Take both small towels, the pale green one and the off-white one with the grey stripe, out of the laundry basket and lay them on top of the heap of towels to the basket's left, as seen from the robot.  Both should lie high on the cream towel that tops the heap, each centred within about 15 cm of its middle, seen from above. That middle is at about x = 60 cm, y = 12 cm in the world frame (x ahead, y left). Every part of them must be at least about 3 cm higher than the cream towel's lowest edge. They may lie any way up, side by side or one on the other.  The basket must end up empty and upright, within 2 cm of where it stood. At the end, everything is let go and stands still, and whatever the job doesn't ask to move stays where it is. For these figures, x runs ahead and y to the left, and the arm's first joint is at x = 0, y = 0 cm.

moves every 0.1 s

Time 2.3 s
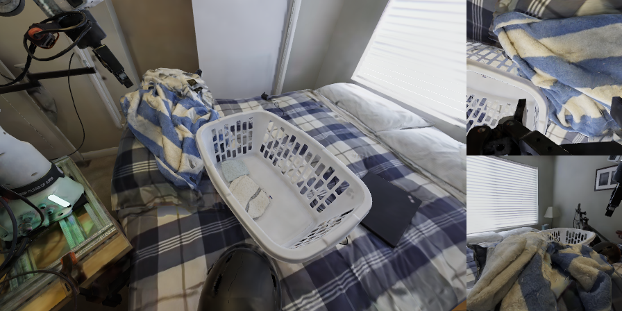C544 R421554379534594503439520577084e307487298

R513503498499497501470
R527506496499495501470
R541509494498491501474
R551510493497489502484
R555509492497487503493
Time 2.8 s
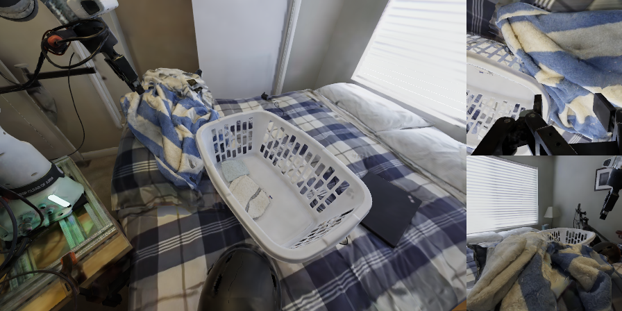C544 R429557377533594505433519572054e313483301

R544505495497490502500
R546505495496489502500
R548505495496487501500
R553505494496484502500
R543504495496487501500
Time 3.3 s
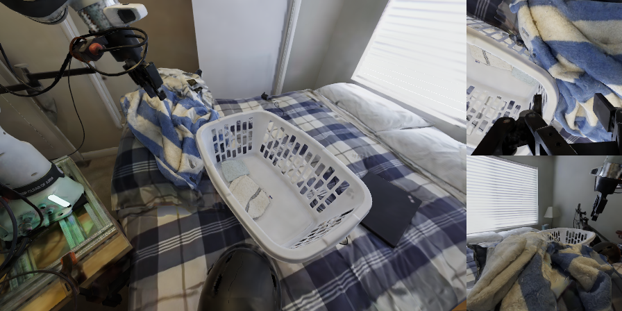C544 R443561375529596507423518562054e326476307

R544505496496486502500
R546505497496484502500
R549505497496483502500
R553507496496481503500
R555508497496480503500
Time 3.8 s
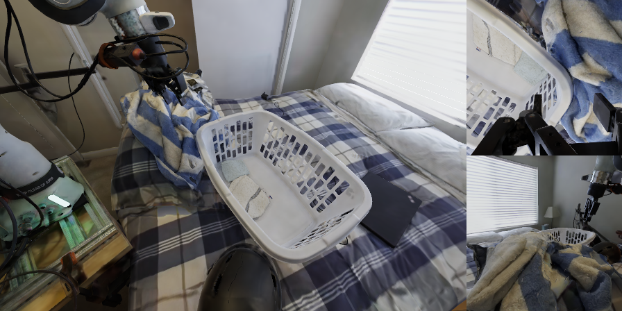C544 R458564372524597507413519545054e339472313

R551507500497482503500
R552507500497481503500
R553508500497480503500
R549506500497482503500
R551507499496482503500
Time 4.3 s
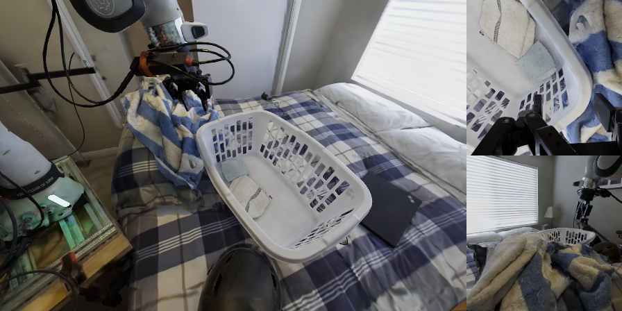C544 R474567370519598509404516524054e355470322

R552507498496481504500
R547506499496482504500
R548507498496481504500
R550508498496480504500
R546507498496482504500
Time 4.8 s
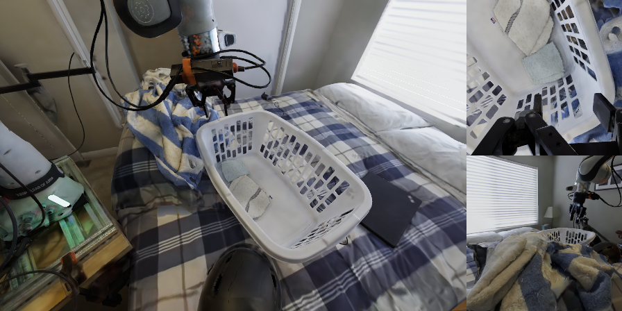C544 R489571368513599508401513501054e369472335

R548511497496482504500
R549514496495481504500
R547515495496482504500
R548520495496482504500
R547523496497482505500
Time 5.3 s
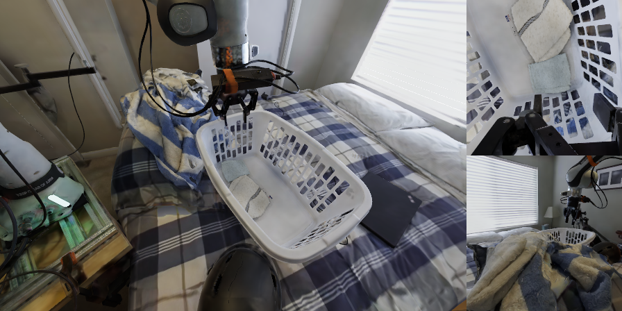C544 R503577366508600505403509480054e383479348

R547526498497482505500
R545531499497483504500
R542535500498483504500
R540537501498483504500
R530526502500488503500
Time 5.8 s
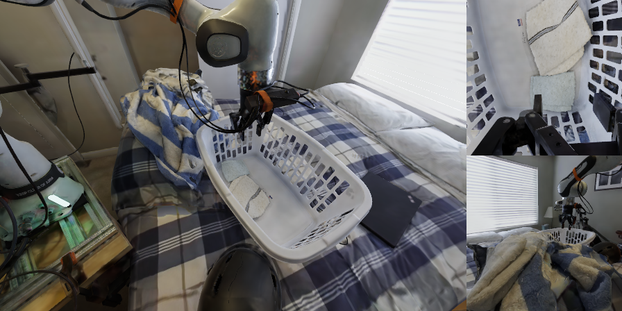C544 R516591364503600500408503461054e398491354

R527528502500489503500
R524530502501489503500
R524535503501489503500
R519527503501491502500
R517531503502494501500
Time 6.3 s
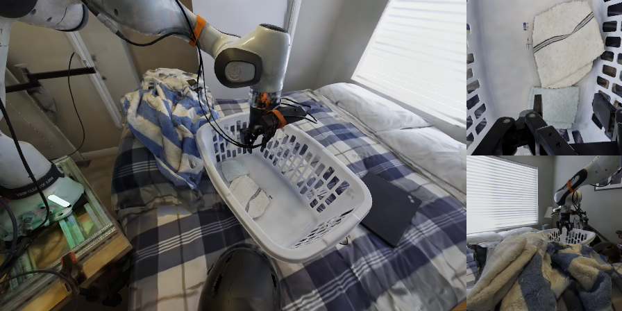C544 R522603363500600498413499451054e407501356

R516534504502496501500
R517539504503498500500
R516530503503498499500
R515533503503498498500
R514536504503498498500
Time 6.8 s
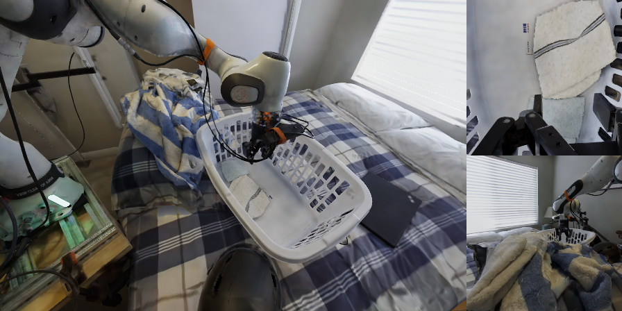C544 R523617362498600497414497449054e413509357

R514541505503499498500
R513531505503499499500
R513533504503499499500
R514532504504499498500
R514532504504499498500
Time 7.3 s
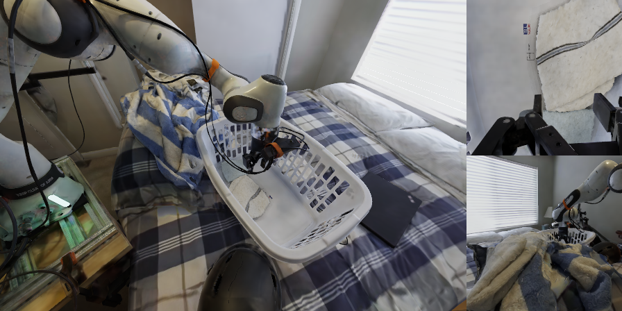C544 R524631363498600497414497449054e417516357

R513530504504499498500
R512522504503499498500
R512517505503499498500
R511513505503499498500
R511511505504499498500
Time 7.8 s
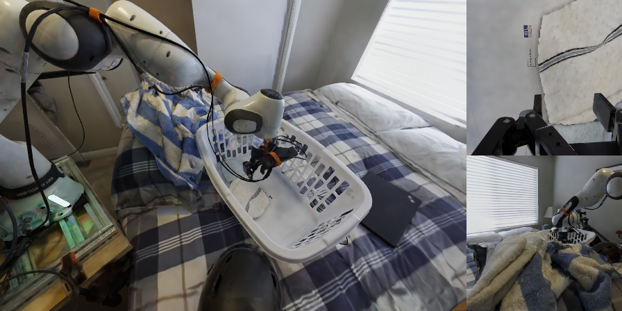C544 R525640362498600497414497449054e419521357

R511510505504499498500
R510509504504499498500
R510509504503499498500
R510509504503499499500
R510508505503499499500
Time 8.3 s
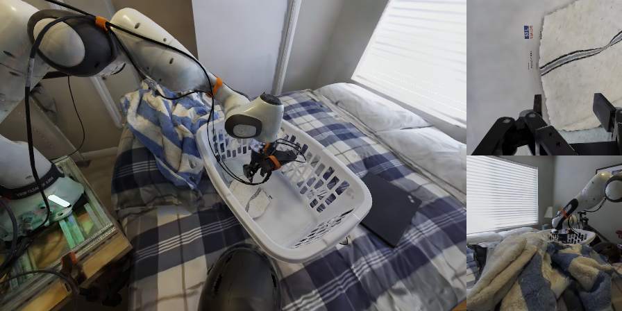C544 R526643362498600497414497449054e420524357

R510506505503499499500
R509503504503499499500
R509500504504499498500
R508499504504499498500
R508498504504499498500
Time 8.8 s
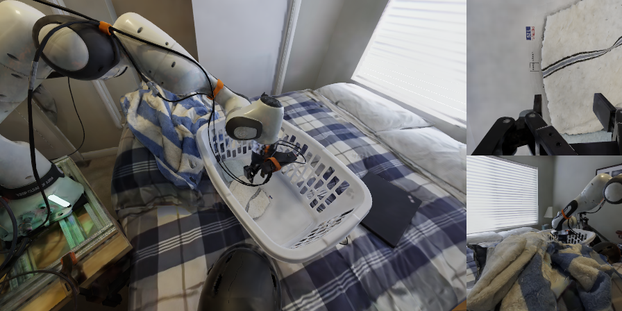C544 R526645362499600498414497449054e421525357

R507498504503499499500
R506498504
R504499503
R502501502
hold
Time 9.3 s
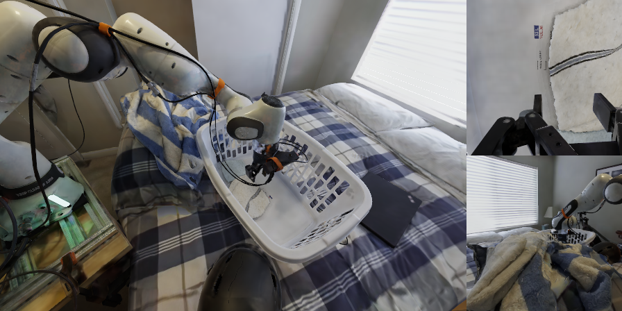C544 R528644363500600500415500448054e421526356

hold
hold
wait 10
R501502500
R502504500
R502506500500499500500
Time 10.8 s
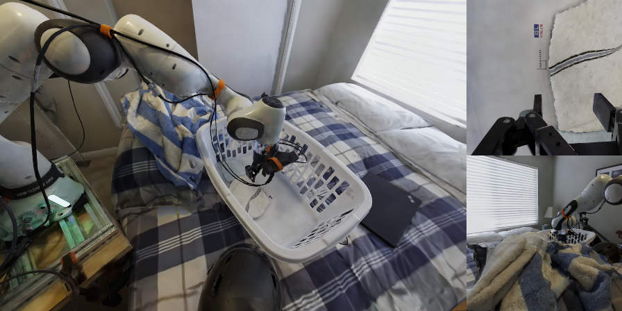C544 R528645364499600500415499448054e421526356

R504508500
R505511500
R505510501
R505511501500498499500
R505511502
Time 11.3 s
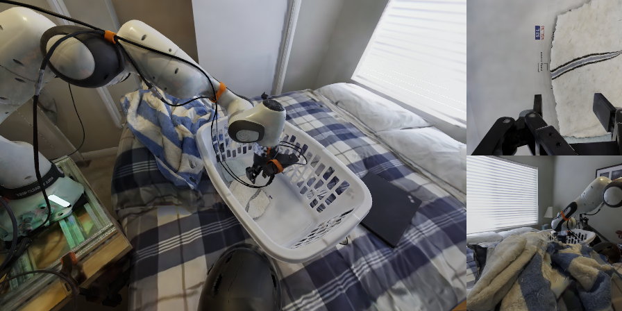C544 R528647363499600500415499447054e422529356

R506510502501497499500
R507510502501497499500
R507511502
R507510501
R507511501500498499500
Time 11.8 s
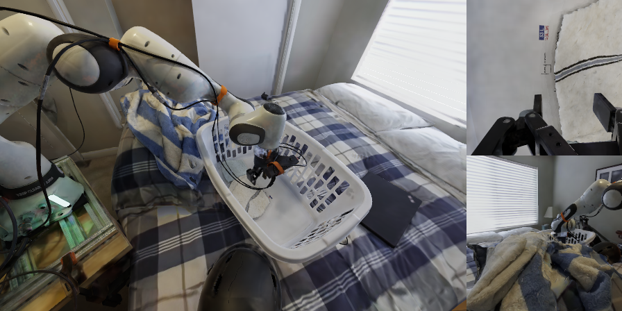C544 R529650364499600500416499446054e423531356

R507512502
R507511502500497499500
R507511502500497499500
R507511501500497499500
R506510501
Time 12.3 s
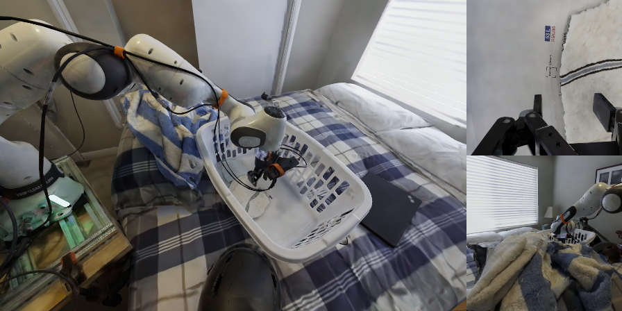C544 R531653364499600501417500444054e424535355

R505511500
R504511500
R504510500
R504510500
R504511500
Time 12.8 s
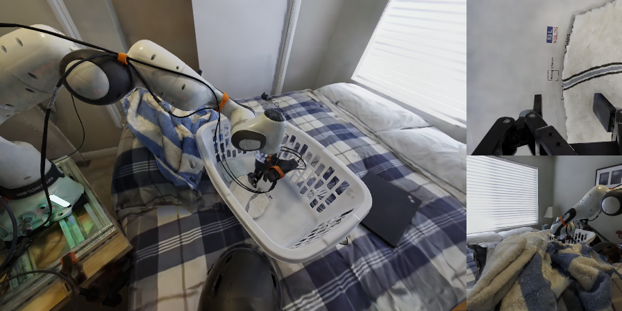C544 R531656364499600501417500444054e425537355

R504510500
R504511500
R504512500
R504510500
R504511500
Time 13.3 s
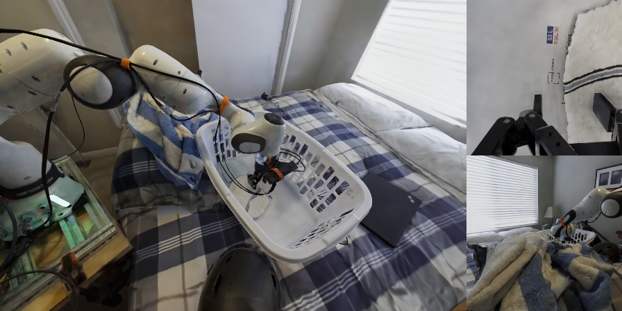C544 R531659364498600501417499444054e425540355

R504512500
R504511500
R505512500
R505513500
R505514500
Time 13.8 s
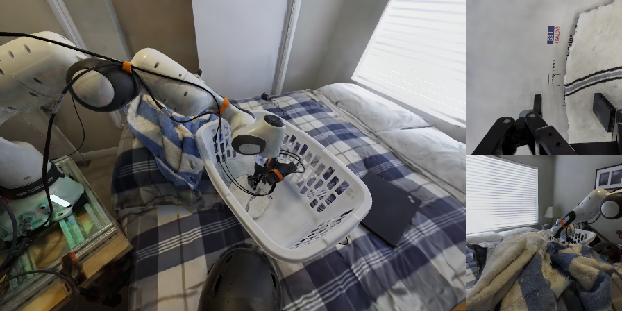C544 R531660365498600501417499444054e425541354

R500500500500500500500
R500500500
hold
hold
R499500500500500500460
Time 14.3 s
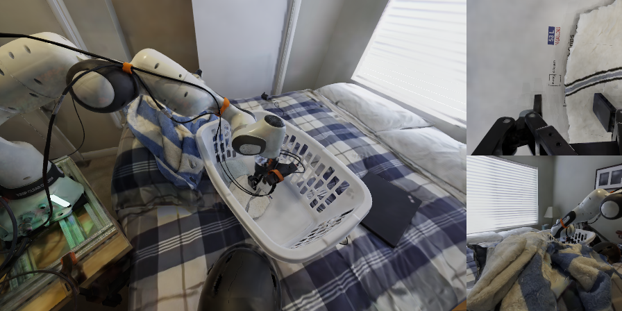C544 R531660364498600501417499444052e425541354

R499500500500500500460
R500500500500500500460
R500501501499500500460
R499502501499499500469
R499501502499500500479
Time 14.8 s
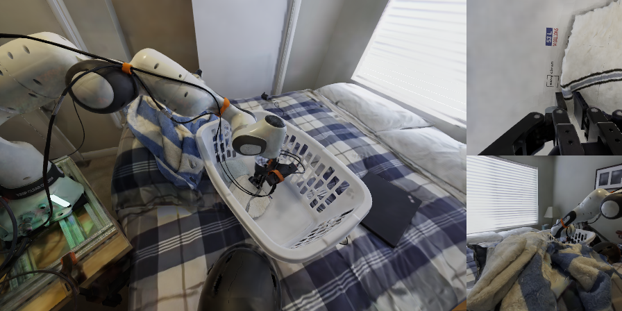C544 R531660364497600501418498443010e426541354

R501501502500500499489
R501501501500501499491
R501501501500501499491
R501501501500501499491
hold
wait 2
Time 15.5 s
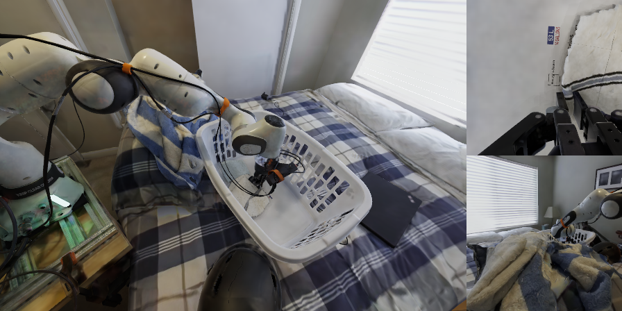C544 R531660364498600501418499443009e426541354

hold
R498489499
R496477497
R491454495
R486432492
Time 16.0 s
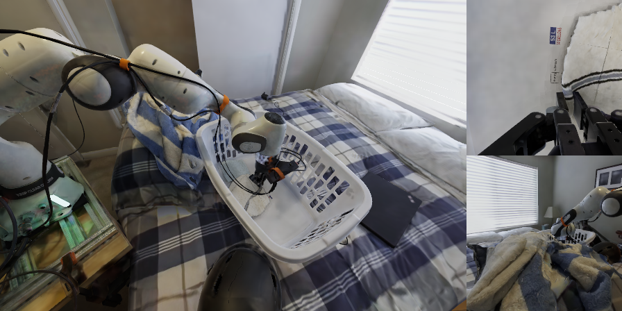C544 R532656365500600501417501444009e425537354

R480416492
R479432492
R473431492499500503491
R470431492499501504491
R469424492499502504491
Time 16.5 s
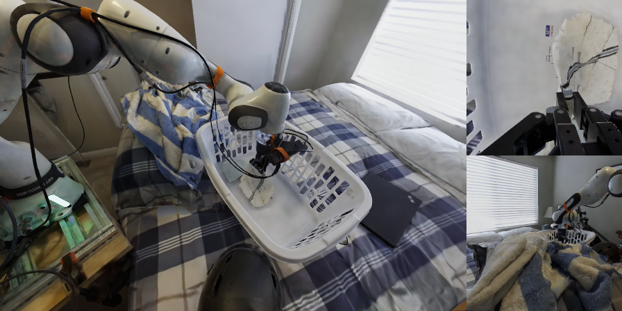C544 R530631365502600502417503444009e419518353

R469416494499507504491
R472435493499507504491
R472435493499511504491
R472434494498515504491
R473426495498519504491
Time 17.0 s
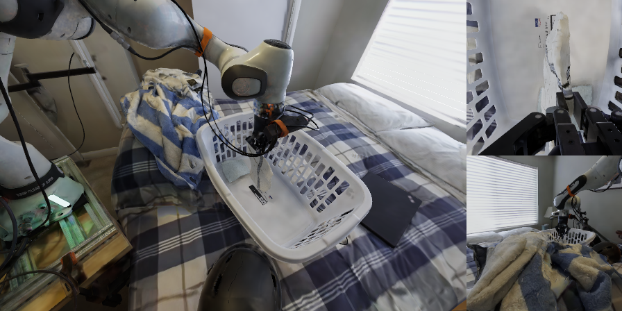C544 R526607366501600502411502455009e411504352

R473417497499519504491
R473413498499519503491
R477436496499513503491
R481461493499508503491
R486484491499504503491
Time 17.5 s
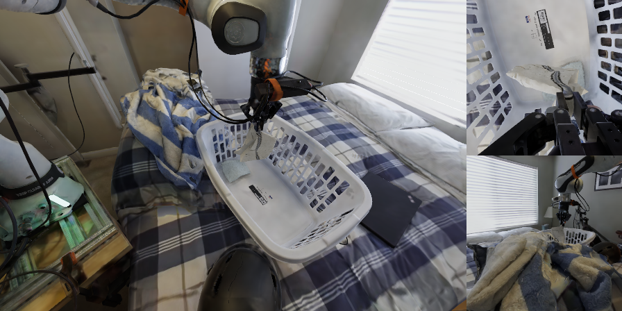C544 R521583368502600503404502471009e403494350

R488498490498502503491
R489500490498501503491
R491498491498501503491
R493495493
R495494496
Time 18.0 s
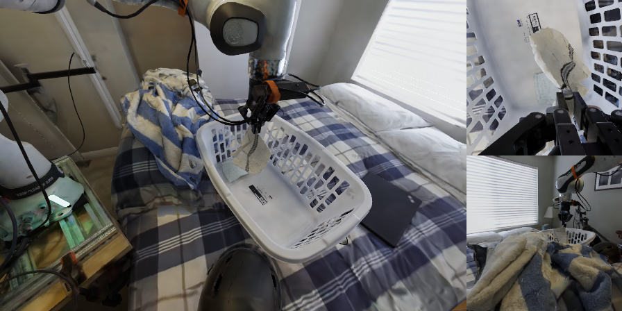C544 R519584366499600501404499472009e403493351

R497494499
R499496501
R499498501
hold
hold
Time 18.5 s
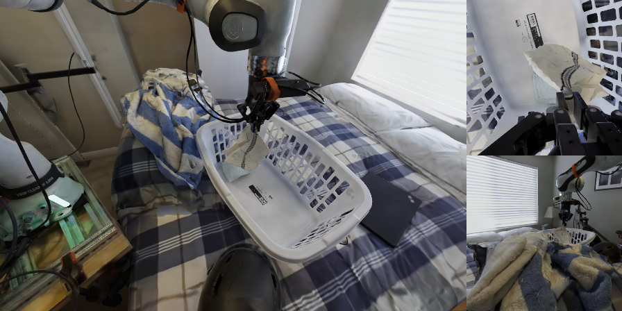C544 R518582366498600501404499472009e402493351

hold
hold
hold
hold
hold
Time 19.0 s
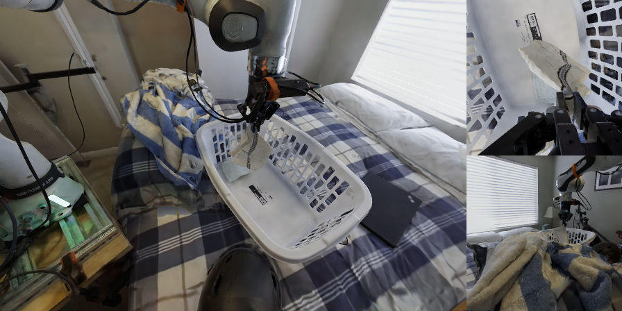C544 R518582366498600501404499472009e402493351

hold
hold
hold
hold
hold
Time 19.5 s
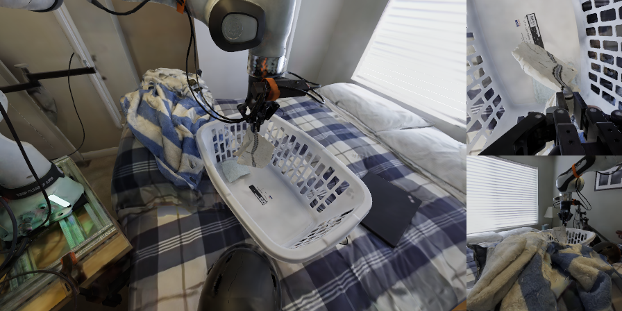C544 R518582366498600501404499472009e402493351

hold
hold
hold
hold
hold
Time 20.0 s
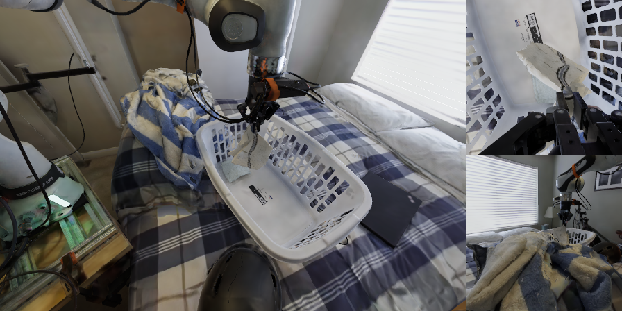C544 R518582366498600501404499472009e402493351

hold
hold
hold
hold
hold
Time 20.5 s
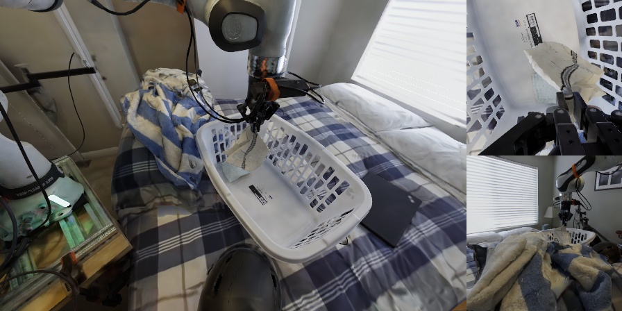C544 R518582366498600501404499472009e402493351

hold
hold
hold
hold
hold
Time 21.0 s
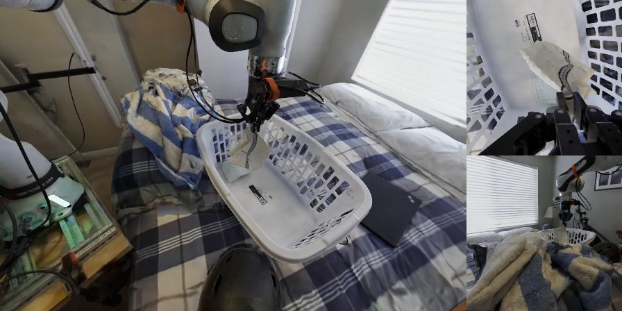C544 R518582366498600501404499472009e402493351

hold
hold
hold
hold
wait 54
R496484504500502500491
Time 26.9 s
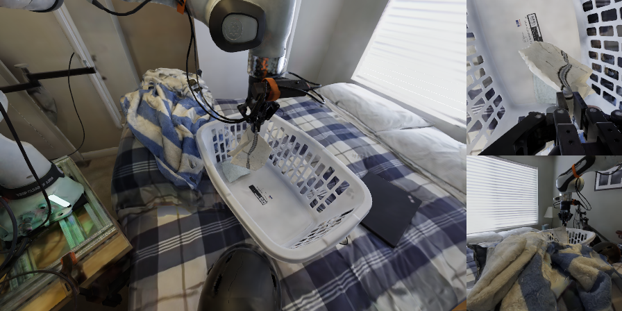C544 R518582366499600501404499472009e402493350

R493469507500505500491
R486448512500510500491
R479432516500514500491
R472423520499517500491
R468421521499520501491
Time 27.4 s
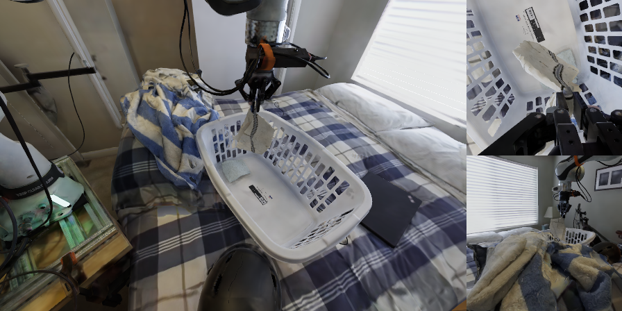C544 R516564372500600502401500485009e398489350

R463428525499522501491
R460435528498523501491
R455445534498525501491
R452453539497526501491
R453465537497523501491
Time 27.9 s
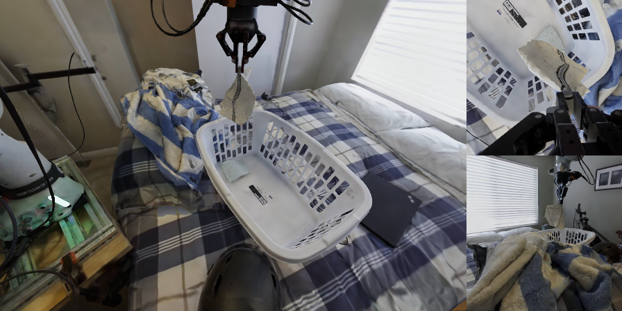C544 R503541386500600503401500514009e389483350

R456474533498521500491
R459482529498519500491
R467490517498514501491
R466492516498513501491
R464492518499514501491
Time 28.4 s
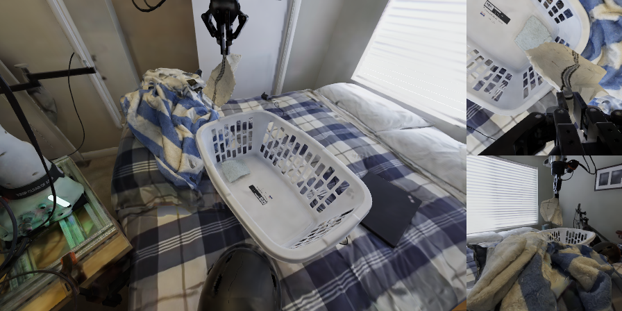C544 R493534399501600502406500533009e383480351

R460491523499516501491
R464492517499512501491
R463492518498512501491
R462493519498512501491
R459493523498514501491
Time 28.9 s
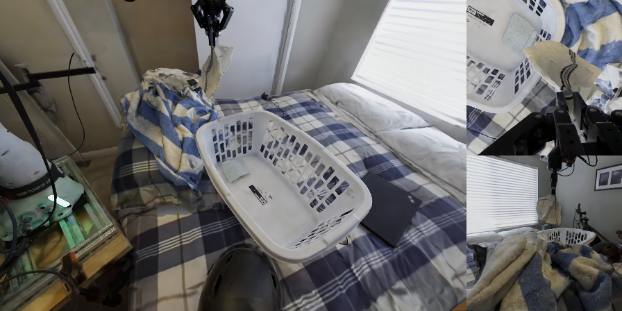C544 R483530409501600502412500548009e378478352

R465495517498511501491
R464497517498510500491
R463498518498510500491
R459499522498511500491
R465499516498509500491
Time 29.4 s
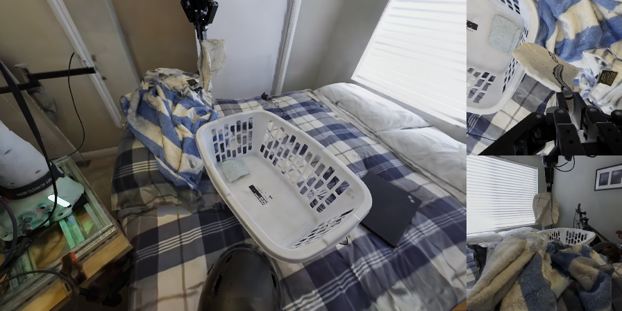C544 R472528421501600501418500558009e374476352

R464501516498508500491
R463504517499508500491
R460505520499508501491
R467505514499506500491
R467507515499504499491
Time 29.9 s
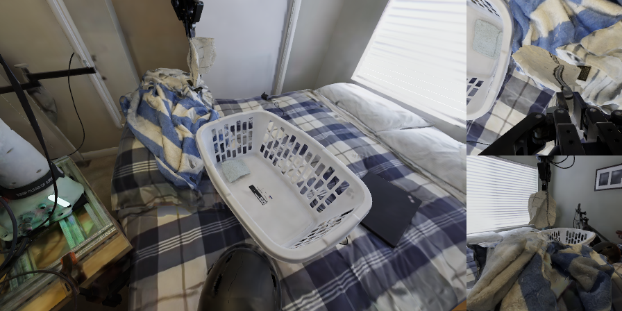C544 R461528431500600501423499564009e371476353

R466510517
R462512521
R469510516
R469513516
R469515516
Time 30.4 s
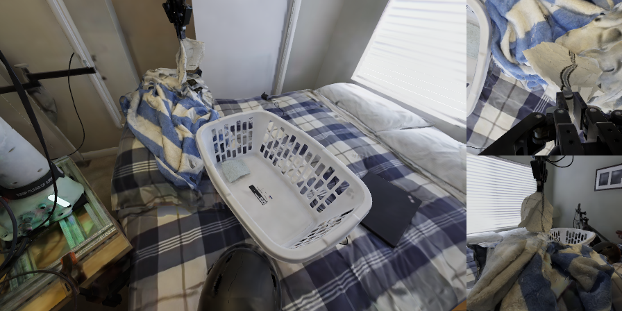C544 R450532440499600501424499565009e369475354

R465519519
R471516513
R470518513
R469521514
R466524517
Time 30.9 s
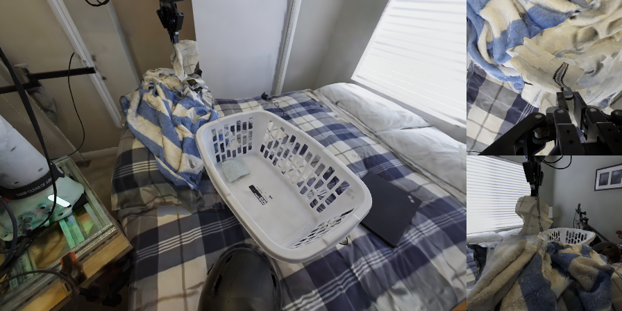C544 R440537449499600501424499565009e367475355

R472521512
R472524512
R472526512
R470530515
R476525511
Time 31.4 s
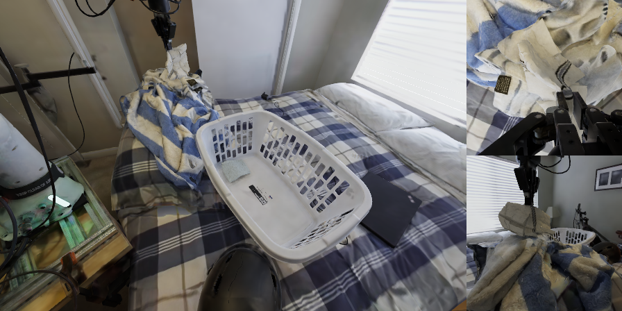C544 R430545457499600501424499565009e365475356

R476527512
R477528512
R477530512
R479531510
R483527505
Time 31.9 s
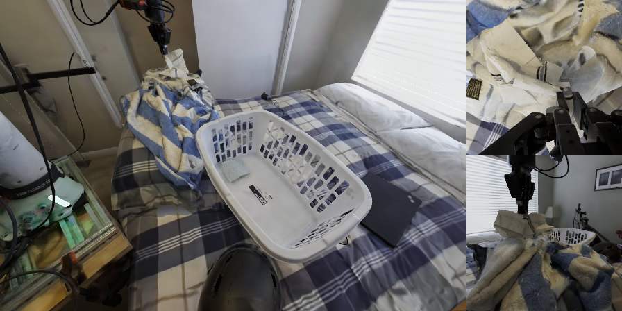C544 R423550464500600502424499565009e364475358

R485527502
R486527501
R484528502
R483530503
R482531504
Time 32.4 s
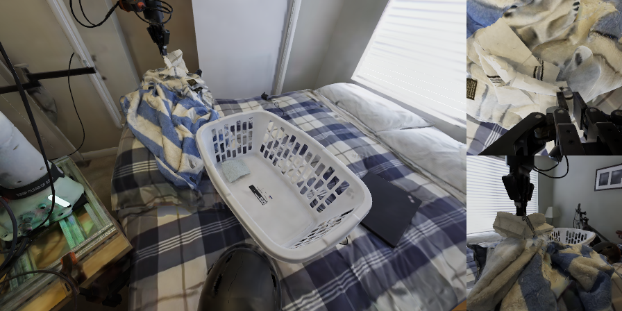C544 R422551465502600502424500565009e363475358

R481533505
R480534506
R479535506498501502491
R480535506498501502491
R482534504498501502491
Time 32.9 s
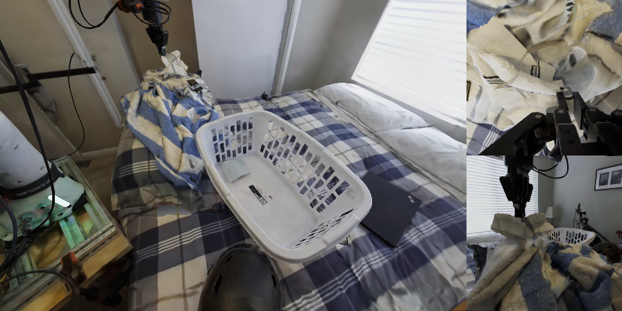C544 R420552467502600502424501565009e363475359

R485533502498501502491
R487532501498501502491
R489531499498501502491
R491530499498501502491
R492530498498501502491
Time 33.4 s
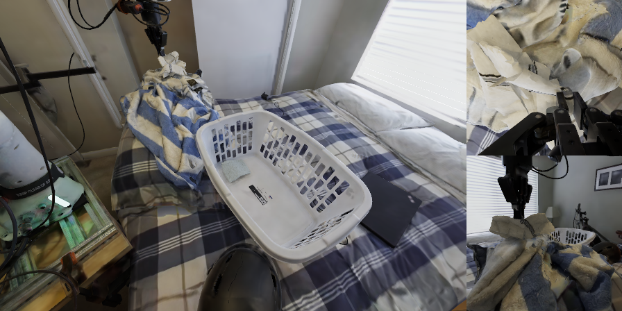C544 R418553468502600501423501564009e363476359

R492530498498502502491
R493529498498502502491
R493529498
R493529498
R494529497
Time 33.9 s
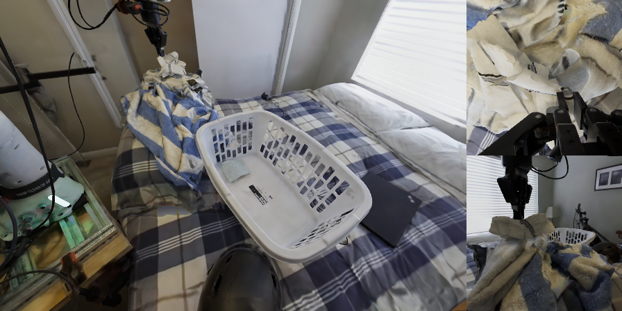C544 R418553468502600501424501565009e363476360

R494528497
R494528497
R494528497
R495528497
R495528497
R495527497
R495527496
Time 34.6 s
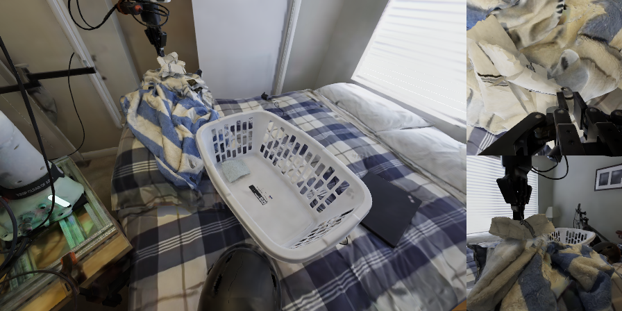C544 R417554468502600501424501565009e363476360

R495527496
R495527496
R496527496
R496526496
R496526496
R496526496
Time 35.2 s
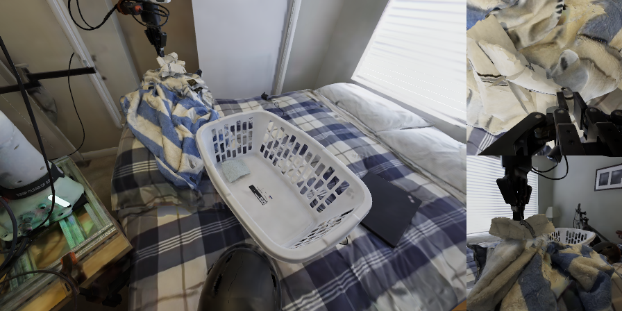C544 R417554468502600501424501564009e363476360

R496517496499501502540
R496508496499501502540
R496508495498501501540
R499509493498501501534
R501491491497502501525
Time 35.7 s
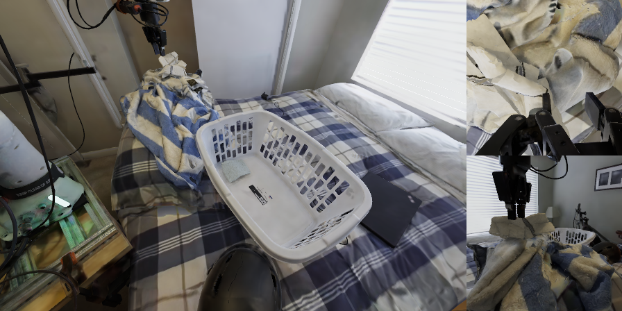C544 R416553469501600502423500564043e363476360

R501472490497502502516
R509453481496503502507
R516440475496503502500
R518452473497502502500
R516468475
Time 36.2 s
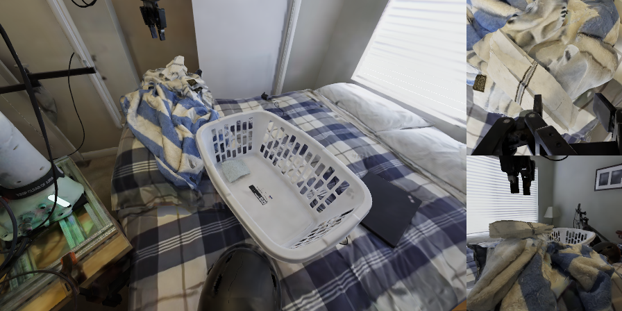C544 R421536464501600500426500567054e364476359

R511485478
R507496482498498502500
R504499484498498502500
R502498485498498502500
R502497486499498502500
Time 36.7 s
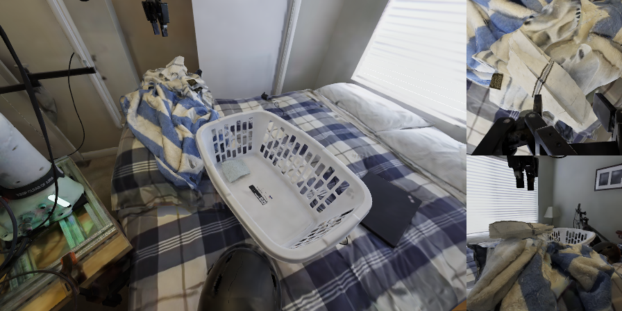C544 R426534460500600499426501568054e365475358

R502496486499498502500
R502496485499498502500
R500497486499498502500
R497498489499498502500
R495499491499498502500
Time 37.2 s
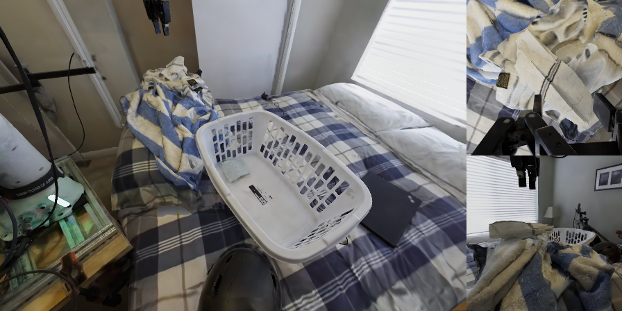C544 R428533458500600499427501568054e365475357

R494499492499498502500
R494500492499498502500
R494500492499498502500
R495500493
R496500495
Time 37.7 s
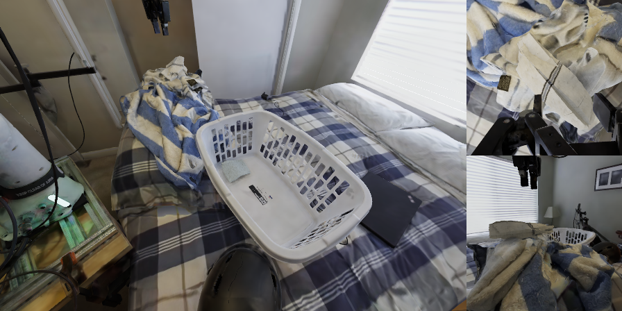C544 R427532457499600498426501567054e365475357

R496501497
R497502498
R498502499
R499502499
hold
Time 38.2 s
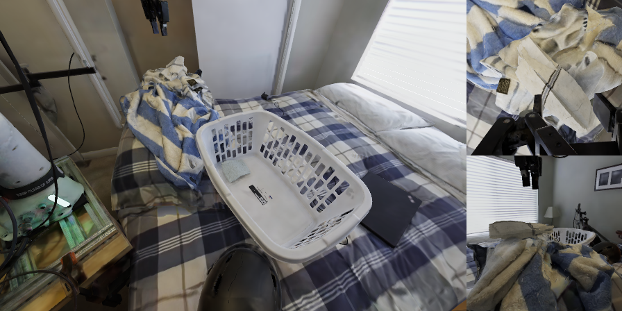C544 R426532456498600498425500566054e364475356

hold
hold
R501500502
R501500502
R501500502
R501500502
R501500502
R501500502
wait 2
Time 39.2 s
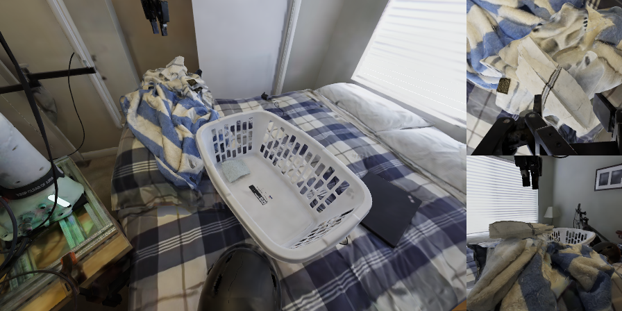C544 R426532456499600498425500566054e364475356

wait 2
R510501491
R521502481
R531504472
R536504466
R537504463
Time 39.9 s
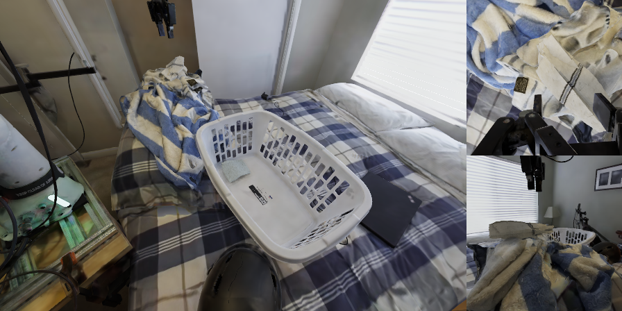C544 R435534449499600498426500567054e365474355

R526503472
R524504474
R525506474500500501500
R530508470
R525506476
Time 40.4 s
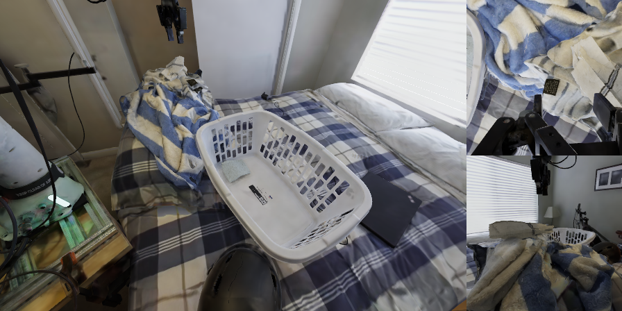C544 R446536438498600498426500568054e367474352

R526508475501501501500
R527509475501502501500
R531511472501502501500
R524509478
R526511478500502502500
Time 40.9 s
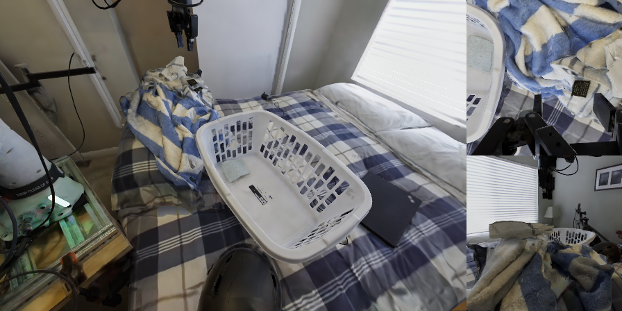C544 R457539428497600499428499570054e369474350

R528513478
R533516476500502502500
R528514482
R530516481500502502500
R531517481500503502500
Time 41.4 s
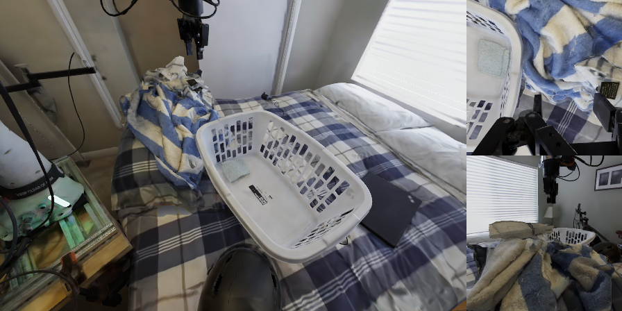C544 R466544419495600499431497572054e372475350

R536518478500503502500
R530514483
R532515482500502501500
R534514482500503501500
R538515480499503502500
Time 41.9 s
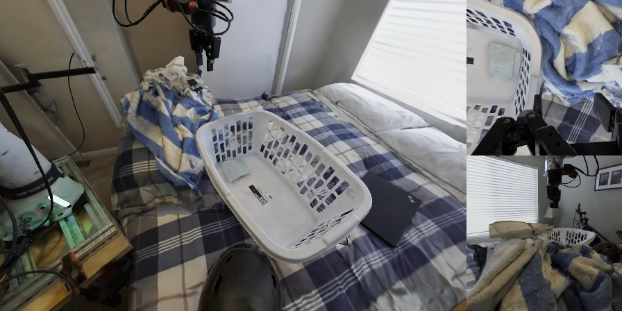C544 R475550410493600500434495575054e376477350

R533512484
R535514484499502502500
R536515483499503502500
R539517479499503502500
R533513484
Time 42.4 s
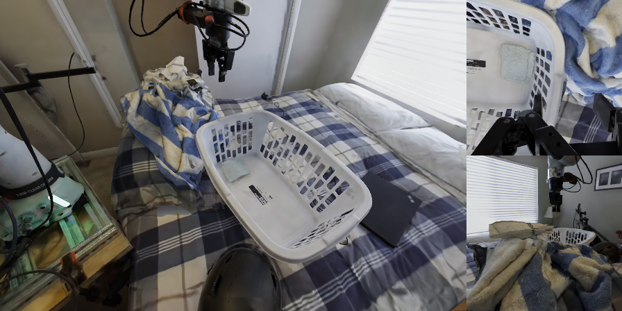C544 R486555401491600500438494578054e383480352

R534516483500502502500
R535519483500502502500
R538522480500503502500
R532519484499502502500
R532522485499502502500
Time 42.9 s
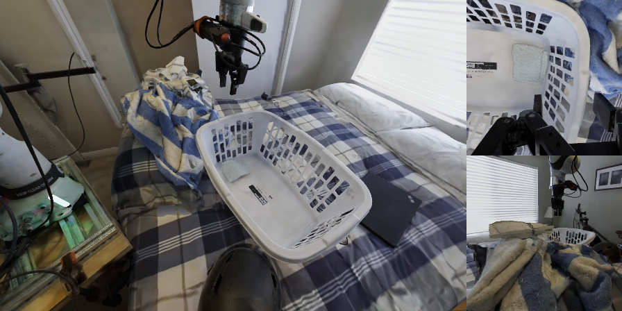C544 R495562393489599501442493581054e390485353

R532526485499502502500
R534530483499503502500
R530524487
R529528487499502501500
R528532488500502501500
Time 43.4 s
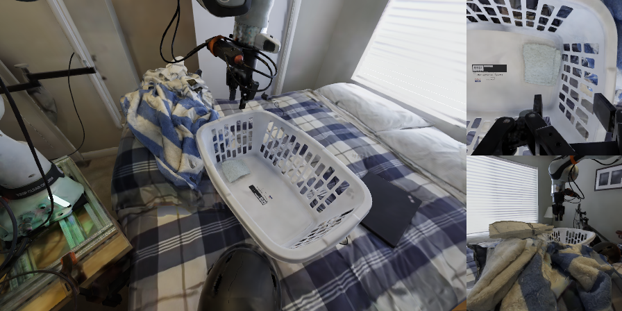C544 R503572386487599501446492584054e398490354

R529537487500502502500
R524531489
R523534490500501502500
R522537492500502501500
R522542492
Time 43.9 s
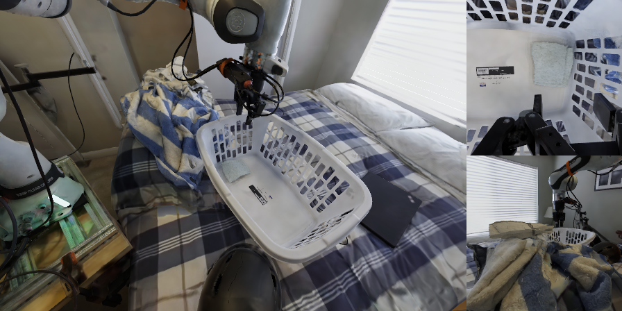C544 R509584381485599502449491586054e404496355

R518535495500501501500
R515538496500501501500
R514540498500501501500
R513545498500501501500
R511537499
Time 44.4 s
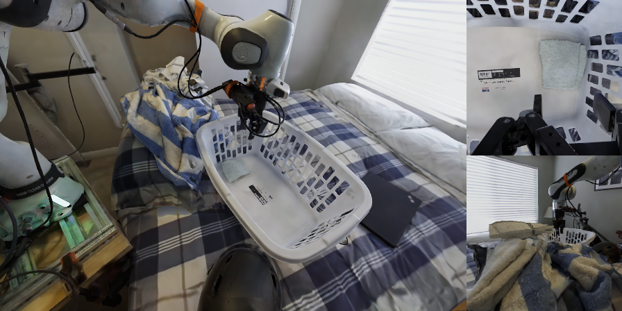C544 R513598378485599501451491587054e409502356

R509540500
R507543501501500501500
R505547502
R504539502
R502542502
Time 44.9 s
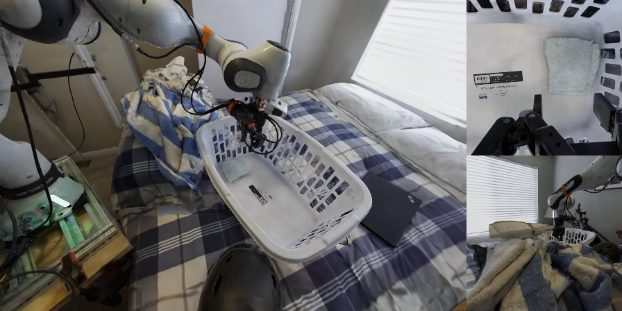C544 R514613378484599501452492588054e413508357

R501544503
R499548503
R499540503
R499542503
R500540503
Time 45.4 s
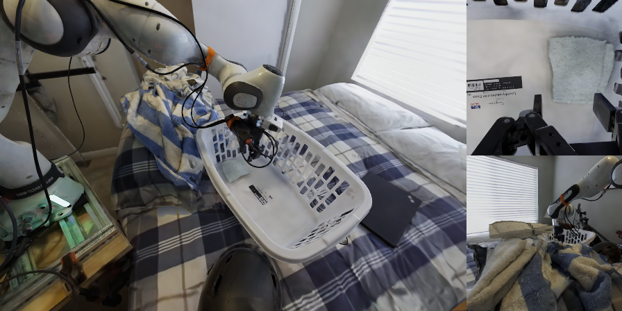C544 R513627378484599501452492588054e415514358

R500540503
R499538503
R500530503
R500525503
R501520504
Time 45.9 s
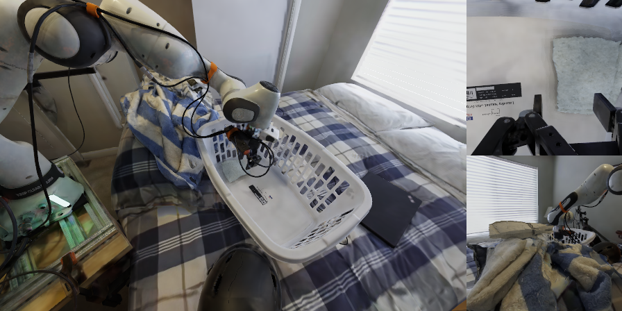C544 R513638377484599500452492588054e418519359

R501518504
R501517504
R501517504
R502516504
R502516504
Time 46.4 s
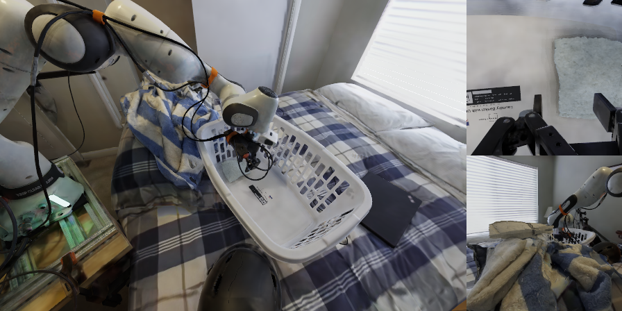C544 R512642377484599501452492588054e418520359

R502516504
R502513504
R503510504
R503507504
R503506504
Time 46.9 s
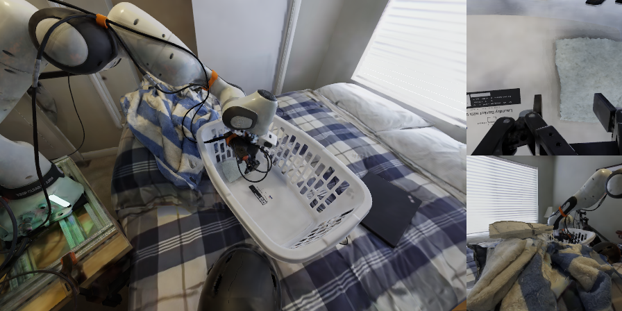C544 R512644377484599500452492588054e419522359

R503506504
R503506505
R503505504
R503504502
R502503501
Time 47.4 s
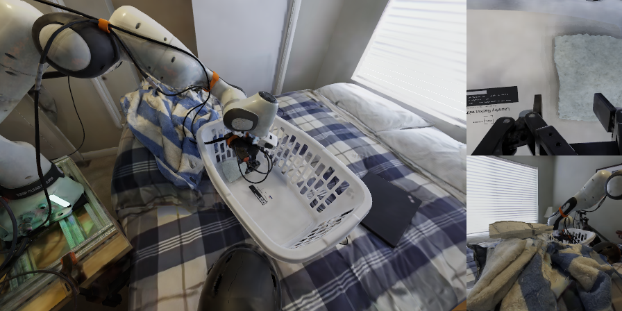C544 R513646378484599502452490587054e420523358

hold
hold
R498498501
R498498500
R497498500
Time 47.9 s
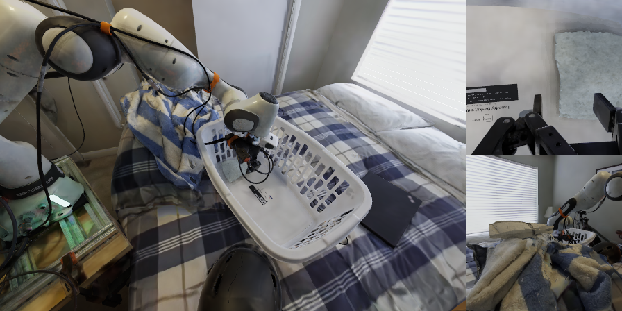C544 R513646379484599502452490587054e420524358

R497498499
R498499499
R498499499
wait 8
R498501499
R498504499
R497506498
R496509498
R496511498500501501500
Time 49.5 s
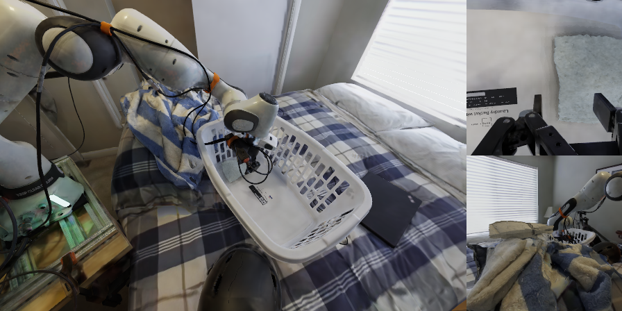C544 R512647378483598502452490587054e420524358

R497511499
R498512499
R499514499
R499514499
R500515499
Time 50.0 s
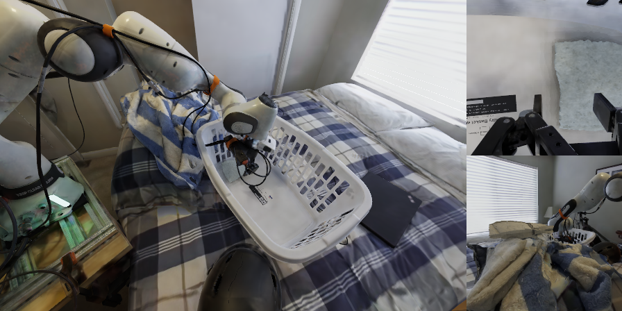C544 R511649378481598502452489587054e420525358

R500515500
R501514500
R502515501
R503516501
R503515502
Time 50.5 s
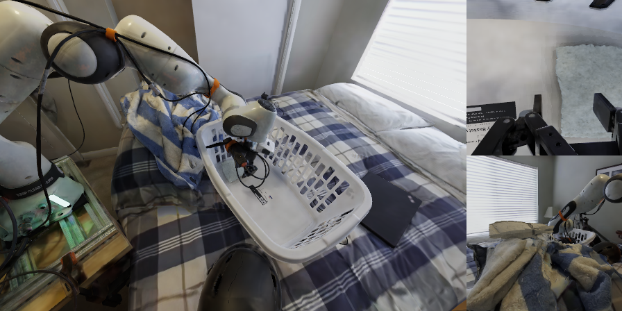C544 R509652377480598501452489587054e421526358

R503516502
R503516502
R503515503
R503515503
R503516503
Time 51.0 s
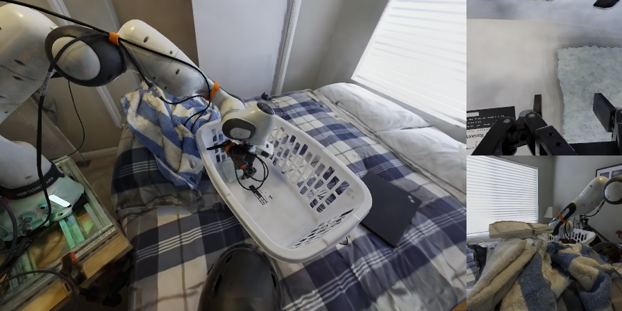C544 R509655377480598501453489587054e421527358

R504515503
R504516503
R504516503
R504515503
R505515503
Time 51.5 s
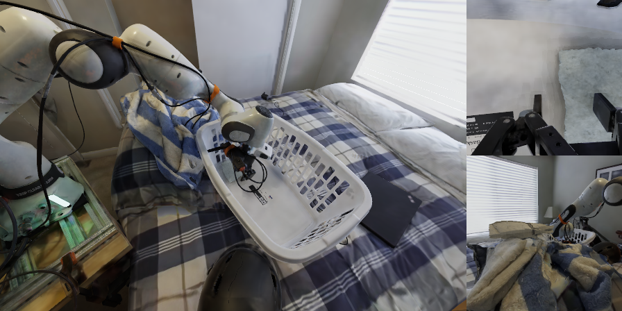C544 R508657377480598501452490587054e421529359

R505516503
R506515503
R506516503
R506517503
R507516503
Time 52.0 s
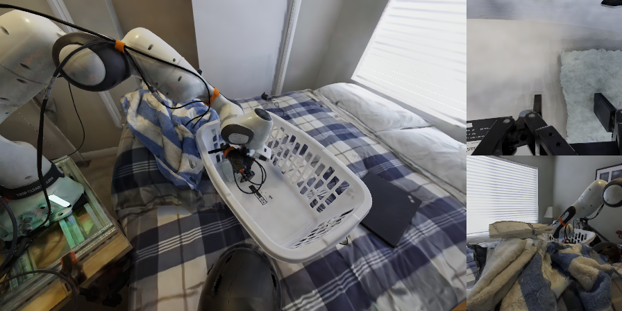C544 R508660377481598501453490587054e422530359

R507517503
R507519503
R507520503
R507520503501500497460
R500500500500500500460
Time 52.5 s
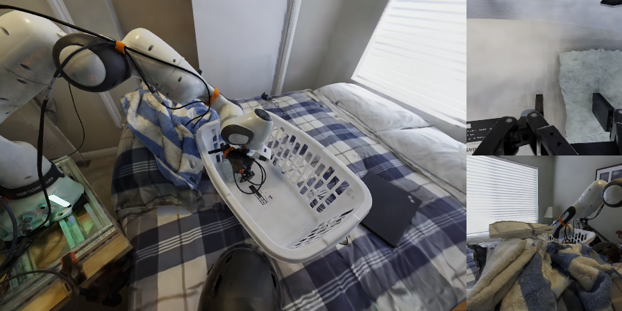C544 R507660378480598502453489587046e422530359

R500500500500500500460
R501500497499500500460
R501502495499500500469
R501503495499500500479
R501503496499500500488
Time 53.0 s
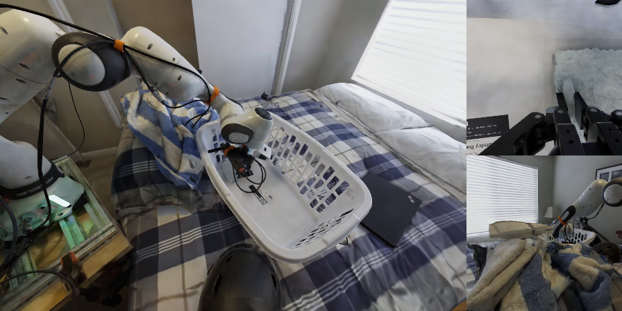C544 R508659378480598502453488587009e422530359

R500503497499500500490
R500503497499500500490
R500503497499500500490
R500503497
R500503497
R500503497
R500503497
R500503498
R500503498
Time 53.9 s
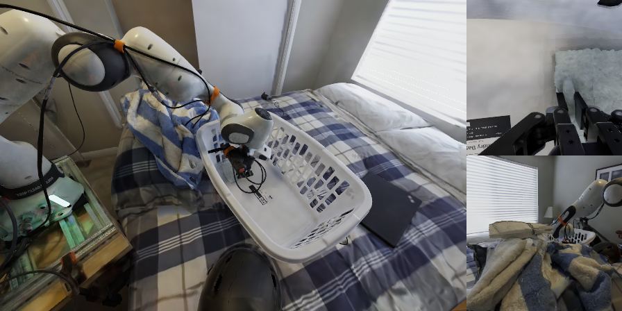C544 R508659378480598502452489587009e422530358

R500503499
R500503499
R501491500
R501480500
R502457502
R502435503
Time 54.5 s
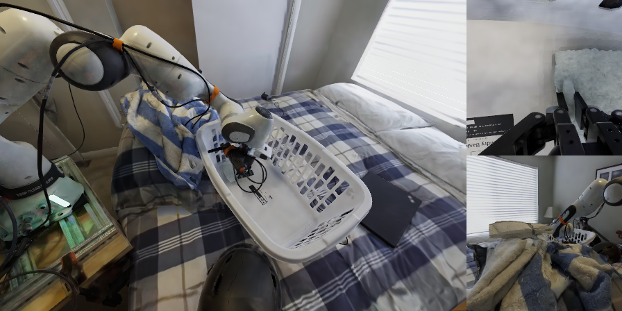C544 R508656377480598500452490587009e421528358

R501416507501500499491
R498429507
R493427507501500498491
R488427507501499497491
R485422508500498496491
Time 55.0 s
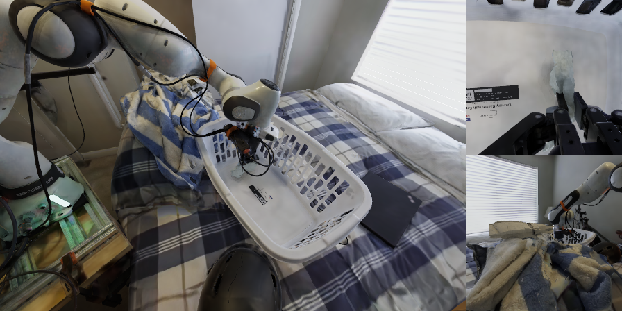C544 R511633378483599501451491586009e417515356

R482415510500497494491
R482433509500497496491
R480432508500497495491
R478431507500496494491
R478424507500496493491
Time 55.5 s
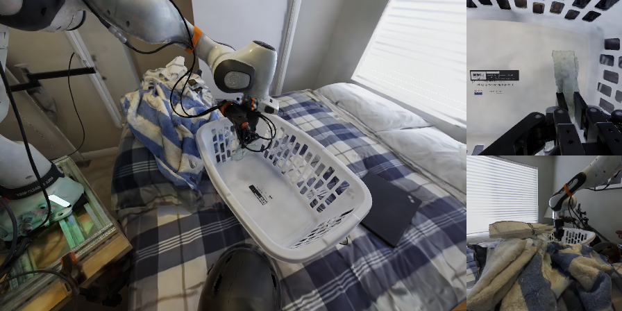C544 R510610380490600499445496584009e407500355

R476416509501495493491
R475412510501495493491
R473412510502496493491
R473414509502497494491
R476439507502498496491
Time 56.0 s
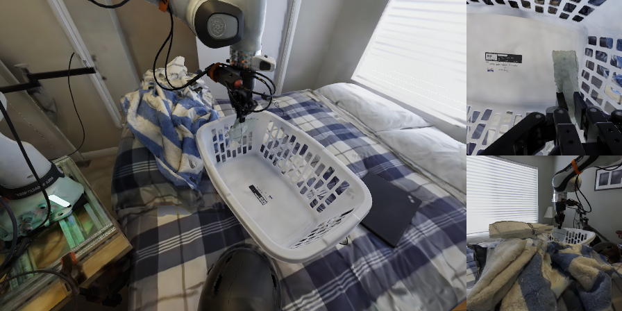C544 R506581382500600498440501580009e395487351

R480463504
R484484503
R488495503
R490496504
R492493505
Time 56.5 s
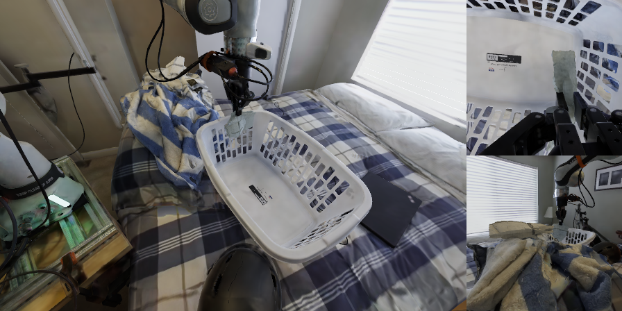C544 R503577382500600498440502580009e391484350

R494492505
R495492505
R496494503
R498497502
hold
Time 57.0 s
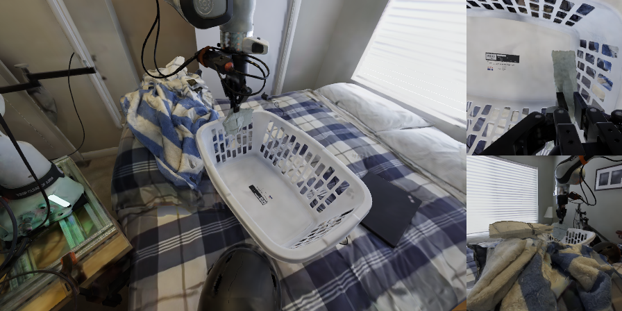C544 R501574383501600498440502580009e389482349

R501502501
R502503502
R503502502
R503501502
R503501501
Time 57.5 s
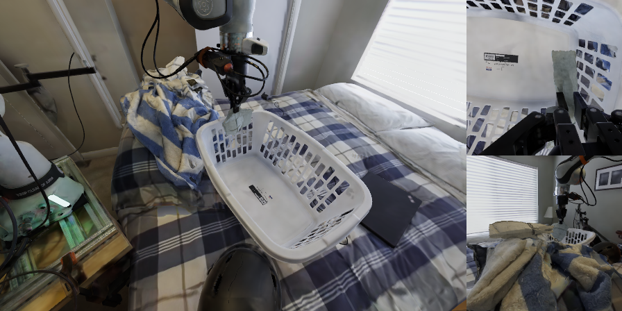C544 R501575383501600499440501580009e388482349

R503501501
R502501501
R502501500
R502501500
R502501500
R502501500
R502501500
R502500500
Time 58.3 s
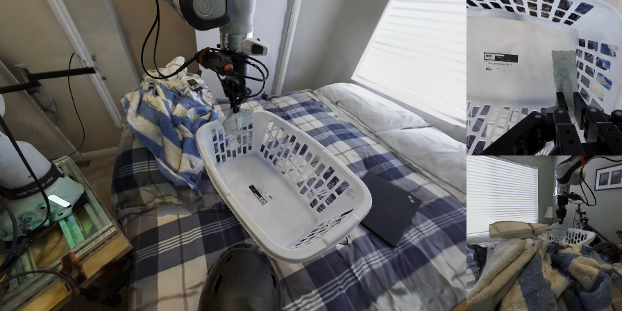C544 R501575383501600499440501580009e389482349

hold
R502499500
R502499500
hold
hold
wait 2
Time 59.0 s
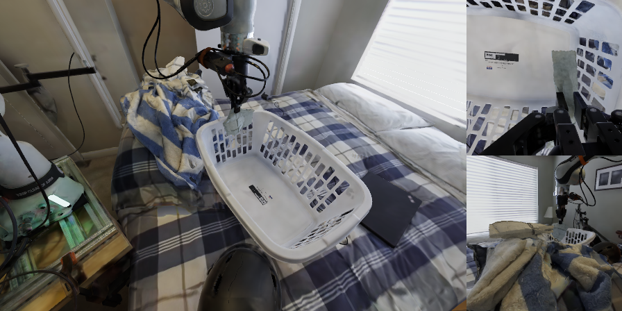C544 R502575383501600499440501580009e389482349

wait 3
R493486505
R488471510
R478453518500496501491
R469439524499493501491
R461433528499489501491
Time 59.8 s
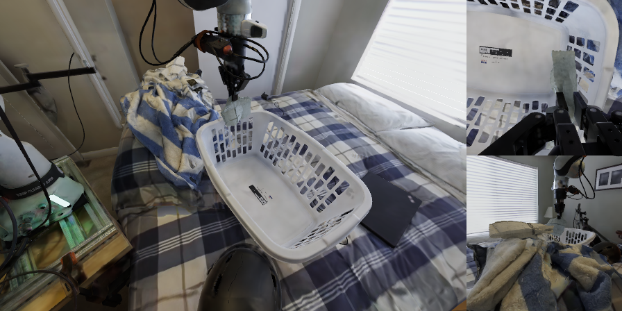C544 R498563389500600501436499577009e386481349

R457434528498486500491
R454441528497483500491
R452447529497482499491
R455458527497483499491
R459467523496484499491
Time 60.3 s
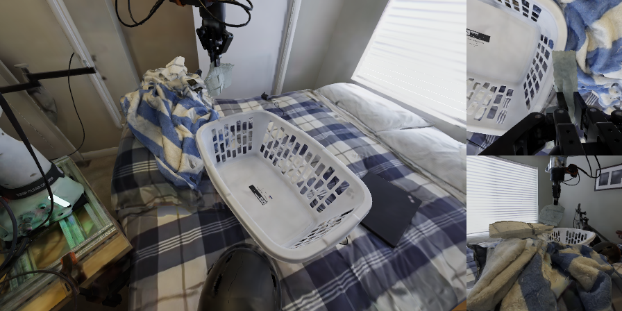C544 R483543404500600503422498562009e377476347

R462473520496485499491
R474483510496489499491
R474484510496489499491
R472484512496488499491
R467481517496487499491
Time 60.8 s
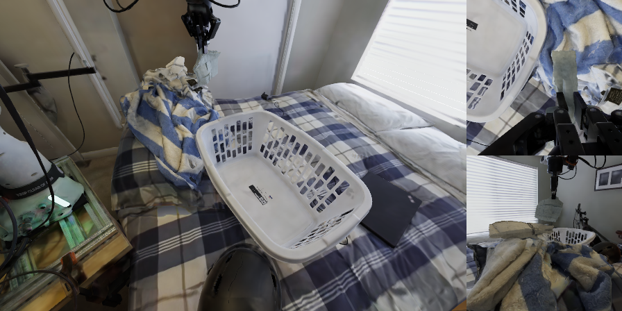C544 R473536413499600503413498549009e373475347

R473484512496490499491
R472483513496490498491
R471483513497489498491
R468481517497488498491
R475484511497491498491
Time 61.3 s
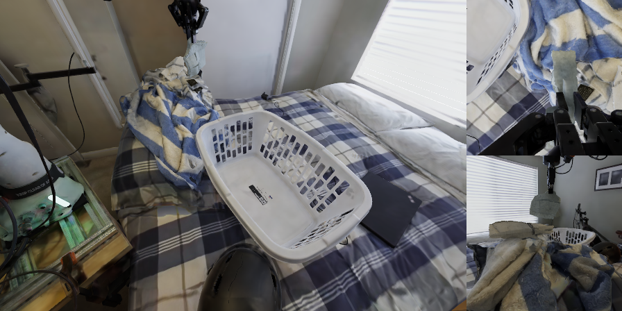C544 R463531423499600503407498536009e370474348

R473484512496491498491
R472485514496490498491
R468484518496488498491
R475487512496491498491
R474489513497492498491
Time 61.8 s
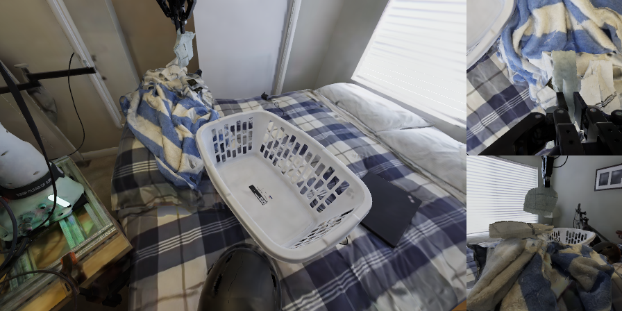C544 R452526432498600502403497523009e368474349

R472490514497492497491
R468490518497491497491
R474492512497493497491
R473495513496494497491
R471498513496495498491
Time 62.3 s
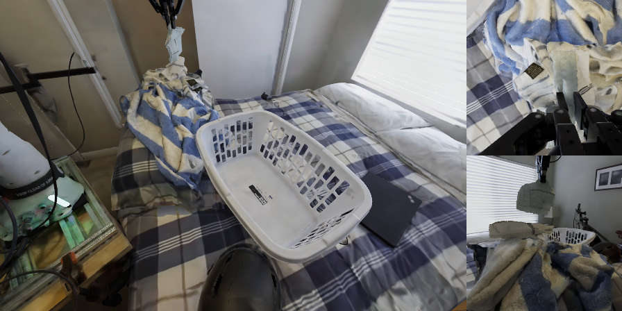C544 R442524441498600502401498513009e366473350

R467500518497496498491
R475500512497498497491
R474506513497500497491
R473512513497502497491
R468517516497503497491
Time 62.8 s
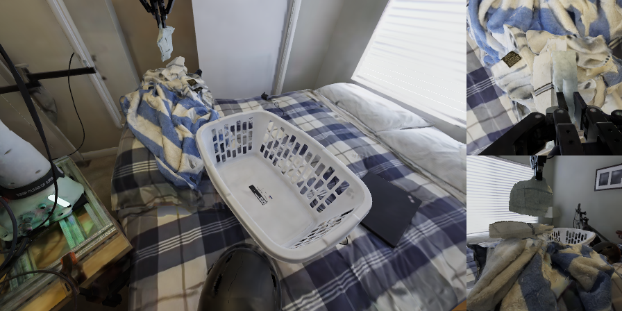C544 R431525449497600502400497507009e364473352

R476515512497504497491
R479523509498504496491
R481531506498504496491
R479539505499504495491
R483531501499504495491
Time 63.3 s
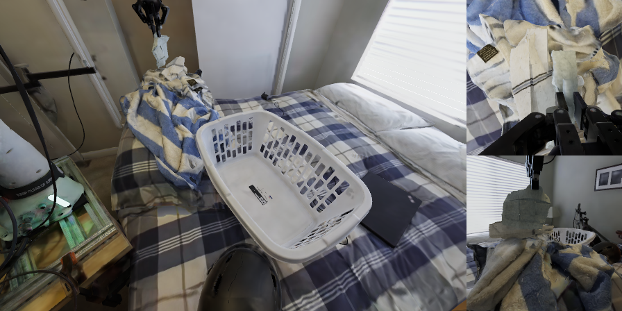C544 R422535455496600501400496507009e363473353

R481530497499503495491
R481527494499503495491
R481526492499504495491
R481524491499504495491
R483520491499503495491
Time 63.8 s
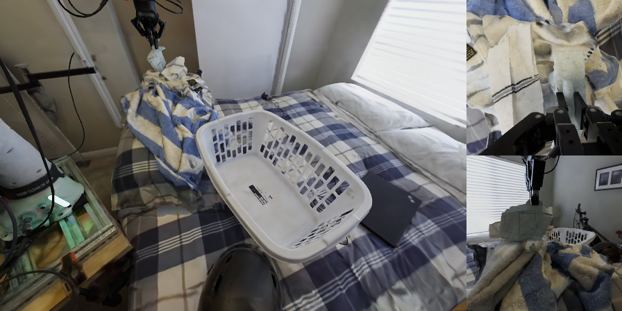C544 R416545457496600500400496507009e361473352

R486516491499503495491
R488513491500503495491
R490511491500503495491
R491509490500503495491
R491509491499504495491
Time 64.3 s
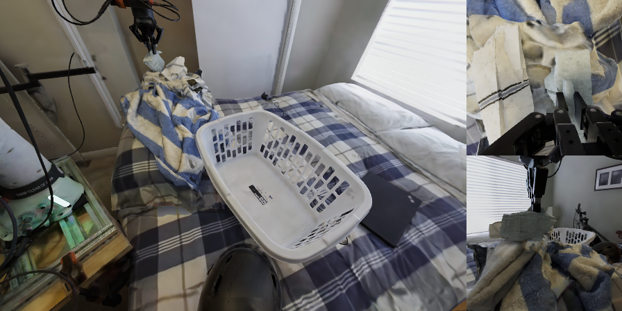C544 R413549457496600500400496507009e360472351

R491508491499504496491
R491509491499503496491
R493506491500503496491
R495504491500503495491
R496502491500503495491
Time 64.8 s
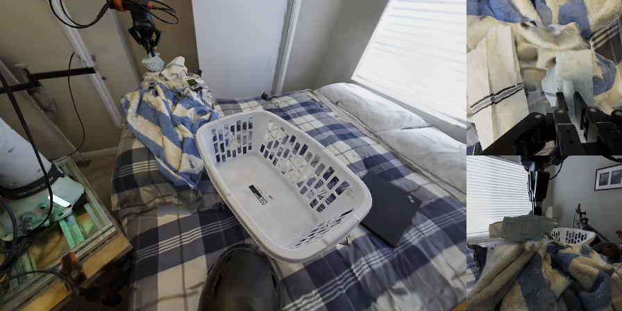C544 R411551457496600500400496507009e359472350

R496501491500503496491
R497501492499503496491
R497502492499503496491
R498502492499503496491
R498502493499502497491
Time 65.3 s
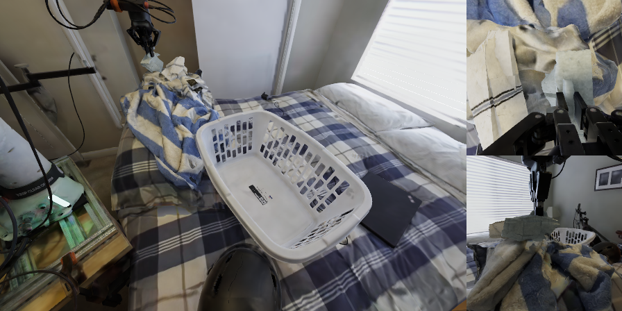C544 R410551456499600500400499509009e358472349

R500501495
R501500497
hold
R502501501
R502501501
R501501502
R502500502
R502500502
R502500502
R502500502
R501500502
R501500502
R501500502
R501500502
R501500502
R501500502
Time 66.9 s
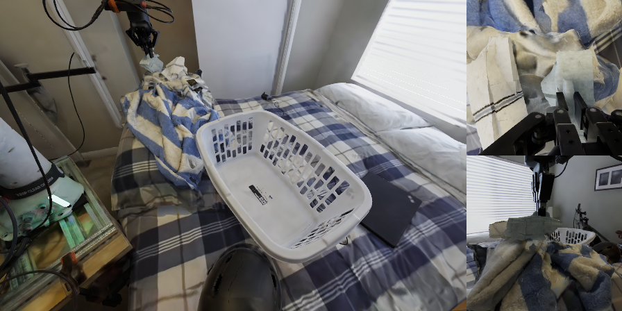C544 R410552454500600499401500510009e357471348

hold
hold
hold
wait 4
R504503499
R509505498
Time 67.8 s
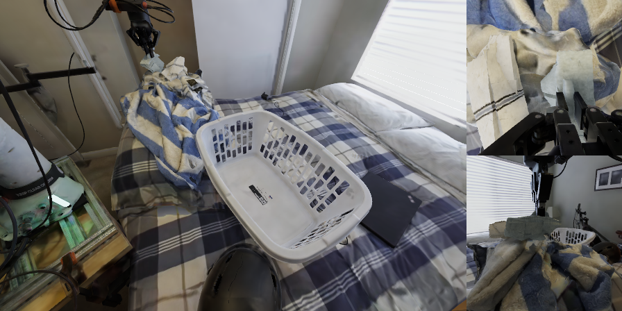C544 R411552455500600499401500510009e358471348

R512507498
R511506499
R511506499
R510507499
R511507499
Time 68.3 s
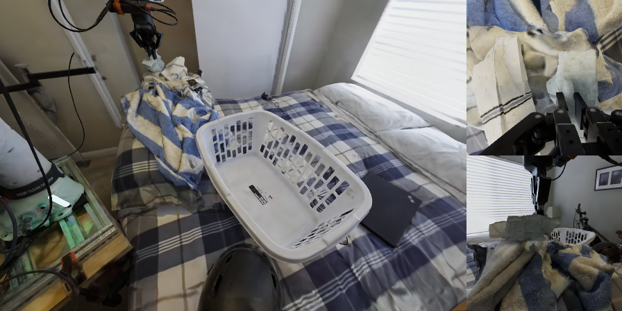C544 R413553454500600499401500511009e359472349

R512508499
R513509499
R511509499
R509509499
R507510499
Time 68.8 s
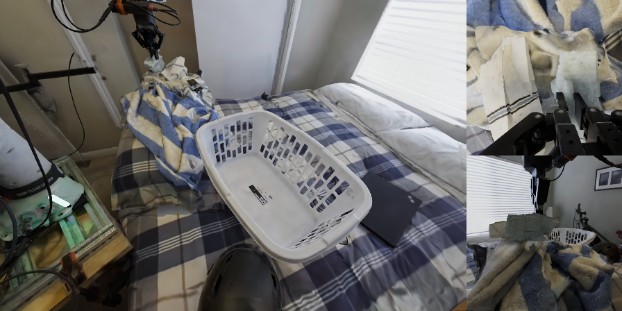C544 R415553454500600499401500511009e359472350

R506510499
R506510500
R506510500
R505510500
R505510500
R505510500
R517500498
R529490497
R537489496
R536490496
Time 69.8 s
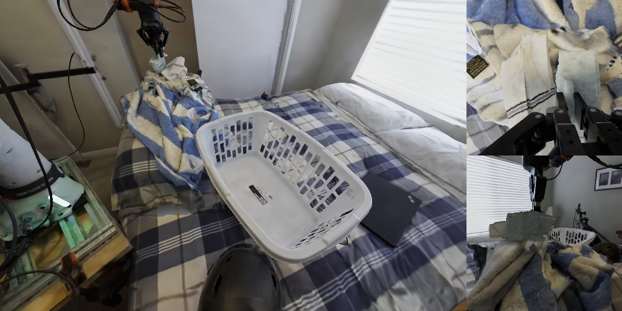C544 R423550454501600501401501512009e361472351

R530494496
R521497498
R515500498
R512502498
R510503497
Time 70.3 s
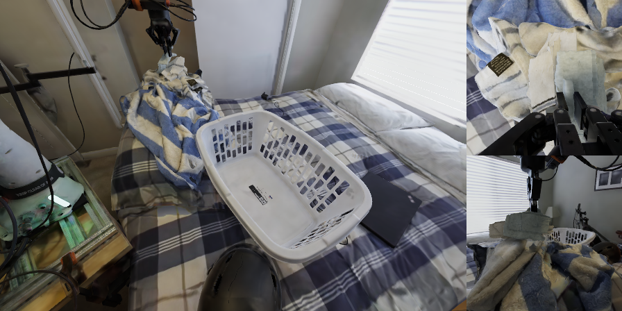C544 R431550453501600500401501512009e365474353

R509503497
R508503497
R508503497
R508502497
R505501497
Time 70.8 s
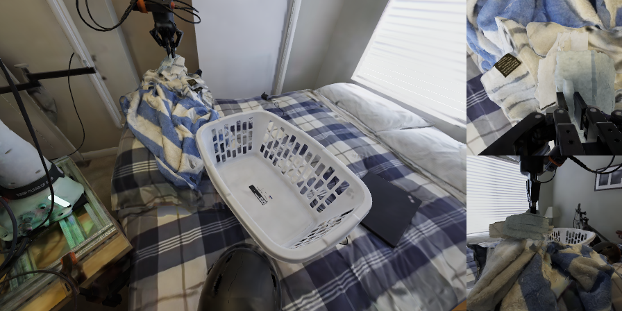C544 R434551453500600500401500512009e366474354

R503500497
R501500497
R500499497
R500500497
R500500497
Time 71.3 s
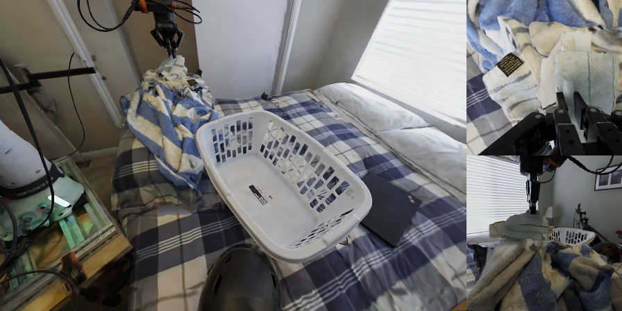C544 R435551453500600500401500511009e366475355

R500500497
R500500498
hold
hold
hold
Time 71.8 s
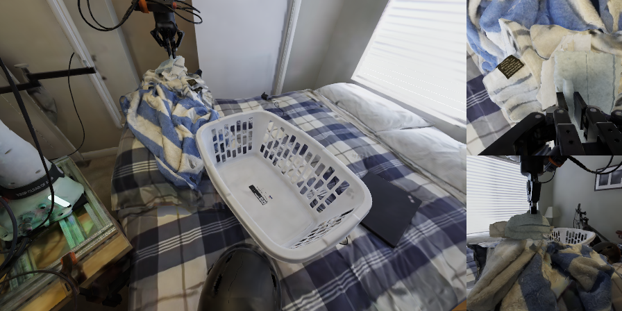C544 R435551452500600499400500510009e367475355

hold
R499500501501500500540
R499500501501500500540
R499500501501500500540
R499500501501500500534
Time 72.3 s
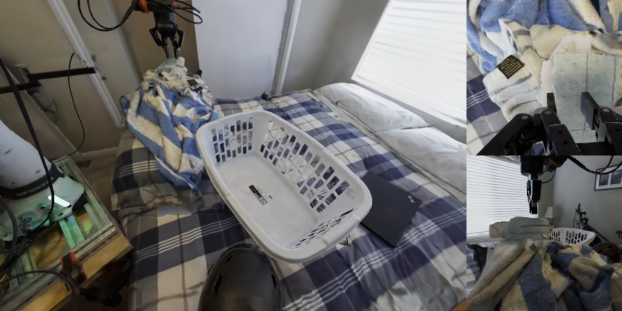C544 R435551452500600499400500510034e367475355

R499500501501500500525
R499500501501500500515
R499500501501500500506
hold
hold
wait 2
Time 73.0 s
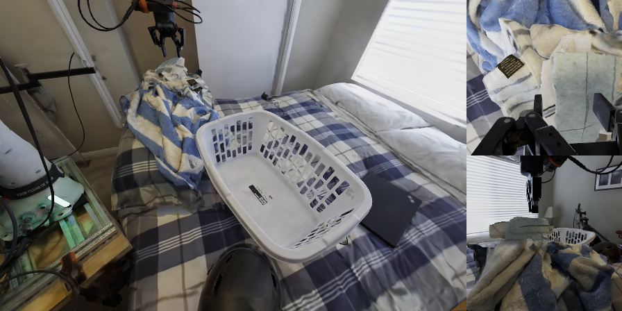C544 R435551452500600499400500510054e367475355

hold
hold
hold
R499484499500500500530
R498468499500500500530
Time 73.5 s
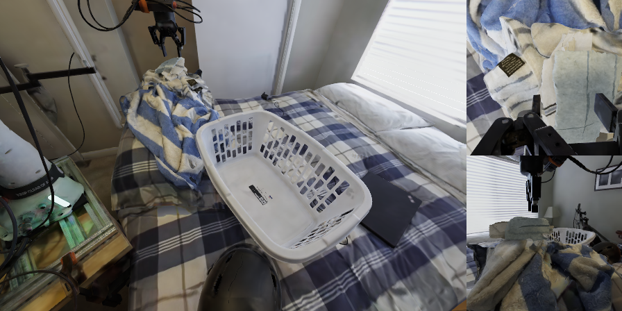C544 R435550453501600500400501510061e366475354

R496445498500500500527
R494428496499500501517
R489421494499500501508
R485422493
R488447495
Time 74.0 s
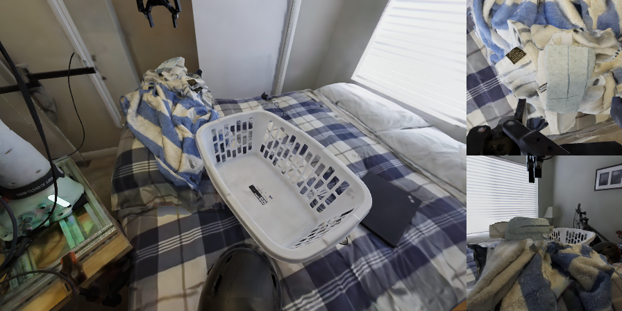C544 R433525451502600501400502509084e365474353

R492471498
R497491500498501502500
R499500500497501503500
R499502501497501503500
R500501501498501502500
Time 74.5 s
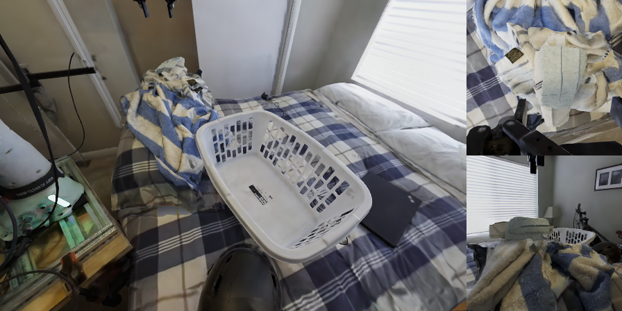C544 R431521450501600500400501509084e364474353

R500500502
R500499502
R499498501
hold
hold
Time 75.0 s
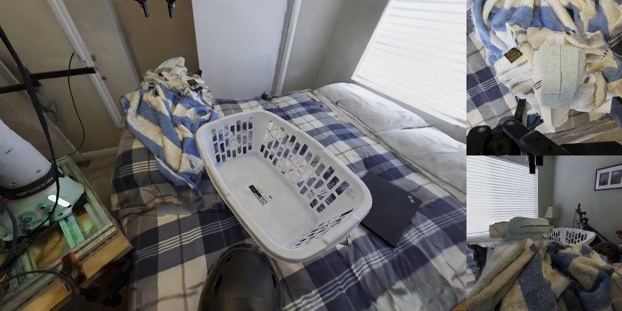C544 R431521451500600500400500508084e366474354

hold
hold
hold
hold
hold
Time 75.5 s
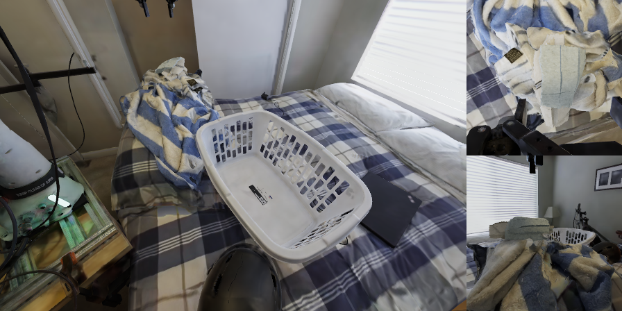C544 R431520451500600500400500510084e366474354

hold
hold
hold
hold
hold
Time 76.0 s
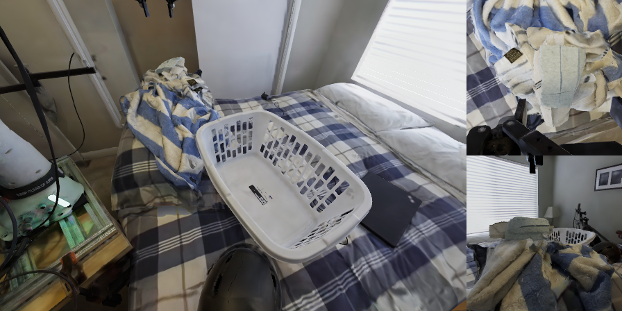C544 R431520451500600500400500510084e366474354

hold
hold
hold
hold
hold
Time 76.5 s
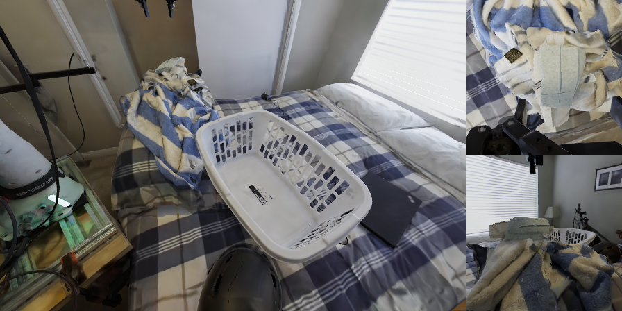C544 R431521451500600500400500510084e366474354

done
